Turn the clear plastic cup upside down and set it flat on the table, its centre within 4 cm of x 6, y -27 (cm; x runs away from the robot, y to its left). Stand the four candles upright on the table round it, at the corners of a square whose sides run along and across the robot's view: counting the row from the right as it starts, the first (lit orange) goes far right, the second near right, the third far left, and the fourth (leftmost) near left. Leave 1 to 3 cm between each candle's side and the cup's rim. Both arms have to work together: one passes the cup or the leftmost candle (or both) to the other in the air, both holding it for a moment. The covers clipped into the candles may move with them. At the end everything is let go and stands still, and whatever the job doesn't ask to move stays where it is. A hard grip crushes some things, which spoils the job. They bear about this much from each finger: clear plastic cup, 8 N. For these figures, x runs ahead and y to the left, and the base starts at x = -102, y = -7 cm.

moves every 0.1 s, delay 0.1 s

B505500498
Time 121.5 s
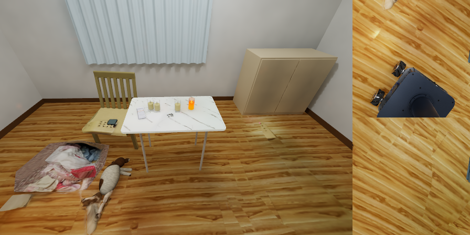C537 R622576312503596529576479561086 L375576310496596528578485561086 E500537

B510499499
B515499499
B518499500
B519499500
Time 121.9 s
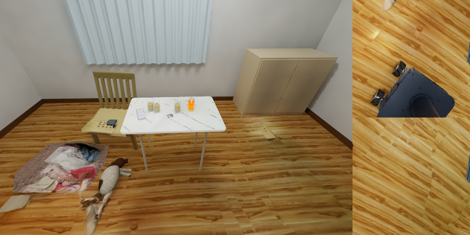C538 R621576312503596529576479562086 L373576308496596528578485561085 E500537

B519499500
B519499500
B519498500
B519498500
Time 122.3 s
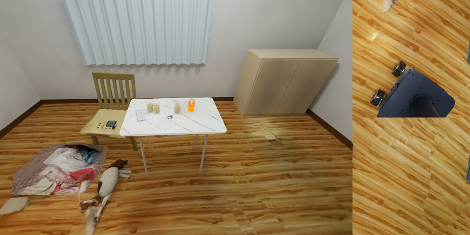C538 R628580314503596529576479561086 L380579312496596528578485561085 E500537

B519498500
B519498500
B519498500
B519498500
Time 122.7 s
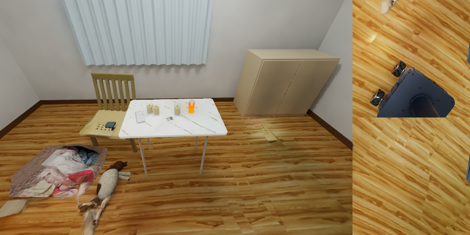C538 R621578314503596529575479562086 L373578309496596528577485562085 E500537

B519498500
B519498500
B519498500
B519498500
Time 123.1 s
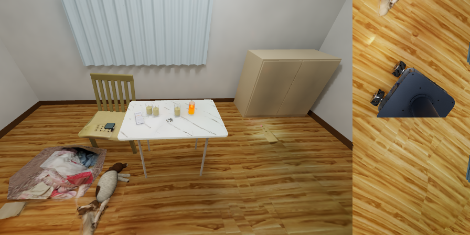C537 R620579315503596529576479561086 L373578312496596528578485561085 E500537

B519498500
B519498500
B519498500
B519498500
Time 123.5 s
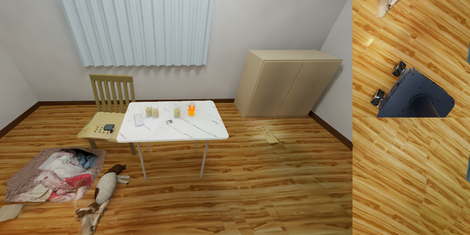C536 R624575316503596529576479561086 L376575315496596528578485560085 E500537

B519499500
B519499500
B519498500
B519498500
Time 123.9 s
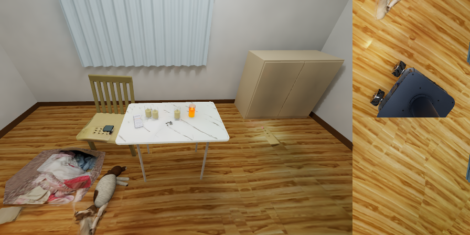C537 R622577315503596529576479562086 L375576310496596528578485561085 E500537

B519498500
B519498500
B519498500
B519498500
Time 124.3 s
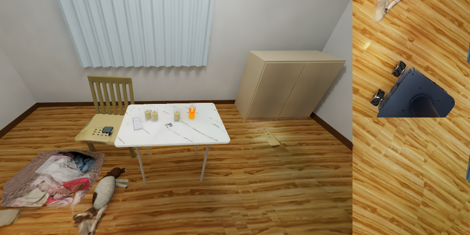C537 R623575314503596529576479561086 L376575312496596528578485561085 E500537

B519498500
B519498500
B519498500
B519498500
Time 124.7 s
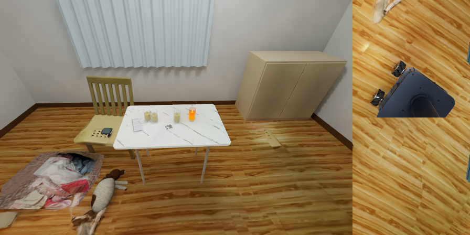C537 R623575312503596529577479561086 L375575312496596528579485560085 E500537

B519498500
B519499500
B519499500
B519498500
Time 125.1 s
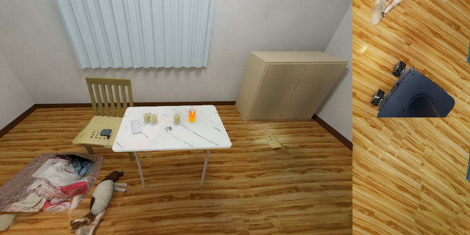C538 R627580310503596529577479561086 L379579311497596528579485560085 E500537

B519498500
B519498500
B519498500
B519498500
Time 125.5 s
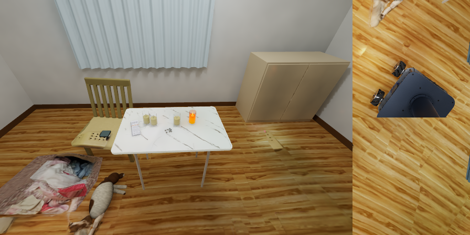C538 R624581314503596529576479562086 L376580310496596528578485561085 E500537

B519498500
B519498500
B519498500
B519498500
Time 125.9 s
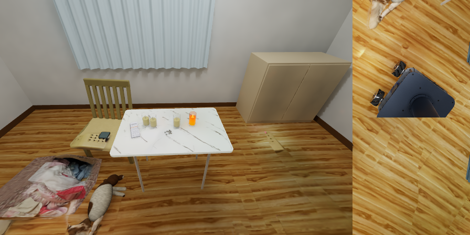C538 R624577313503596529576479562086 L376576309496596528578485561085 E500537

B519498500
B519498500
B519499500
B519499500
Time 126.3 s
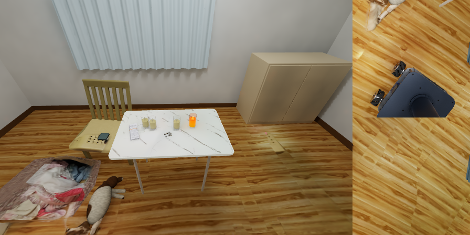C538 R622577315503596529576479562086 L375576312496596528578485561085 E500537

B519499500
B519498500
B519498500
B519498500
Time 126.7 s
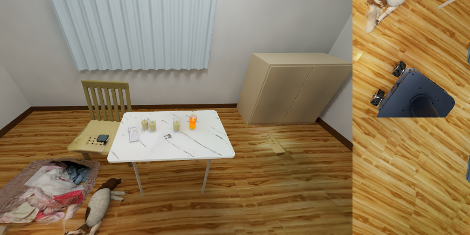C537 R622574315503596529576479562086 L375574310496596528578485561085 E500537

B519498500
B519498500
B519498500
B519498500
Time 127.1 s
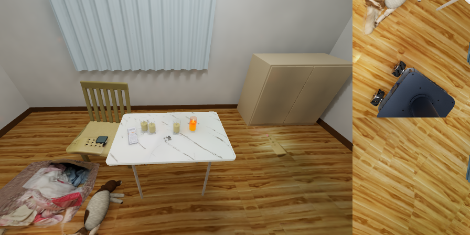C538 R623576313503596529576479561086 L375575311496596528578485560085 E500537

B519498500
B519498500
B519498500
B519498500
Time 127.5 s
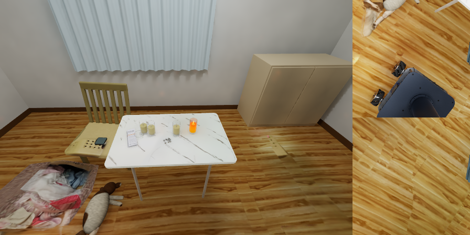C538 R618579313503596529576479562086 L370579309496596528578485561085 E500537

B519498500
B519498500
B519498500
B519498500
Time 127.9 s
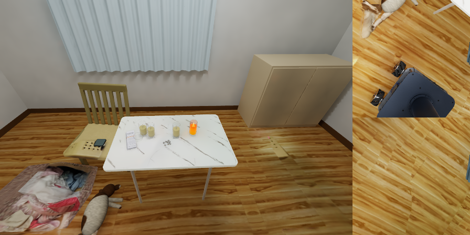C537 R623579312503596529576479561086 L376578309496596528578485561085 E500537

B519498500
B519498500
B519499500
B519499500
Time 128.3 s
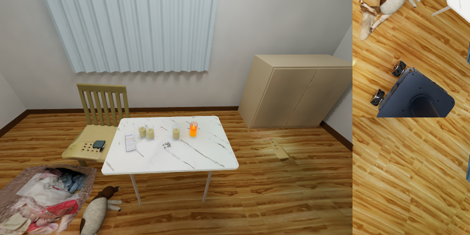C537 R625575315503596529577479561086 L377575314496596528579485560085 E500537

B519498500
B519498500
B519498500
B519498500
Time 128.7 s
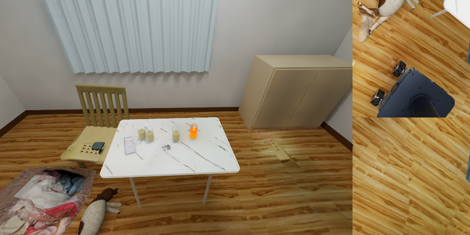C537 R625576314503596529576479562086 L378575310496596528578485561085 E500537

B519498500
B519498500
B518498500
B518498500
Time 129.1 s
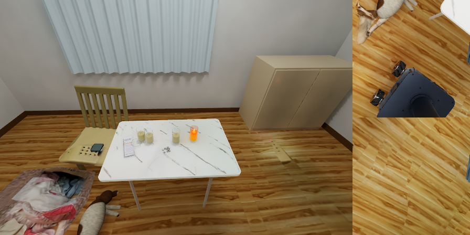C537 R624577313503596529576479561086 L376576312496596528578485560085 E500537

B518498500
B519498500
B519498500
B519499500
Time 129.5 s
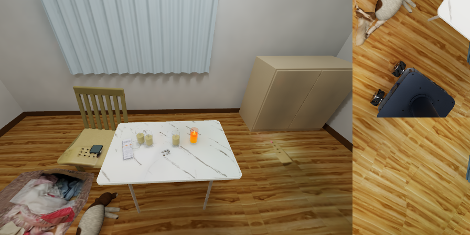C537 R624577313503596529576479562086 L376576310496596528578485561085 E500537

B519499500
B519498500
B519498500
B519498500
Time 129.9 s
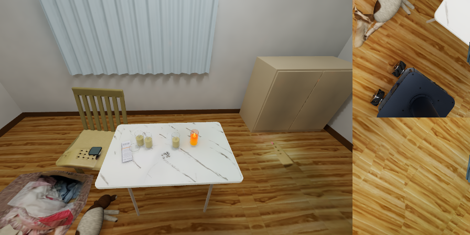C538 R624577312503596529576479562086 L377576310496596528578485561085 E500537

B519498500
B519498500
B519498500
B519498500
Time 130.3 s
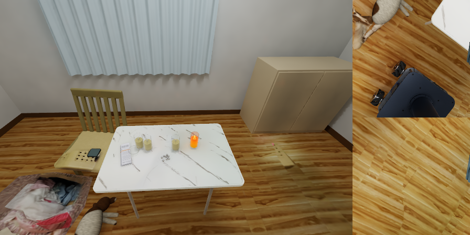C537 R622574317503596529576479562086 L374573312496596528578485561085 E500537

B519498500
B519498500
B519498500
B519498500
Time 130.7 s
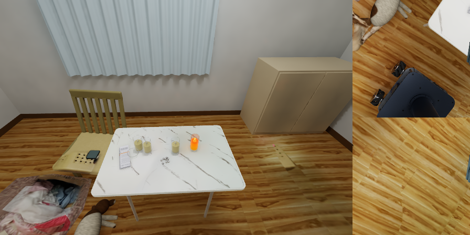C538 R624575313503596529576479562086 L376575309496596528578485561085 E500537

B519498500
B519499500
B519499500
B519499500
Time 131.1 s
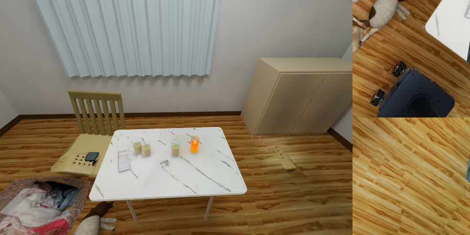C538 R625576315503596529576479562086 L377575310496596528578485561085 E500537

B519498500
B519498500
B519498500
B519498500
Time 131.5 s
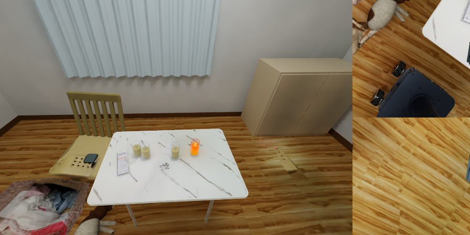C537 R624574316503596529576479562086 L376573311496596528578485561085 E500537

B519498500
B519498500
B519498500
B519498500
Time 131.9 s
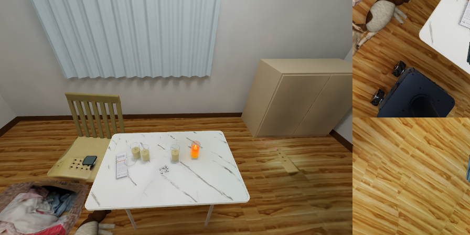C538 R622578312503596529577479561086 L374577313497596528579485560085 E500537

B519498500
B519498500
B519498500
B519498500
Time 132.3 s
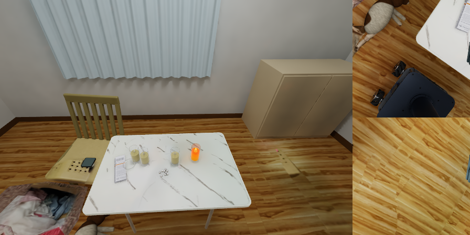C537 R621576312503596529576479562086 L374576309496596528578485561085 E500537

B519498500
B519498500
B519498500
B519498500
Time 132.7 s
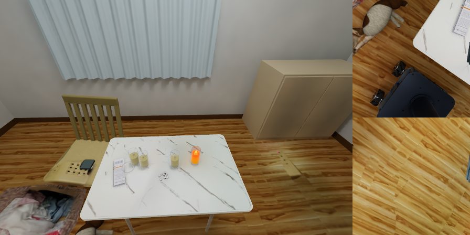C537 R623575315503596529576479562086 L375574312496596528578485561085 E500537

B519498500
B519499500
B519499500
B519498500
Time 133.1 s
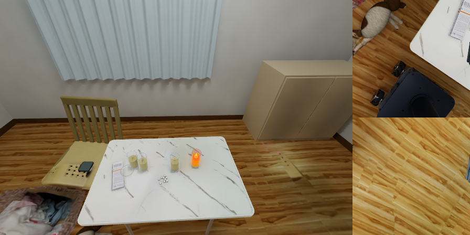C537 R623577314503596529575479562086 L375576309496596528577485561085 E500537

B519498500
B514498500
B509499500
hold
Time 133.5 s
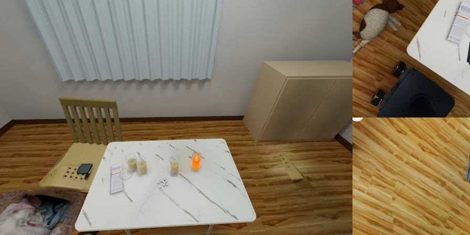C537 R623574314503596529576479562086 L375573311496596528578485561085 E500537

hold
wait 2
R499500503
R495501513
R490503527501498500500
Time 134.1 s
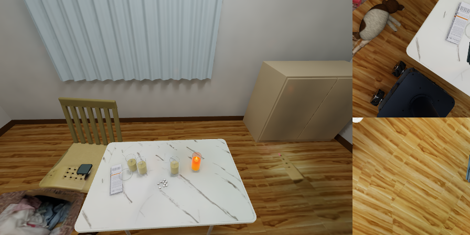C537 R622574316503596529576479562086 L376573311496596528578485561085 E500537

R484506541501497500500
R476510552501496500500
R467516561501495500500
R458525567501494500500
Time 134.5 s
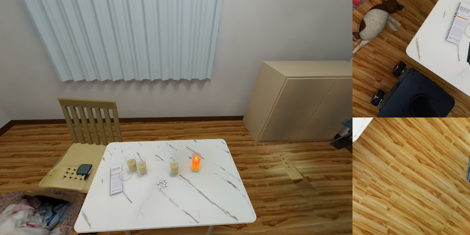C537 R612578337501595531572478565086 L375573311496596528578485561085 E500537

R447536571502492501500
R435547571501491503500
R424558566501491505500
R414567558501491506500
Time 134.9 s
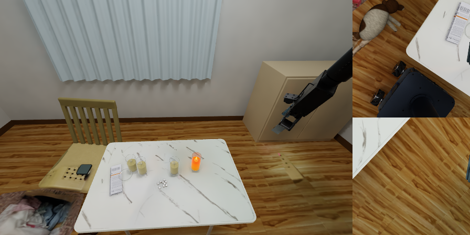C537 R586595367492594534565479573086 L375573311496596528578485561085 E500537

R406574547500490507500
R400578534500490509500
R396579520499491510500
R397575506499492510500
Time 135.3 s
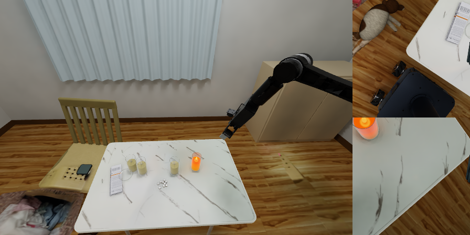C537 R546626383476592532558486581086 L375573310496596528578485561085 E500537

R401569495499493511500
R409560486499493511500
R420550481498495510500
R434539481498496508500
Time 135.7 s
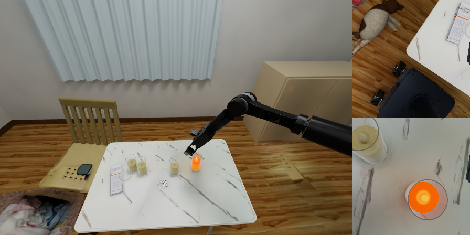C537 R508651379460587528552496586086 L375573311496596528578485561085 E500537

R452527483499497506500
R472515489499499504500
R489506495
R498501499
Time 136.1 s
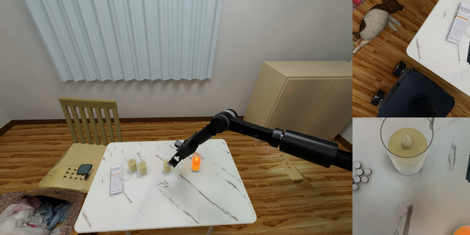C537 R495658375454585526549500587086 L375573310496596528578485561085 E500537

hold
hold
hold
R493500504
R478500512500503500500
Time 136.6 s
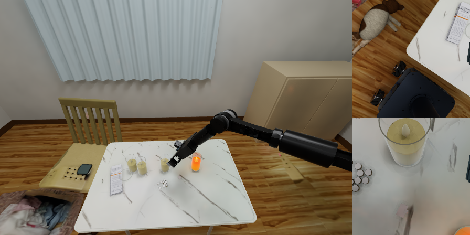C537 R495659376454585526550500586086 L376573311496596528578485561085 E500537

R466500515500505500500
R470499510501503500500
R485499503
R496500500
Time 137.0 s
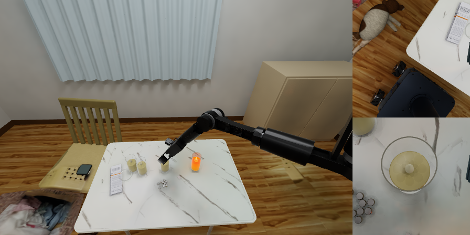C537 R484659379455585528554500584086 L375573310496596528578485561085 E500537

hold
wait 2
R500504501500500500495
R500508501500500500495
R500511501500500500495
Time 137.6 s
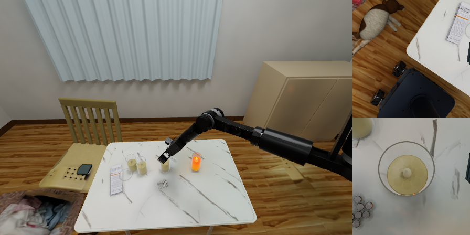C537 R484660380455585529554500584082 L375573310496596528578485561085 E500537

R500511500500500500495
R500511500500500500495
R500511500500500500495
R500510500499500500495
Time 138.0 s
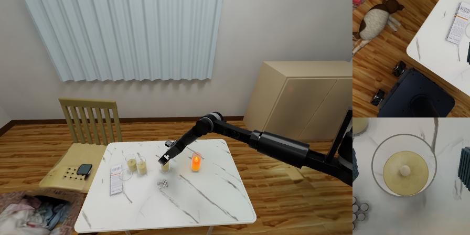C537 R484664381455585529555500584074 L375573310496596528578485561085 E500537

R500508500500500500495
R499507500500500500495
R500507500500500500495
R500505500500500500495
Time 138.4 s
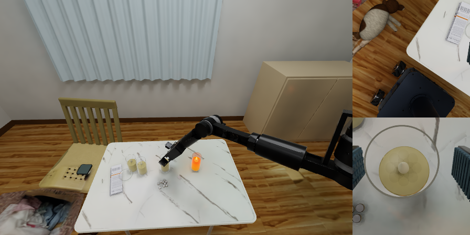C537 R484667381455585529554500584068 L375573310496596528578485561085 E500537

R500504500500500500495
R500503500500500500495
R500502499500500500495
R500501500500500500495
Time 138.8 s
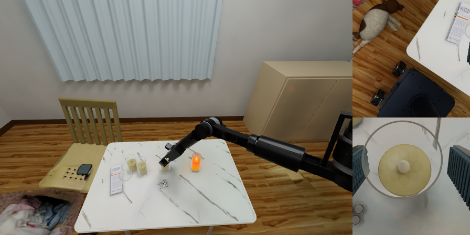C537 R484669381455585529555500584061 L375573310496596528578485561085 E500537

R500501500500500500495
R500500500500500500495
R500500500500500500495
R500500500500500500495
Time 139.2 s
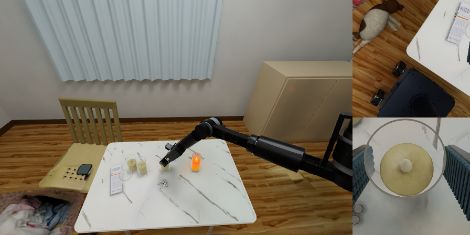C537 R484669381455585529555500584051 L375573310496596528578485561085 E500537

R500500500500500500495
R500495500500500500495
R500490500500500500495
R500488497500500500507
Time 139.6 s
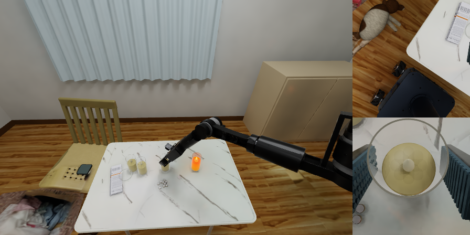C537 R484667380455585529554500584051 L375573310496596528578485561085 E500537

R500487495
R500487495
R501487495
R501487495
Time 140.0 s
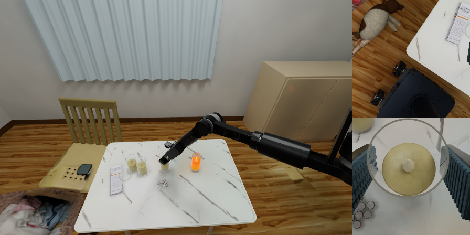C537 R484662378455585529554500584051 L375573310496596528578485561085 E500537

R500487495
R500486494
R500489496
R501495499
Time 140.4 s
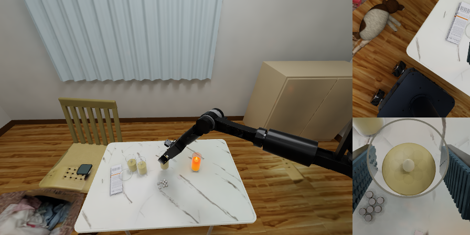C537 R484657376455585529554500584051 L375573311496596528578485561085 E500537

hold
hold
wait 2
R503501500
R510503499500499500500
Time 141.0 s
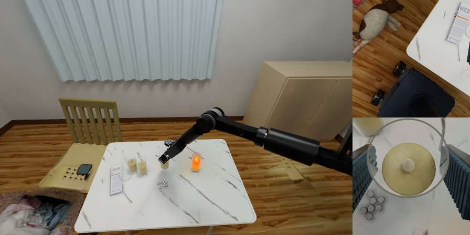C537 R484657376455585529554500584051 L375573310496596528578485561085 E500537

R521506497500497499500
R532509494499496499500
R541511491499496500500
R548512487499495500500
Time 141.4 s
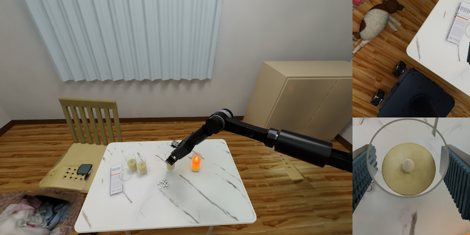C537 R497659373455585526549500587051 L375573311496596528578485561085 E500537

R553512482499494499500
R555511477499495500500
R555509472499495500500
R554508467499494500500
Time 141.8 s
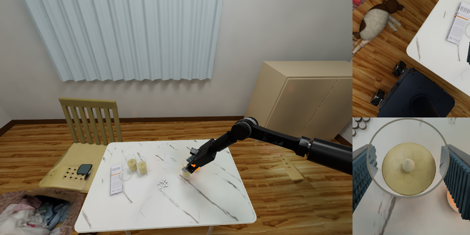C537 R518663364453586521541500591051 L376573311496596528578485561085 E500537

R551505464500494500500
R545503461500495500500
R539501461500495501500
R533499463500495501500
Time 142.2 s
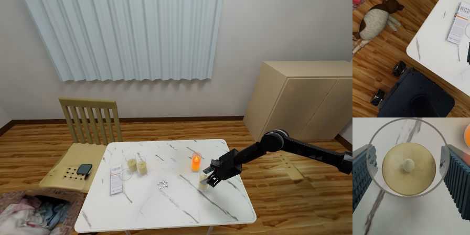C537 R536665348450585517531500595051 L375573311496596528578485561085 E500537

R527498467500496500500
R520497472500497500500
R514498479
R508499488500499500500
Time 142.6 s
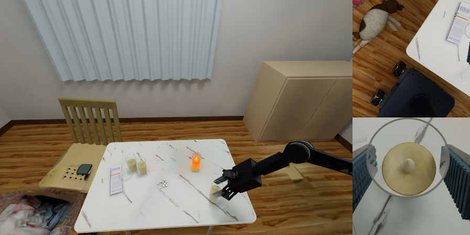C537 R545663336449585514527500596051 L375573311496596528578485561085 E500537

R503500495
hold
hold
hold
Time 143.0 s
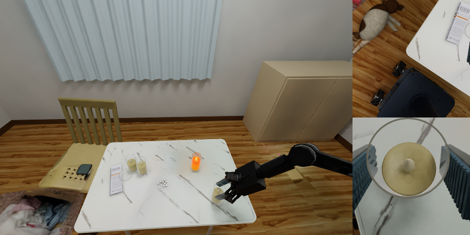C537 R546664334449585514526500597051 L375573311496596528578485561085 E500537

hold
R500502500
R500504500
R500504500
R500504500
R500504500
R500504500
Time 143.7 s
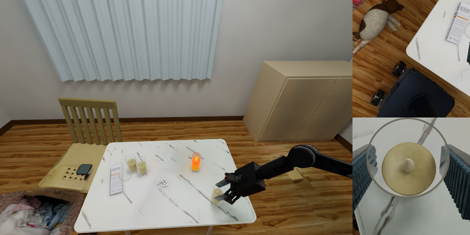C537 R546665334449585514526500597051 L375573311496596528578485561085 E500537

R500503500
R500502500
R500502500
R500503500
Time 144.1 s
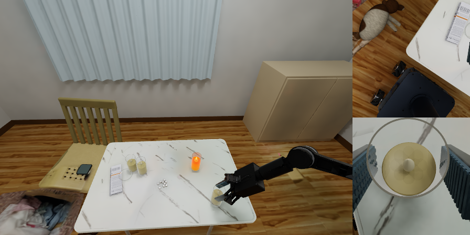C537 R546666334449585514526500597051 L375573311496596528578485561085 E500537

R500503500
R500502500
R500502500
R500503500
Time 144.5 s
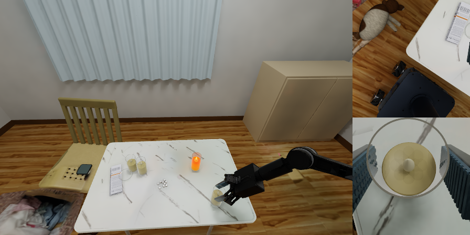C537 R546667334449585514526500597051 L375573311496596528578485561085 E500537

R500503500
R500503500
R500502500
R500502500
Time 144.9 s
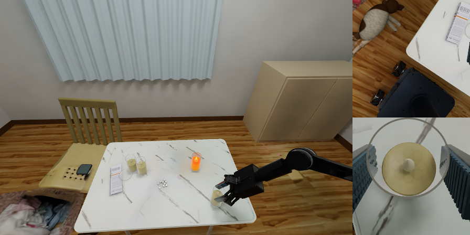C537 R546668334449585514526500597051 L375573311496596528578485561085 E500537

hold
hold
hold
hold
R500500500500500500534
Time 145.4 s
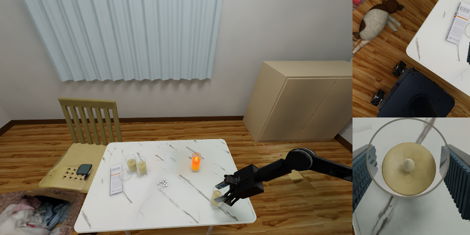C537 R546668334449585514526500597051 L375573311496596528578485561085 E500537

R500499500500500500534
R500494500500500500527
R500489500500500500509
R500486500
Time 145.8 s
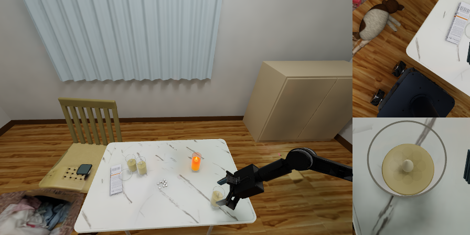C537 R546667334449585514526500597084 L375573311496596528578485561085 E500537

R500485500
R500485501
R500485501
R500487500
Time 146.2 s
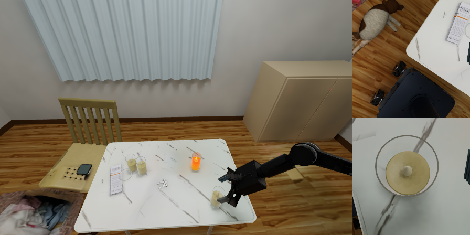C537 R546661334449585514526500597084 L375573311496596528578485561085 E500537

R500493500
hold
hold
hold
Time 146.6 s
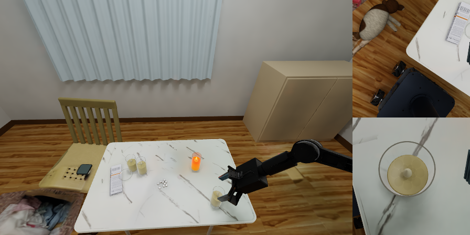C537 R546659334449585514526500597084 L375573311496596528578485561085 E500537

L500500501
L501501504500497499500
L501502509499494499500
L502503514499492498500
L504504518499490498500
L505506523498488497500
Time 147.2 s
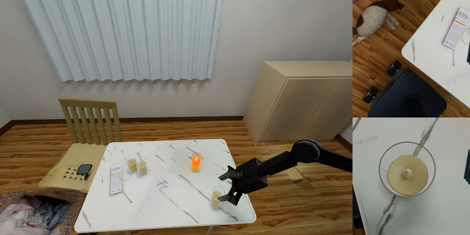C537 R546659334449585514526500597084 L376574315496596527571484569085 E500537

L506509527498486497500
L507512530498484497500
L509516532498482497500
L512520534498481497500
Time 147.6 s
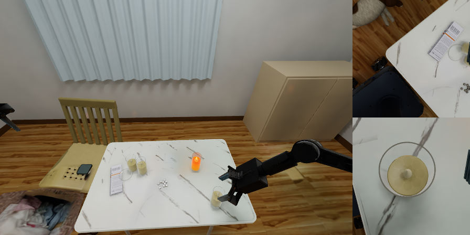C537 R546659334449585514526500597084 L379579328495597522549483586085 E500537

L514524536498481496500
L516528538497480496500
L519533538497478497500
L522539537498478497500
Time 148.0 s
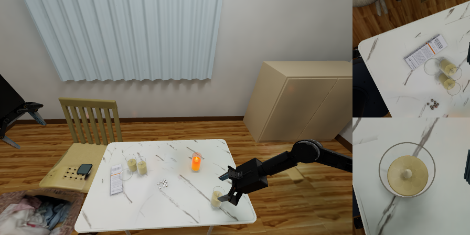C537 R546659334449585514526500597084 L386591344494598518518484597085 E500537

L525544535498479497500
L526548533497478497500
L529552530497478497500
L531555526498479497500
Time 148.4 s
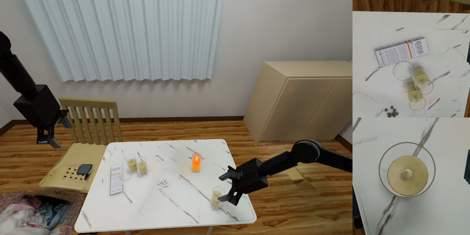C537 R546659334449585514526500597084 L397610358494599512483487598085 E500537

L533557522498480497500
L533558517497480497500
L534559512497480497500
L535558508497481497500
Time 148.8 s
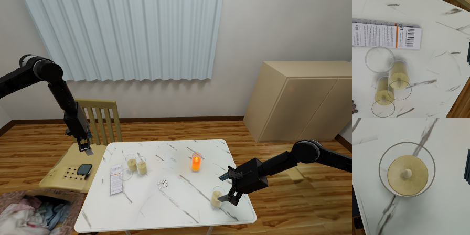C537 R546659334449585514526500597084 L410634366496600508452491587085 E500537

L535557504497483498500
L533554500498484498500
L531550496498485498500
L529545495498487498500
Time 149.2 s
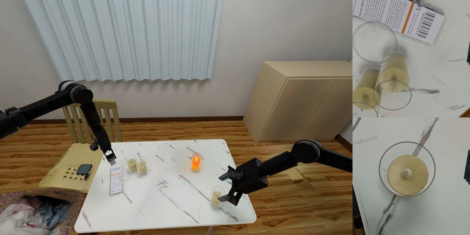C537 R546659334449585514526500597084 L423656367498600504431496572085 E500537

L526539494498489498500
L522533493498490499500
L518527493498492499500
L514519494499495499500
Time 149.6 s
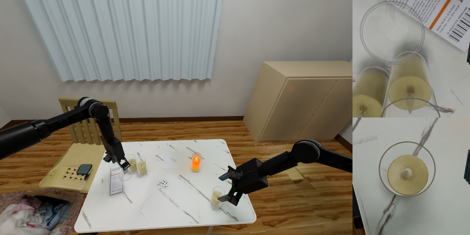C537 R546659334449585514526500597084 L433670365500600501421499561085 E500537

L508511497
L503504499
hold
hold
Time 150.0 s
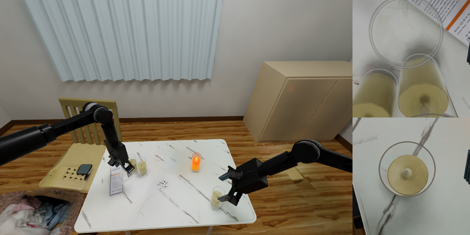C537 R546659334449585514526500597084 L435673364500600501420500560085 E500537

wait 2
L500505499
L501508499
L501508499
L501506500
L501505500
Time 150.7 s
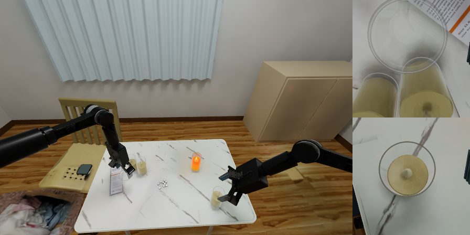C537 R546659334449585514526500597084 L435676364500600501420500559085 E500537

L501506499
L501506499
L500505500
L500505500
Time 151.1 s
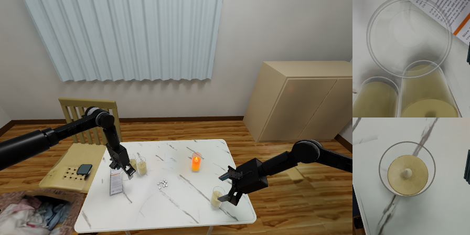C537 R546659334449585514526500597084 L435678364500600501420500559085 E500537

L500503500
L500503500
L501503500
L501503500
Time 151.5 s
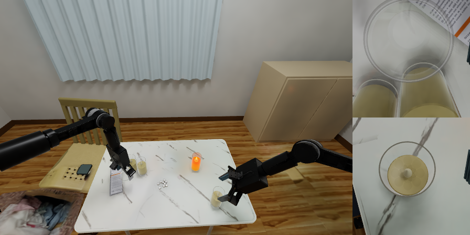C537 R546659334449585514526500597084 L435679364500600501419500559085 E500537

L500503500
L500503500
L500503500
L500503500
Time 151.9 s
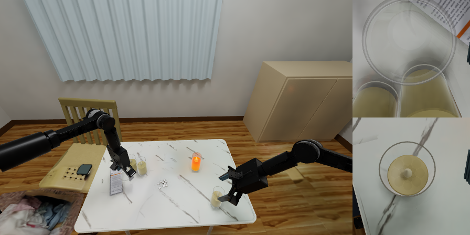C537 R546659334449585514526500597084 L435681364500600501419500559085 E500537

L500502500
L500502500
L500502500
L500502500
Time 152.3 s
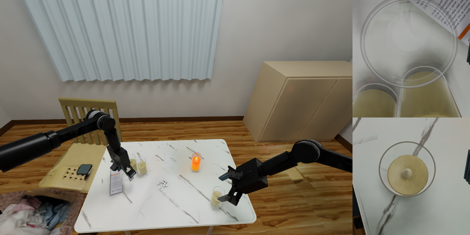C537 R546659334449585514526500597084 L435682364500600501419500559085 E500537

L500502500
L500503500
L500503500
L500502500
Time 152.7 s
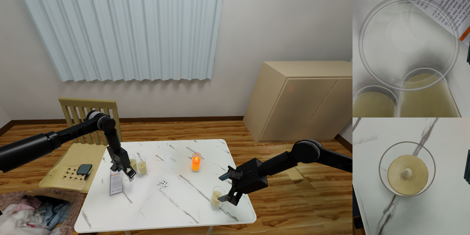C537 R546659334449585514526500597084 L435683364500600501419500559085 E500537

hold
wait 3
L500501500500500500481
L500501500499500500481
L500500500499500500484
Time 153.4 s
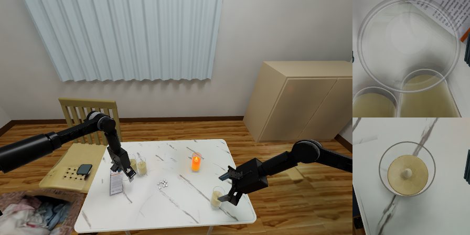C537 R546659334449585514526500597084 L435683364500600500420500559065 E500537

hold
hold
hold
L500495499
L499490497
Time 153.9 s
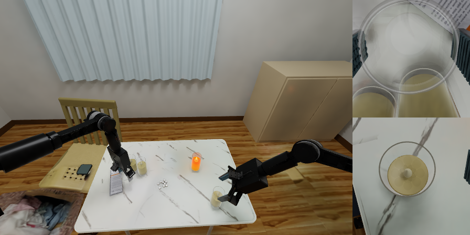C537 R546659334449585514526500597084 L435683364500600500420500560066 E500537

L499487497
L498486498
L498486498
L498486497
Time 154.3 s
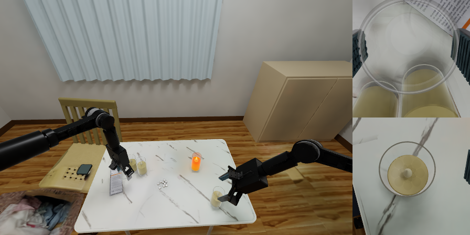C537 R546659334449585514526500597084 L435678363500600500420500560066 E500537

L499486497
L499492499
L500498500
hold
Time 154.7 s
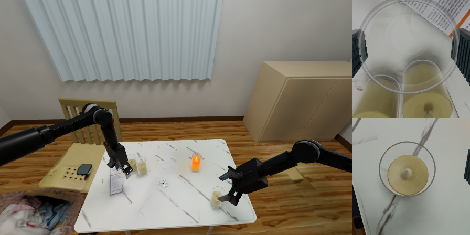C537 R546659334449585514526500597084 L434673362500600500420500560066 E500537

hold
L501500498
L506502492498502498500
L513504484495504495500
L519506477492506492500
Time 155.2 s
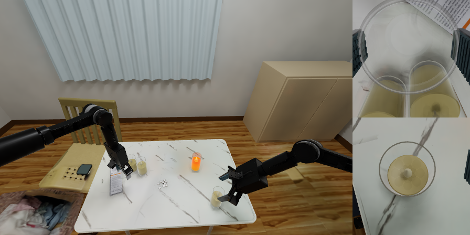C537 R546659334449585514526500597084 L437674359503600497422504562066 E500537

L525505470490508490500
L532503464489509488500
L537500461488510485500
L541496459487511482500
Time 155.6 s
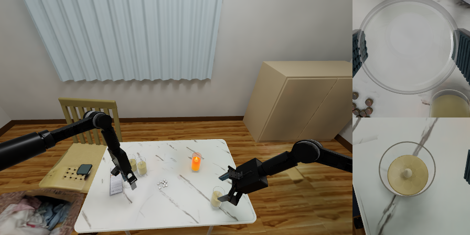C537 R546659334449585514526500597084 L450675345519596480434528570066 E500537

L544491458487511479500
L547484459488511476500
L547477462490510474500
L547470466491509472500
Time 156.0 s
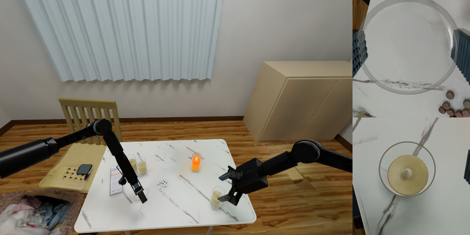C537 R546659334449585514526500597084 L467670329541583462458555572066 E500537

L546464472492508470500
L543459480494505469500
L539455488496503468500
L534452496498501468500
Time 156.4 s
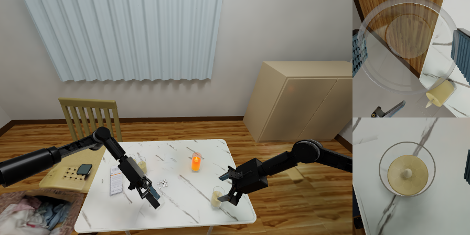C537 R546659334449585514526500597084 L487652318570549448501572569066 E500537

L529451503500498468500
L522451510501495469500
L515453516502493471500
L510456521503492473500
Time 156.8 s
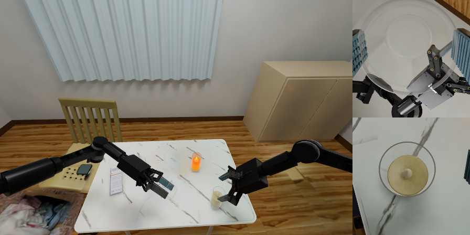C537 R546659334449585514526500597084 L497631322587514453529563572066 E500537

L505460524504490475500
L500465526504489477500
L496470526504489480500
L494475524504489483500
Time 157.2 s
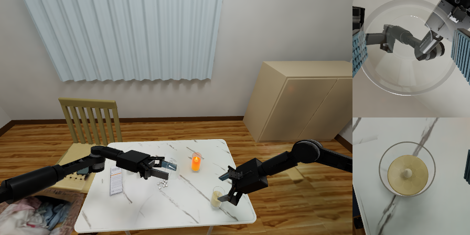C537 R546659334449585514526500597084 L498616332593485467536546581066 E500537

L492480522503490487500
L492485518502492490500
L494490513502494493500
L497495508501496496500
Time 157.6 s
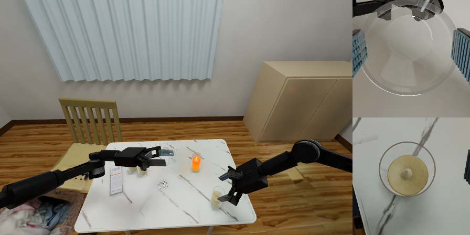C537 R546659334449585514526500597084 L495609339593472477533536587066 E500537

L499498503
hold
hold
hold
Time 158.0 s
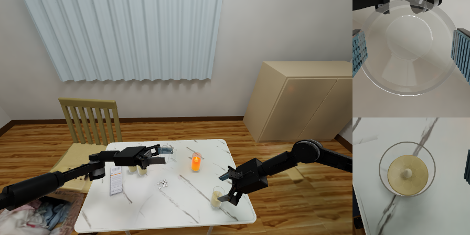C537 R546659334449585514526500597084 L495609340593470478532536588066 E500537

hold
R496498500499502502500
R485492498496506506500
R471482496491511512500
R459472495486516517500
R451464495482520520500
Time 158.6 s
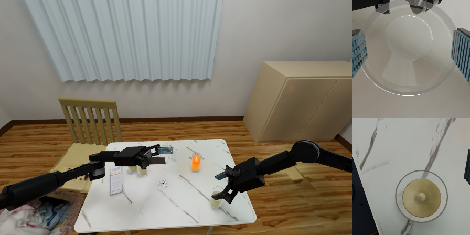C537 R535651333438578513540517590084 L495609340593470478532536588066 E500537

R448457496479522522500
R448451498475523524500
R452448502471524525500
R459448506469524524500
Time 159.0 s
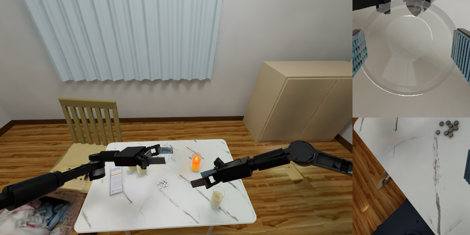C537 R513631333419557513553563557084 L495609340593470478532536588066 E500537

R466452509469522523500
R472456511470520521500
R479463512472517518500
R486471511476514515500
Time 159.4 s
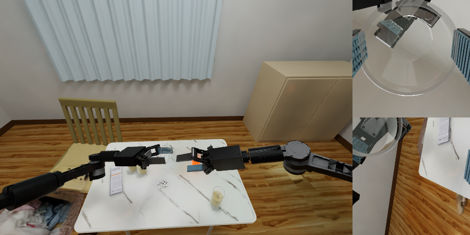C537 R501613337409537518539592506084 L495609340593470478532536588066 E500537

R491480509482510511500
R495489505490506506500
R498496502496502502500
hold
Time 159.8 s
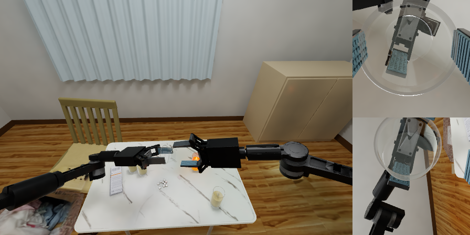C537 R499607339407531521528595486084 L495609340593470478532536588066 E500537

hold
hold
hold
R495501501
R491503502
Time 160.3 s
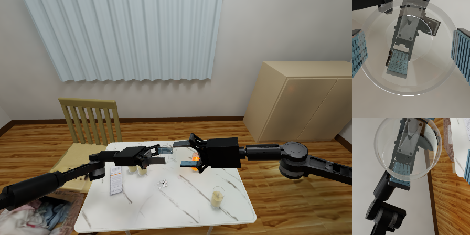C537 R498607339407531521528595486084 L495609340593470478532536588066 E500537

R491503502
R494502501
R494502501
R493503501
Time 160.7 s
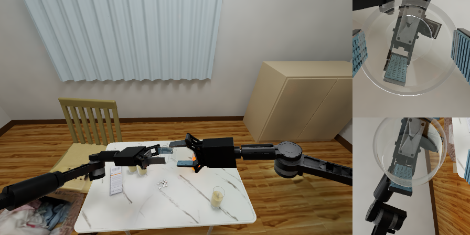C537 R495608340407531521528595486084 L495609340593470478532536588066 E500537

R493502501
R494502501
R494502502
R496501501
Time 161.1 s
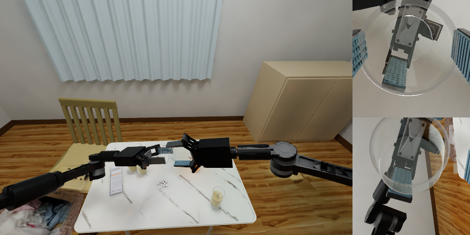C537 R492609341407531521528595486084 L495609340593470478532536588066 E500537

R497501500
R497502501
R496502501
R496501501
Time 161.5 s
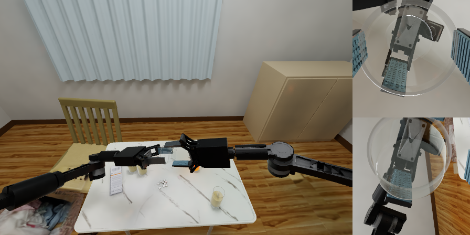C537 R491609341407531521528595486084 L495609340593470478532536588066 E500537

R497501501
R497501501
R497501500
R498501500
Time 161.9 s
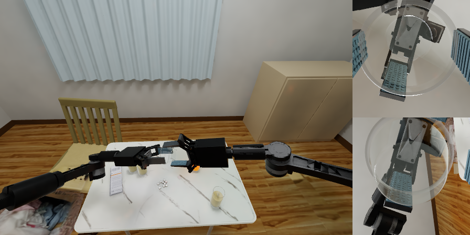C537 R490610341407531521528595486084 L495609340593470478532536588066 E500537

R498501501
R498501501
R498500500
R498501500
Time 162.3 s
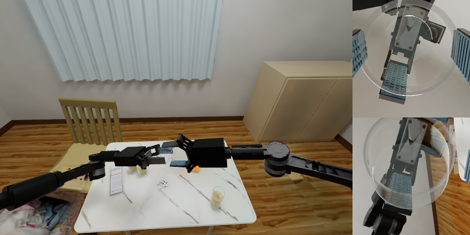C537 R489610342407531521528595486084 L495609340593470478532536588066 E500537

R497501501
R497501501
R498501500
R498501501
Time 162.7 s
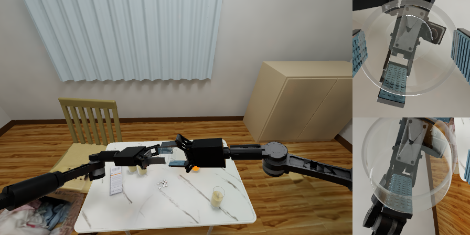C537 R488610342407531521528595486084 L495609340593470478532536588066 E500537

hold
hold
hold
hold
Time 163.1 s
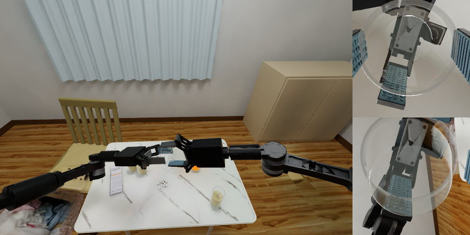C537 R487610342407531521528595486084 L495609340593470478532536588066 E500537

hold
R500500500500500500484
R500500500500500500484
R500500500500500500487
hold
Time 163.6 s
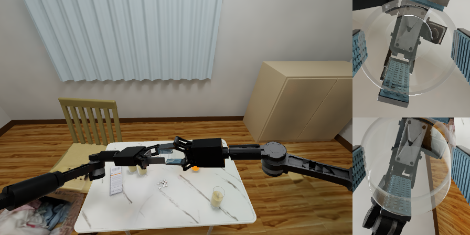C537 R487611342407531521528595486066 L495609340593470478532536588066 E500537

hold
hold
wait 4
L499500500500500500518
L499499500500500500518
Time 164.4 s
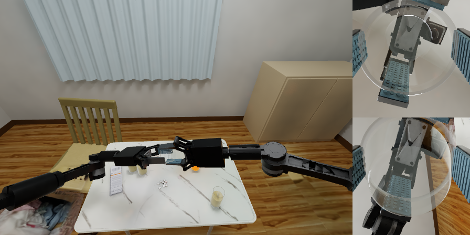C537 R487610342407531521528595486066 L495609340593470478532536588067 E500537

L495496501500500500515
L491493502500500500505
L489492503
L488492503
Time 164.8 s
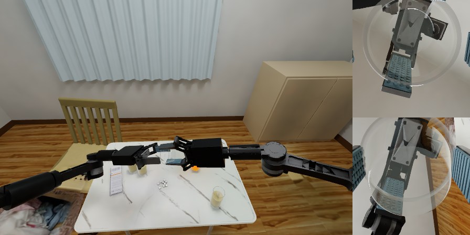C537 R487610342407531521528595486066 L492607341593470479532536588083 E500537

L488492503
L488492503
L488491503
L488491503
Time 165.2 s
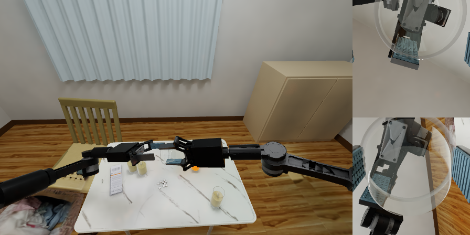C537 R487610342407531521528595486066 L487603342593470479532536588083 E500537

L493495502
L498499501
hold
hold
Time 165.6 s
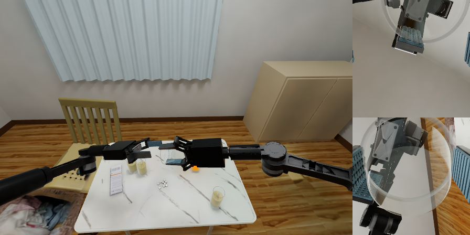C537 R487610342407531521528595486066 L485602342593470479532536588083 E500537

L501501499501500501500
L504507496503502504500
L508516494504504509500
L510525493506505513500
L510532493509505516500
L507540496511505520500
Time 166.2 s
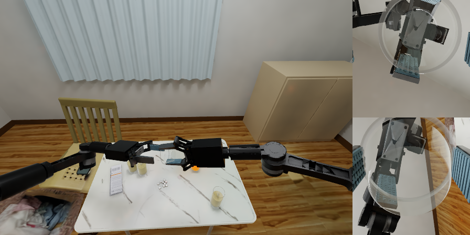C537 R487611342407531521528595486066 L489612340595489471531533589083 E500537

L502546500512506523500
L495551505513506524500
L488553512515505525500
L480552520516503527500
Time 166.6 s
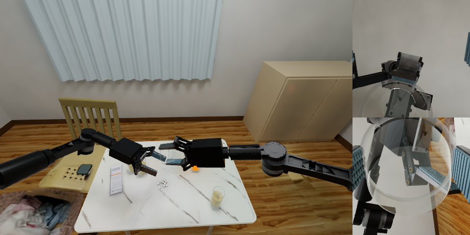C537 R487610342407531521528595486066 L488630341591524465528528592083 E500537

L472549528516502527500
L464544534516502526500
L460537538515501525500
L457530541515500523500
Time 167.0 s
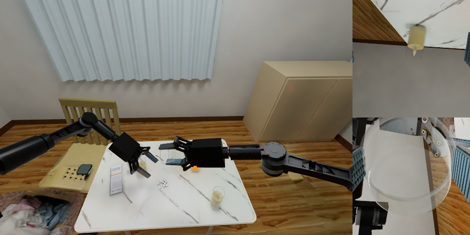C537 R487610342407531521528595486066 L473652355569567474522515596083 E500537

L458522541514500521500
L460514538512499518500
L466507532510499514500
L474504525507500510500
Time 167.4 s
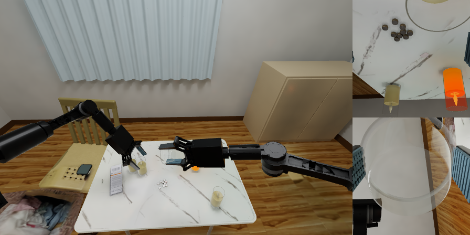C537 R487611342407531521528595486066 L456659370549587488519503598083 E500537

L484502515504500506500
L495500505502500503500
hold
hold
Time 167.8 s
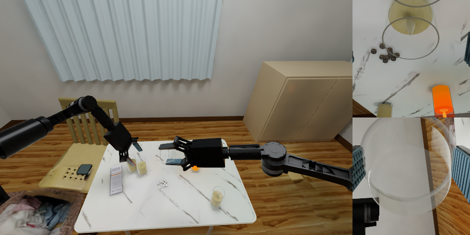C537 R487611342407531521528595486066 L453659374544590492519500598083 E500537

hold
hold
R499503499501499499500
R497508495503496497500
R494516489505492495500
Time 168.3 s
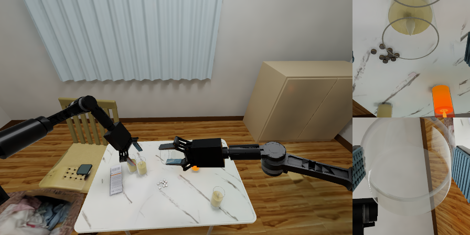C537 R487612341407532520530595489066 L453659374544590492519500598083 E500537

R491526484508487491500
R492537482510484488500
R496546482511482485500
R502556482511481482500
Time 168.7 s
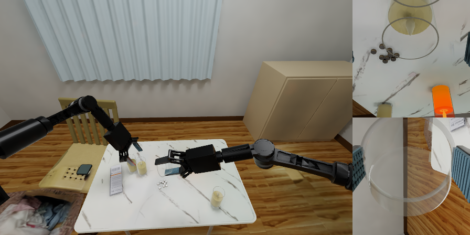C537 R485628334411546505546588509066 L453659374544590492519500598083 E500537

R510563486511480479500
R519568491511480476500
R529568498511481474500
R538565506511483472500
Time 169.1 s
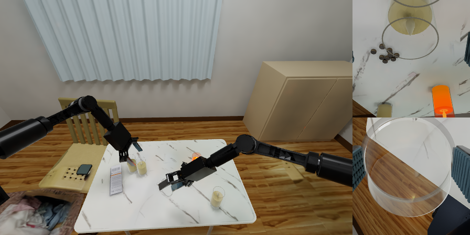C537 R493656330433574491566565538066 L453659374544590492519500598083 E500537

R545559513510485472500
R550550519509487472500
R553539523508489473500
R551527524507492475500
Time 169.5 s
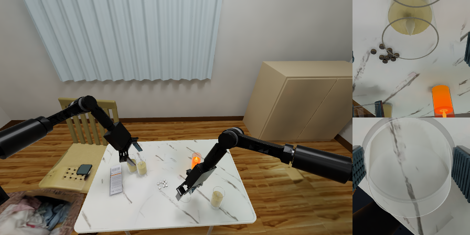C537 R514678338470595493576528558066 L453659374544590492519500598083 E500537

R546518523506494478500
R538510519505496482500
R528505515504497486500
R516502509502498492500
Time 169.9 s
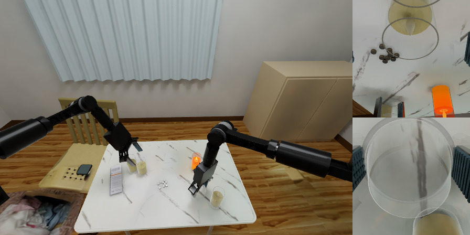C537 R531683346497600499576502565066 L453659374544590492519500598083 E500537

R506500503
hold
hold
hold
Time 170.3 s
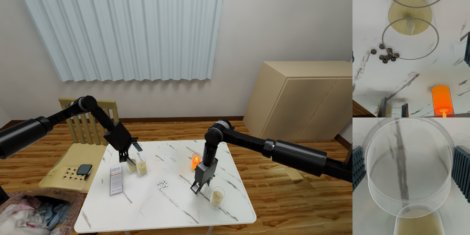C537 R532683347500600500576500565066 L453659374544590492519500598083 E500537

hold
R500502500
R499504500
R500504500
R500504500
R500504500
R500503500
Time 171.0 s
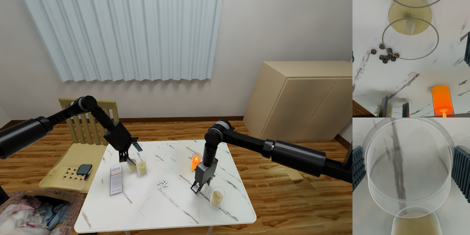C537 R533685347500600500576500565066 L453659374544590492519500598083 E500537

R500502500
R500502500
R500503500
R500503500
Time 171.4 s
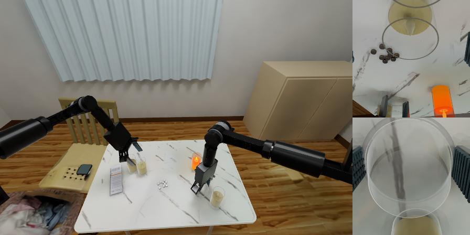C537 R533685347500600500576500565066 L453659374544590492519500598083 E500537

R500502500
R500502500
R500503500
R500503500
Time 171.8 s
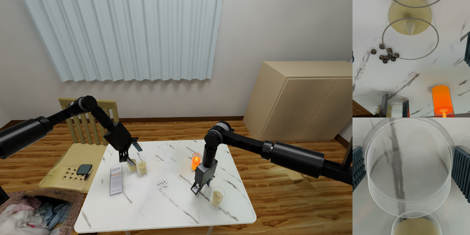C537 R533687347500600500576500565066 L453659374544590492519500598083 E500537

R500503500
R500502500
R500502499
R499502500
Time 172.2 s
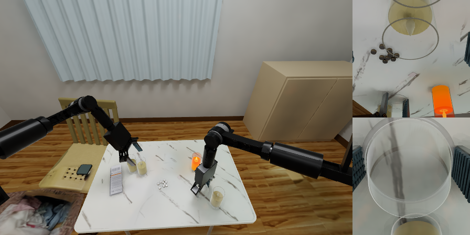C537 R533687347500600500576500565066 L453659374544590492519500598083 E500537

hold
hold
hold
R500499500500500500518
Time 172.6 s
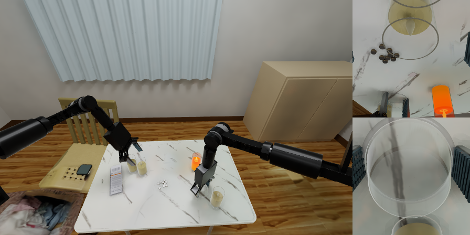C537 R532688347500600500576500565066 L453659374544590492519500598083 E500537

R500499500500500500518
R500494500500500500515
R500489500500500500505
R501486500
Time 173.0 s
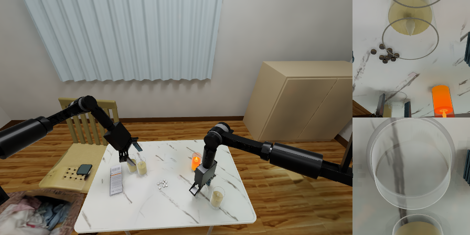C537 R532687347500600500576500566083 L453659374544590492519500598083 E500537

R501485500
R500485501
R500485501
R500485500
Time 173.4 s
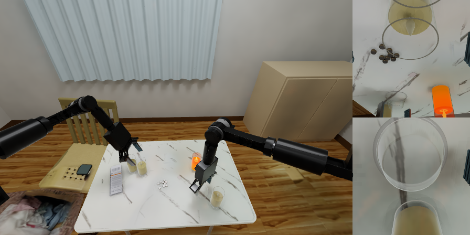C537 R532680347500600500575500566083 L453659374544590492519500598083 E500537

R500485500
R500489500
R501489500
R501487500
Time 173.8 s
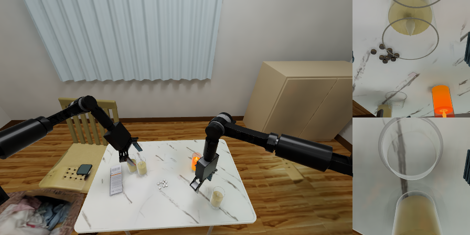C537 R532675347500600500575500566083 L453659374544590492519500598083 E500537

R500485501
R500485501
R500485500
R500485500
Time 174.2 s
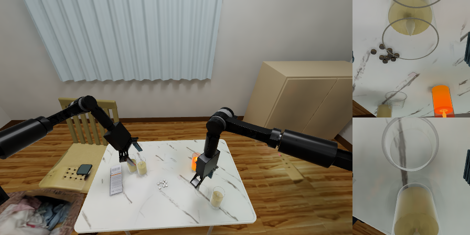C537 R532669347500600500575500566083 L453659374544590492519500598083 E500537

R500489501
R500495501
hold
hold
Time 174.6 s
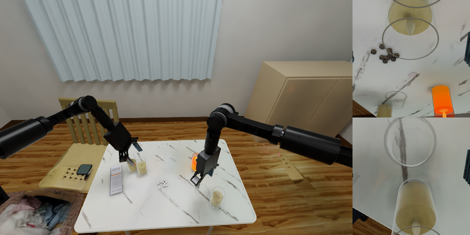C537 R532666347500600500575500566083 L453659374544590492519500598083 E500537

hold
R495498521504504503500
R488490568512510509500
R487479604518515513500
R493477588516513510500
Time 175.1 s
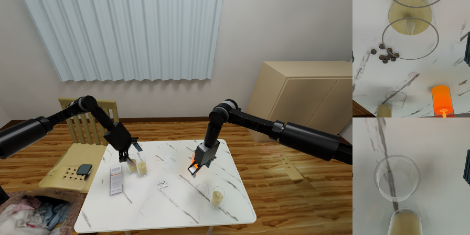C537 R529662372490598516584500555083 L453659374544590492519500598083 E500537

R498488539507505504500
R500497508
R500500500
hold
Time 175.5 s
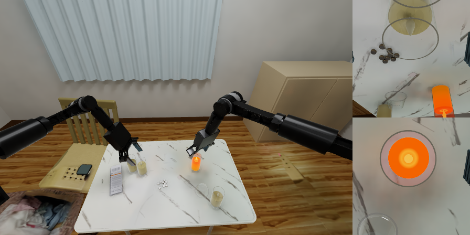C537 R528659382487597522586500551083 L453659374544590492519500598083 E500537

hold
R499504500500500500495
R500509500500500500495
R499511500500500500495
R499511500500500500495
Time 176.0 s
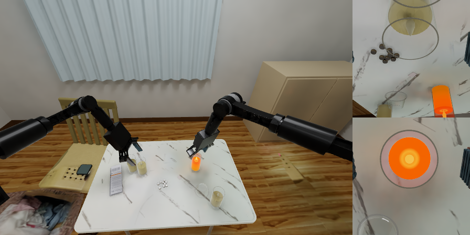C537 R528661382487597522586500551077 L453659374544590492519500598083 E500537

R499511500500500500495
R500511500500500500495
R500510500500500500495
R500509500500500500495
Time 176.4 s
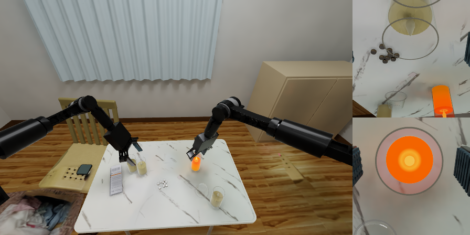C537 R528665382487597522586500551071 L453659374544590492519500598083 E500537

R500507500500500500495
R500506500500500500495
R500506500500500500495
R499505500500500500495
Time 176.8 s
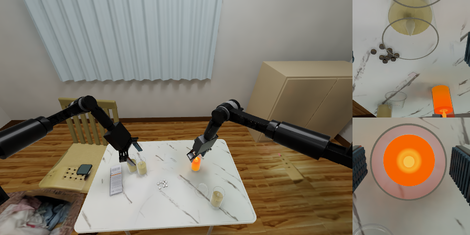C537 R528668382487597522586500551064 L453659374544590492519500598083 E500537

R499503500500500500495
R500502500500500500495
R500501500500500500495
R500500500500500500495
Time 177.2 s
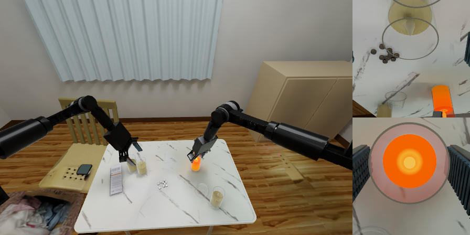C537 R528669382487597522586500551054 L453659374544590492519500598083 E500537

R500500500500500500495
R500500500500500500495
R500500500500500500495
R500500500500500500495
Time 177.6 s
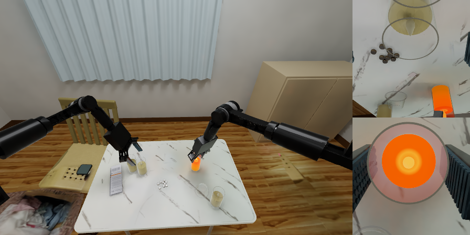C537 R528669382487597522586500551051 L453659374544590492519500598083 E500537

R500495500500500500495
R500490500500500500495
R500490495500500500507
R500491491
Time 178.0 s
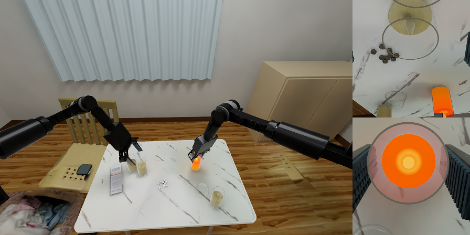C537 R527667382487597522586500551051 L453659374544590492519500598083 E500537

R501492490
R501496495
hold
hold
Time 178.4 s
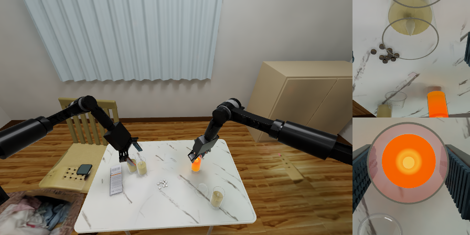C537 R527665379487597522586500551051 L453659374544590492519500598083 E500537

hold
R504500498500498500500
R516502490500492500500
R529503480500485500500
R537503472499482500500
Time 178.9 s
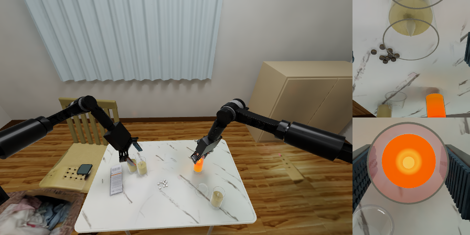C537 R534665375485597521579499562051 L453659374544590492519500598083 E500537

R537502467499482500500
R531501468500484500500
R520500479500490501500
R508500491500497501500
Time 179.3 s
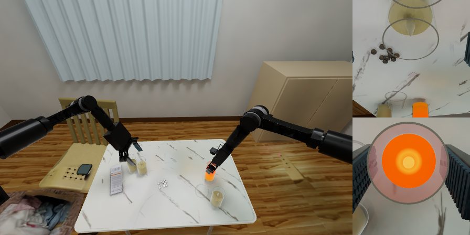C537 R546665363480597517563500578051 L453659374544590492519500598083 E500537

R502500498
hold
hold
hold
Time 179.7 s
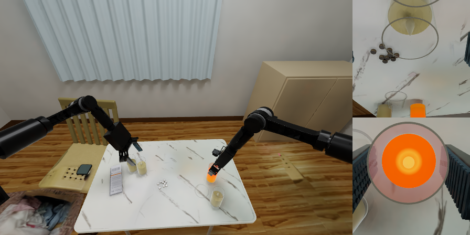C537 R546665362479596516562500578051 L453659374544590492519500598083 E500537

R500502500
R500503500
R500503500
R500503500
R500503500
R500502500
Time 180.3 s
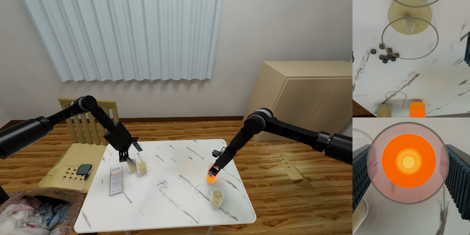C537 R546666362479596516562500578051 L453659374544590492519500598083 E500537

R500502500
R500502500
R500502500
R500503500
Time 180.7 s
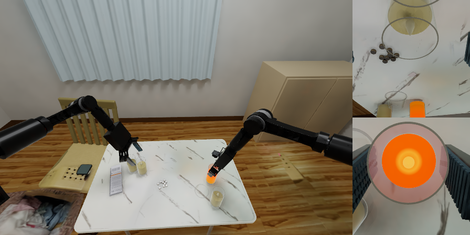C537 R546667362479596516562500578051 L453659374544590492519500598083 E500537

R500503500
R500502500
R500502500
R501503500
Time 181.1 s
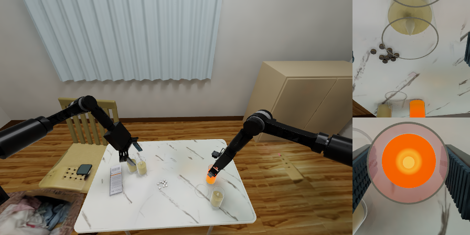C537 R546668362479596516563500578051 L453659374544590492519500598083 E500537

R500502500
hold
hold
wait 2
R500500501500500500534
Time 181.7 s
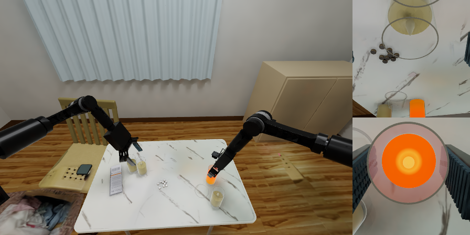C537 R546669362479596516563500578051 L453659374544590492519500598083 E500537

R500499500500500500534
R500494500500500500527
R501489500500500500509
R500486500
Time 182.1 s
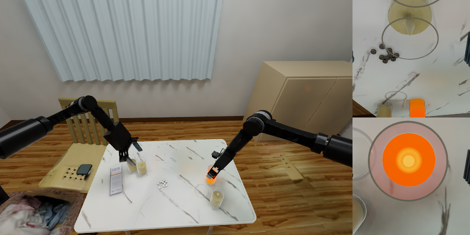C537 R546667362479596516562500578084 L453659374544590492519500598083 E500537

R500485501
R500485501
R500485500
R500487500
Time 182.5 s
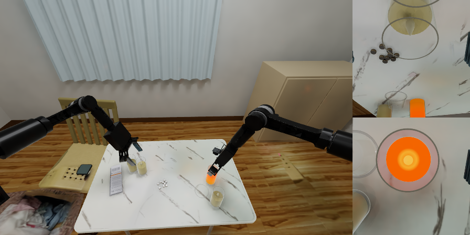C537 R546661362479596516562500578084 L453659374544590492519500598083 E500537

R500493501
hold
hold
hold
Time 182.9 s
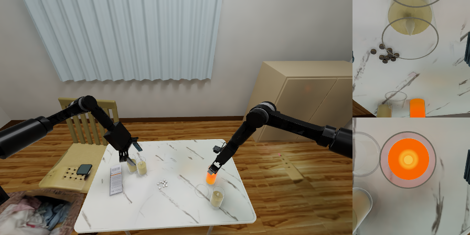C537 R546659362479596516562500578084 L453659374544590492519500598083 E500537

R514495504
R546483513500500499500
R569472518
R558475514
R526488506
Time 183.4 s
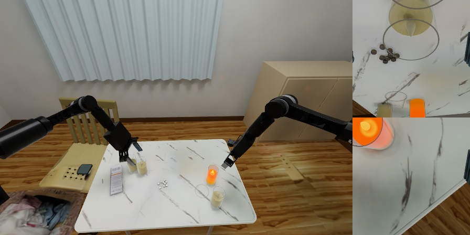C537 R568651368480597517563499578084 L453659374543590492519500598083 E500537

R505497501
hold
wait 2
L501504500500500500495
L503508500500500500495
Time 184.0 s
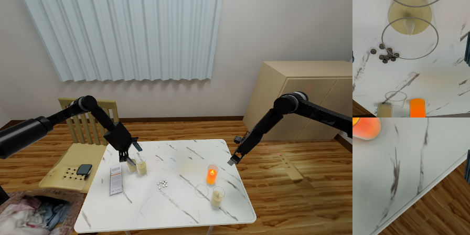C537 R569650368480597516563500578084 L453659374544590492519500598082 E500537

L504510500500500500495
L504510500500500500495
L503510499500500500495
L503509499500500500495
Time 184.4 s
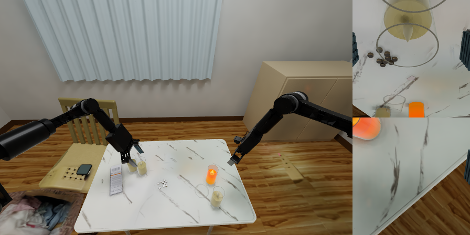C537 R569650368480597516563500578084 L454664374544590492518500598075 E500537

L503509500500500500495
L503508500500500500495
L502507499500500500495
L502506499500500500495
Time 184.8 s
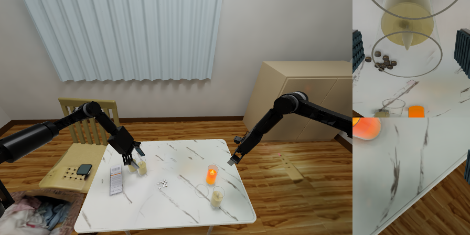C537 R569650368480597516563500578084 L455667374544590492518500598067 E500537

L502505500500500500495
L502504500500500500495
L501503500500500500495
L500502499500500500495
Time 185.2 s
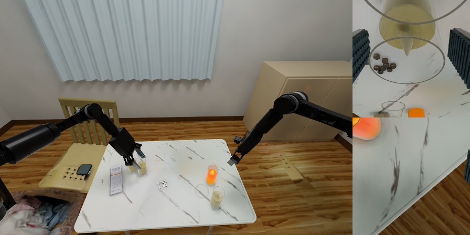C537 R569650368480597516563500578084 L456668374544590492518500598061 E500537

L500501500500500500495
L500500500500500500495
L500500500500500500495
L500500500500500500495
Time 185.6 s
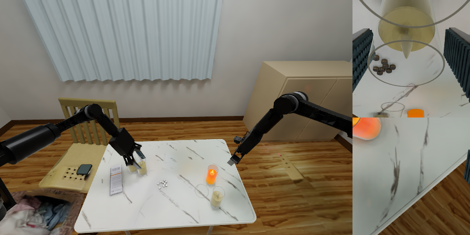C537 R569650368480597516563500578084 L456669374544590492518500598055 E500537

L500500500500500500495
L500500500500500500495
L500495500500500500495
L500490500500500500495
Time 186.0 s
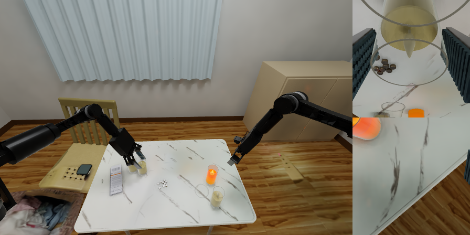C537 R569650368480597516563500578084 L456668374544590492518500598051 E500537

L500488497500500500507
L500488493
L499489492
L499492495
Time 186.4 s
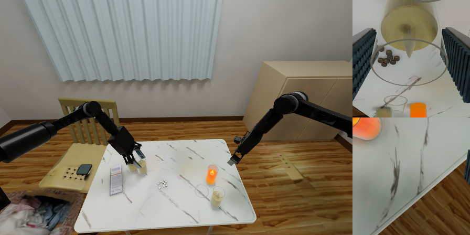C537 R569650368480597516563500578084 L456664371544590492518500598050 E500537

L499497498
hold
hold
hold
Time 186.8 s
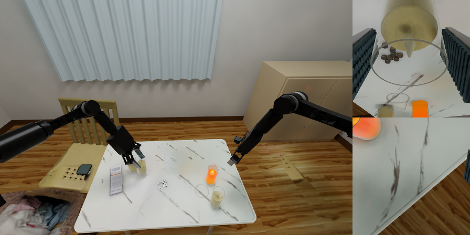C537 R569650368480597516563500578084 L456663371544590492518500598050 E500537

L506501501
L524503501500497501500
L549505499500494502500
L570506496500494502500
L584505491500493501500
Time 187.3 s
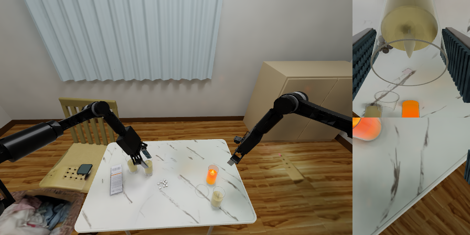C537 R569650368480597516563500578084 L473664371542591495510500599050 E500537

L591503485501492500500
L590500480501493499500
L581497478501494498500
L564496479501496498500
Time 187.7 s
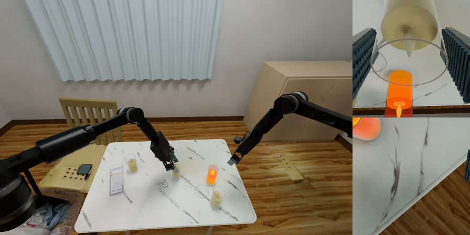C537 R569650368480597516563500578084 L510664364543590501497500600050 E500537

L540497485500498498500
L516498494
L503500499
hold
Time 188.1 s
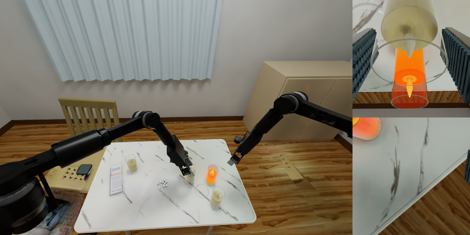C537 R569650368480597516563500578084 L519664361545589502496500600050 E500537

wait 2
L500502500
L500503500
L500504500
L500504500
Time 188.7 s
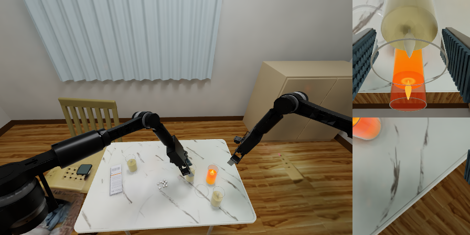C537 R569650368480597516563500578084 L519665361545589502495500600050 E500537

L501503499
L501503499
L500503500
L500502500
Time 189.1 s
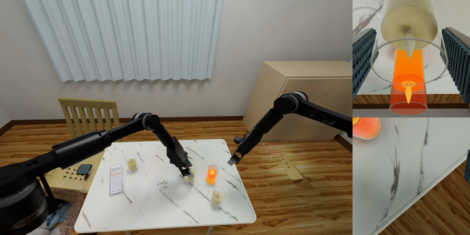C537 R569650368480597516563500578084 L519666361545589502495500600050 E500537

L500502500
L500503500
L500503500
L500502500
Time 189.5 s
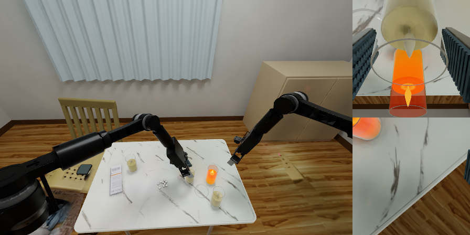C537 R569650368480597516563500578084 L519667361545589502495500600050 E500537

L500502500
L500502500
L500503500
L500503500
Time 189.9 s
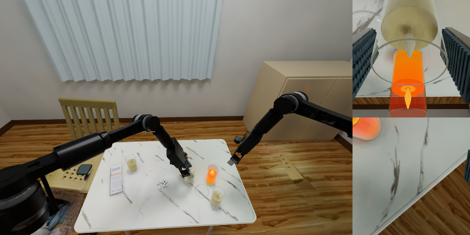C537 R569650368480597516563500578084 L519668361545589502495500600050 E500537

L501502499
hold
hold
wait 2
L500500500500500500534
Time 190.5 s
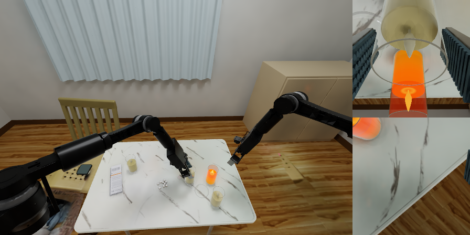C537 R569650368480597516563500578084 L519668361545589502495500600050 E500537

L500499500500500500534
L500494500500500500527
L500489500500500500509
L500486500
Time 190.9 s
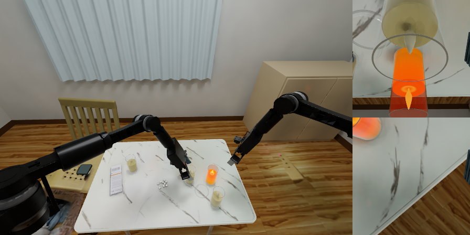C537 R569650368480597516563500578084 L520667361545589502495500600083 E500537

L499485501
L499485501
L500486500
L500488500
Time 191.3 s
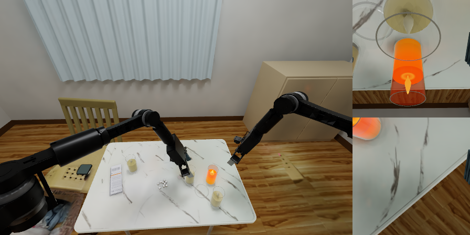C537 R569650368480597516563500578084 L519661361544590502495500600083 E500537

L500493500
L500498500
hold
hold
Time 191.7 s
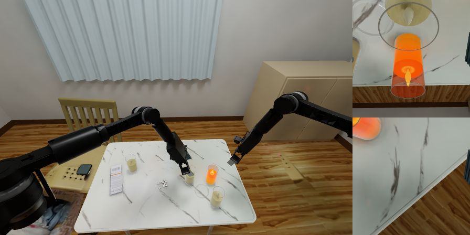C537 R569650368480597516563500578084 L519659361544590503495499600083 E500537

L482501508501501502500
L437505526502502507500
L385507542502503511500
L350505544501503513500
L342500532499503513500
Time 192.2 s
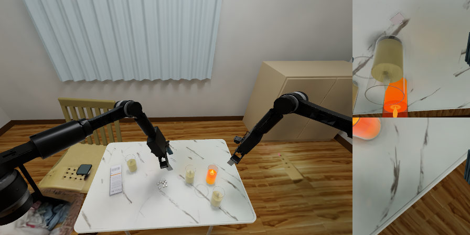C537 R569650368480597516563500578084 L478661374532595502501497600083 E500537

L364496515498502510500
L413495505498501506500
L465497501
L494499500
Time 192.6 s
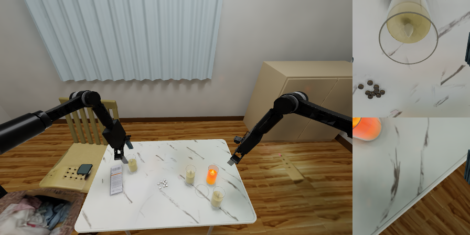C537 R569650368480597516563500578084 L439660378522598500504500600083 E500537

hold
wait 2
L501504500500500500495
L502508499500500500495
L502509499500500500495
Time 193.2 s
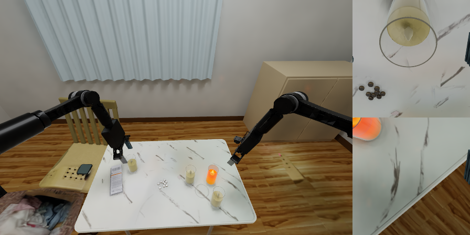C537 R569650368480597516563500578084 L440661378522598499505500600080 E500537

L503510499500500500495
L503510499500500500495
L503509499500500500495
L502508500500500500495
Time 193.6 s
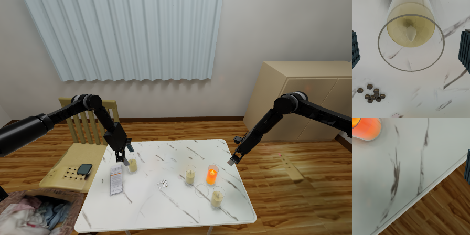C537 R569650368480597516563500578084 L441665377522597499505500600073 E500537

L502508500500500500495
L502507500500500500495
L502506500500500500495
L501504500500500500495
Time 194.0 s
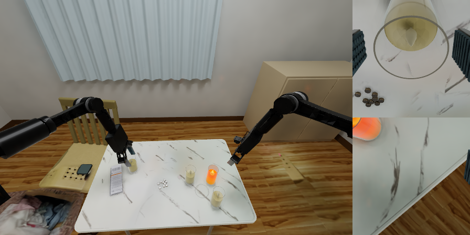C537 R569650368480597516563500578084 L442667377522597499504500600067 E500537

L501503500500500500495
L501503500500500500495
L501502500500500500495
L500501500500500500495
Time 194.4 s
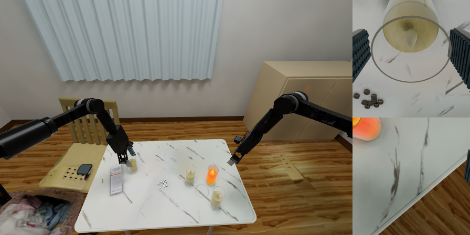C537 R569650368480597516563500578084 L442668377523597499504500600061 E500537

L500500500500500500495
L500500500500500500495
L500501500500500500495
L500501500500500500495
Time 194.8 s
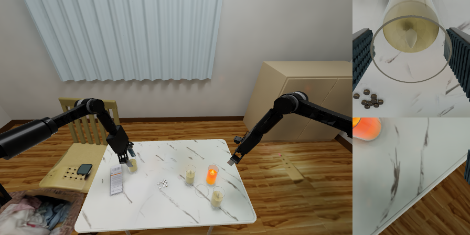C537 R569650368480597516563500578084 L442669377523597499504500600052 E500537

L500500500500500500495
L500495500500500500495
L500490500500500500495
L500487500500500500507
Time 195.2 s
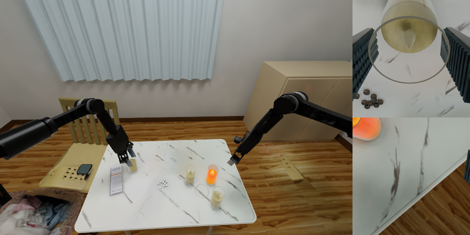C537 R569650368480597516563500578084 L442667377522597499505500600051 E500537

L500486500
L500489501
L500496501
L500500500
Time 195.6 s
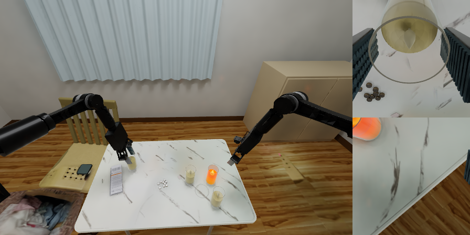C537 R569650368480597516563500578084 L442663378522598499505500600051 E500537

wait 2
L509500497
L535502489500503501500
L567505477499506501500
L595506462499509501500
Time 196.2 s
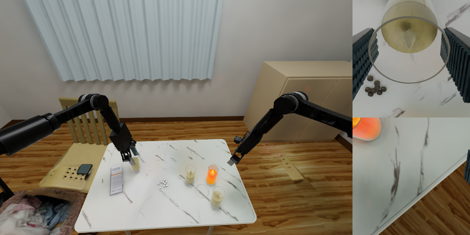C537 R569650368480597516563500578084 L455664374521598498507500600051 E500537

L609505447500511500500
L613502435500512500500
L606499429500511500500
L592497429501510499500
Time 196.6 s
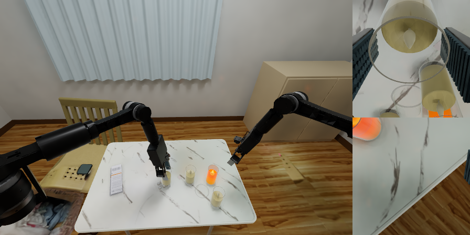C537 R569650368480597516563500578084 L502665348520598494522501598051 E500537

L569496440501508498500
L541497462500505499500
L516499484
L503500497
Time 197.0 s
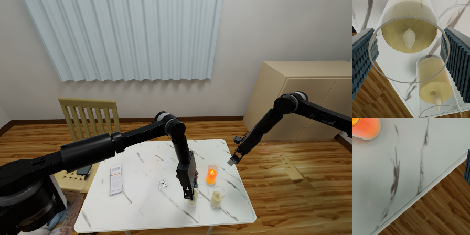C537 R569650368480597516563500578084 L521664331522597493530500596051 E500537

hold
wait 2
L500502500
L500504500
L500504500
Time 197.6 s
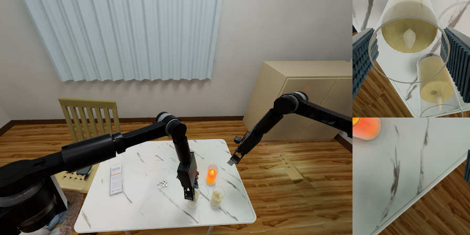C537 R569650368480597516563500578084 L521664332521597493529500596051 E500537

L500504500
L500503500
L500503500
L500502500
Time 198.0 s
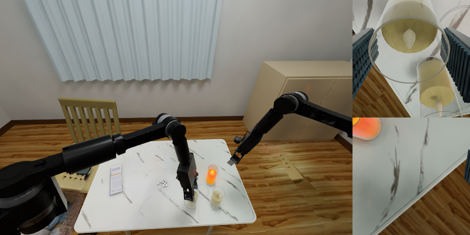C537 R569650368480597516563500578084 L520666332521597493529500596051 E500537

L500502500
L500502499
L500503499
L500503500
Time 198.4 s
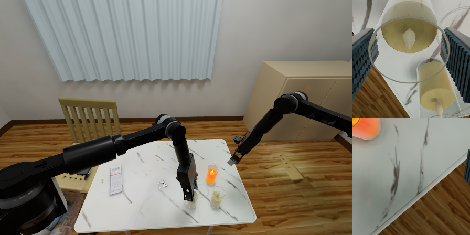C537 R569650368480597516563500578084 L520667332521598493529500596051 E500537

L500503500
L500502500
L500502500
L500502500
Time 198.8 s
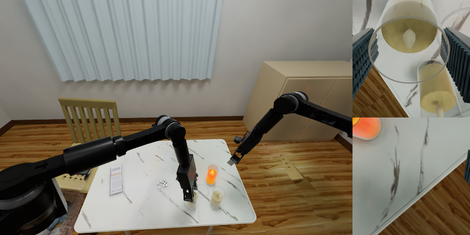C537 R569650368480597516563500578084 L520668332521597493529500596051 E500537

L500503500
hold
hold
hold
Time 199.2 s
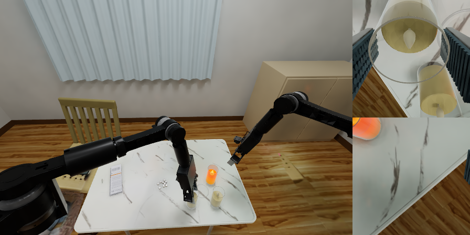C537 R569650368480597516563500578084 L520668332521597493529500596051 E500537

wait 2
L500499500500500500534
L500499500500500500534
L500494500500500500527
L500489500500500500509
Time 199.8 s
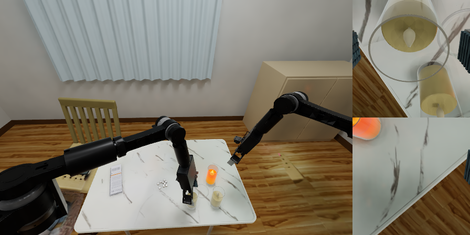C537 R569650368480597516563500578084 L520668332521598494529500596083 E500537

L500486500
L500485500
L500485500
L500486500
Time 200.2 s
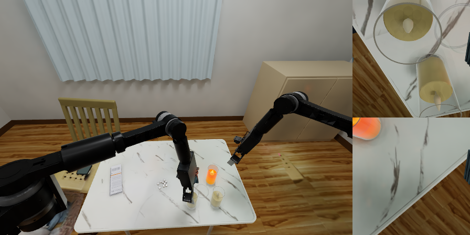C537 R569650368480597516563500578084 L521663332521598494529500596083 E500537

L500488501
L500493501
L500498500
hold
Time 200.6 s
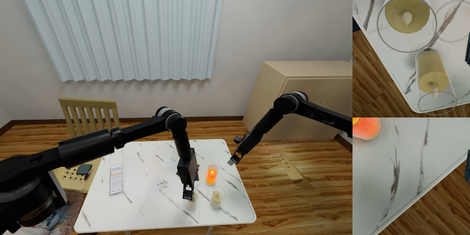C537 R569650368480597516563500578084 L521659332521598494529500596083 E500537

hold
L487498511
L456493536
L421486559500500501500
L403480565
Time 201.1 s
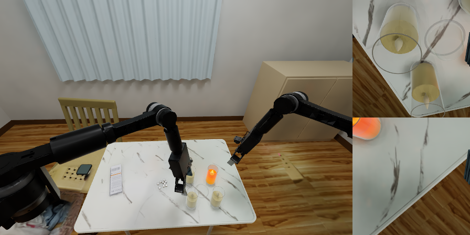C537 R569650368480597516563500578084 L503656345520598494531500595083 E500537

L409478555
L438484534500498499500
L474493513
L494498502
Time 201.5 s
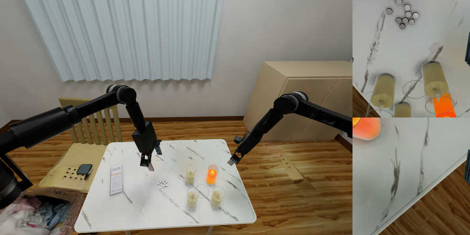C537 R569650368480597516563500578084 L476649361521598494529499596083 E500537

hold
hold
hold
hold
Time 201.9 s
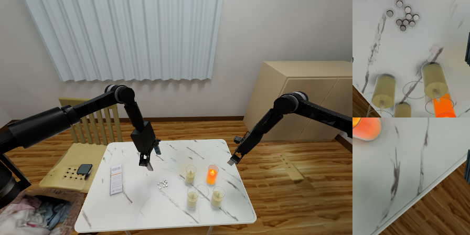C537 R569650368480597516563500578084 L477649360521598494529500596083 E500537

hold
hold
hold
hold
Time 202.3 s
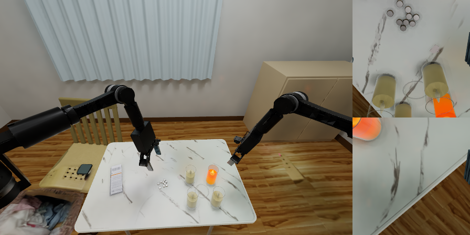C537 R569650368480597516563500578084 L477649360521598494529500596083 E500537

hold
hold
hold
hold
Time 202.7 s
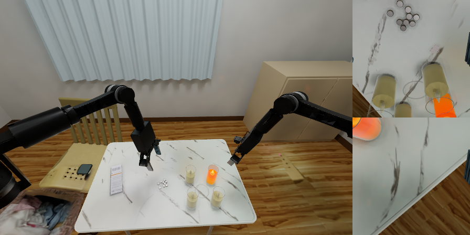C537 R569650368480597516563500578084 L477649360521598494529500596083 E500537

hold
hold
hold
hold
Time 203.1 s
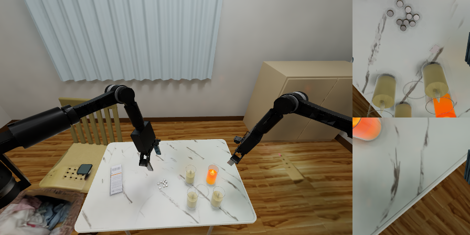C537 R569650368480597516563500578084 L477649360521598494529500596083 E500537

done
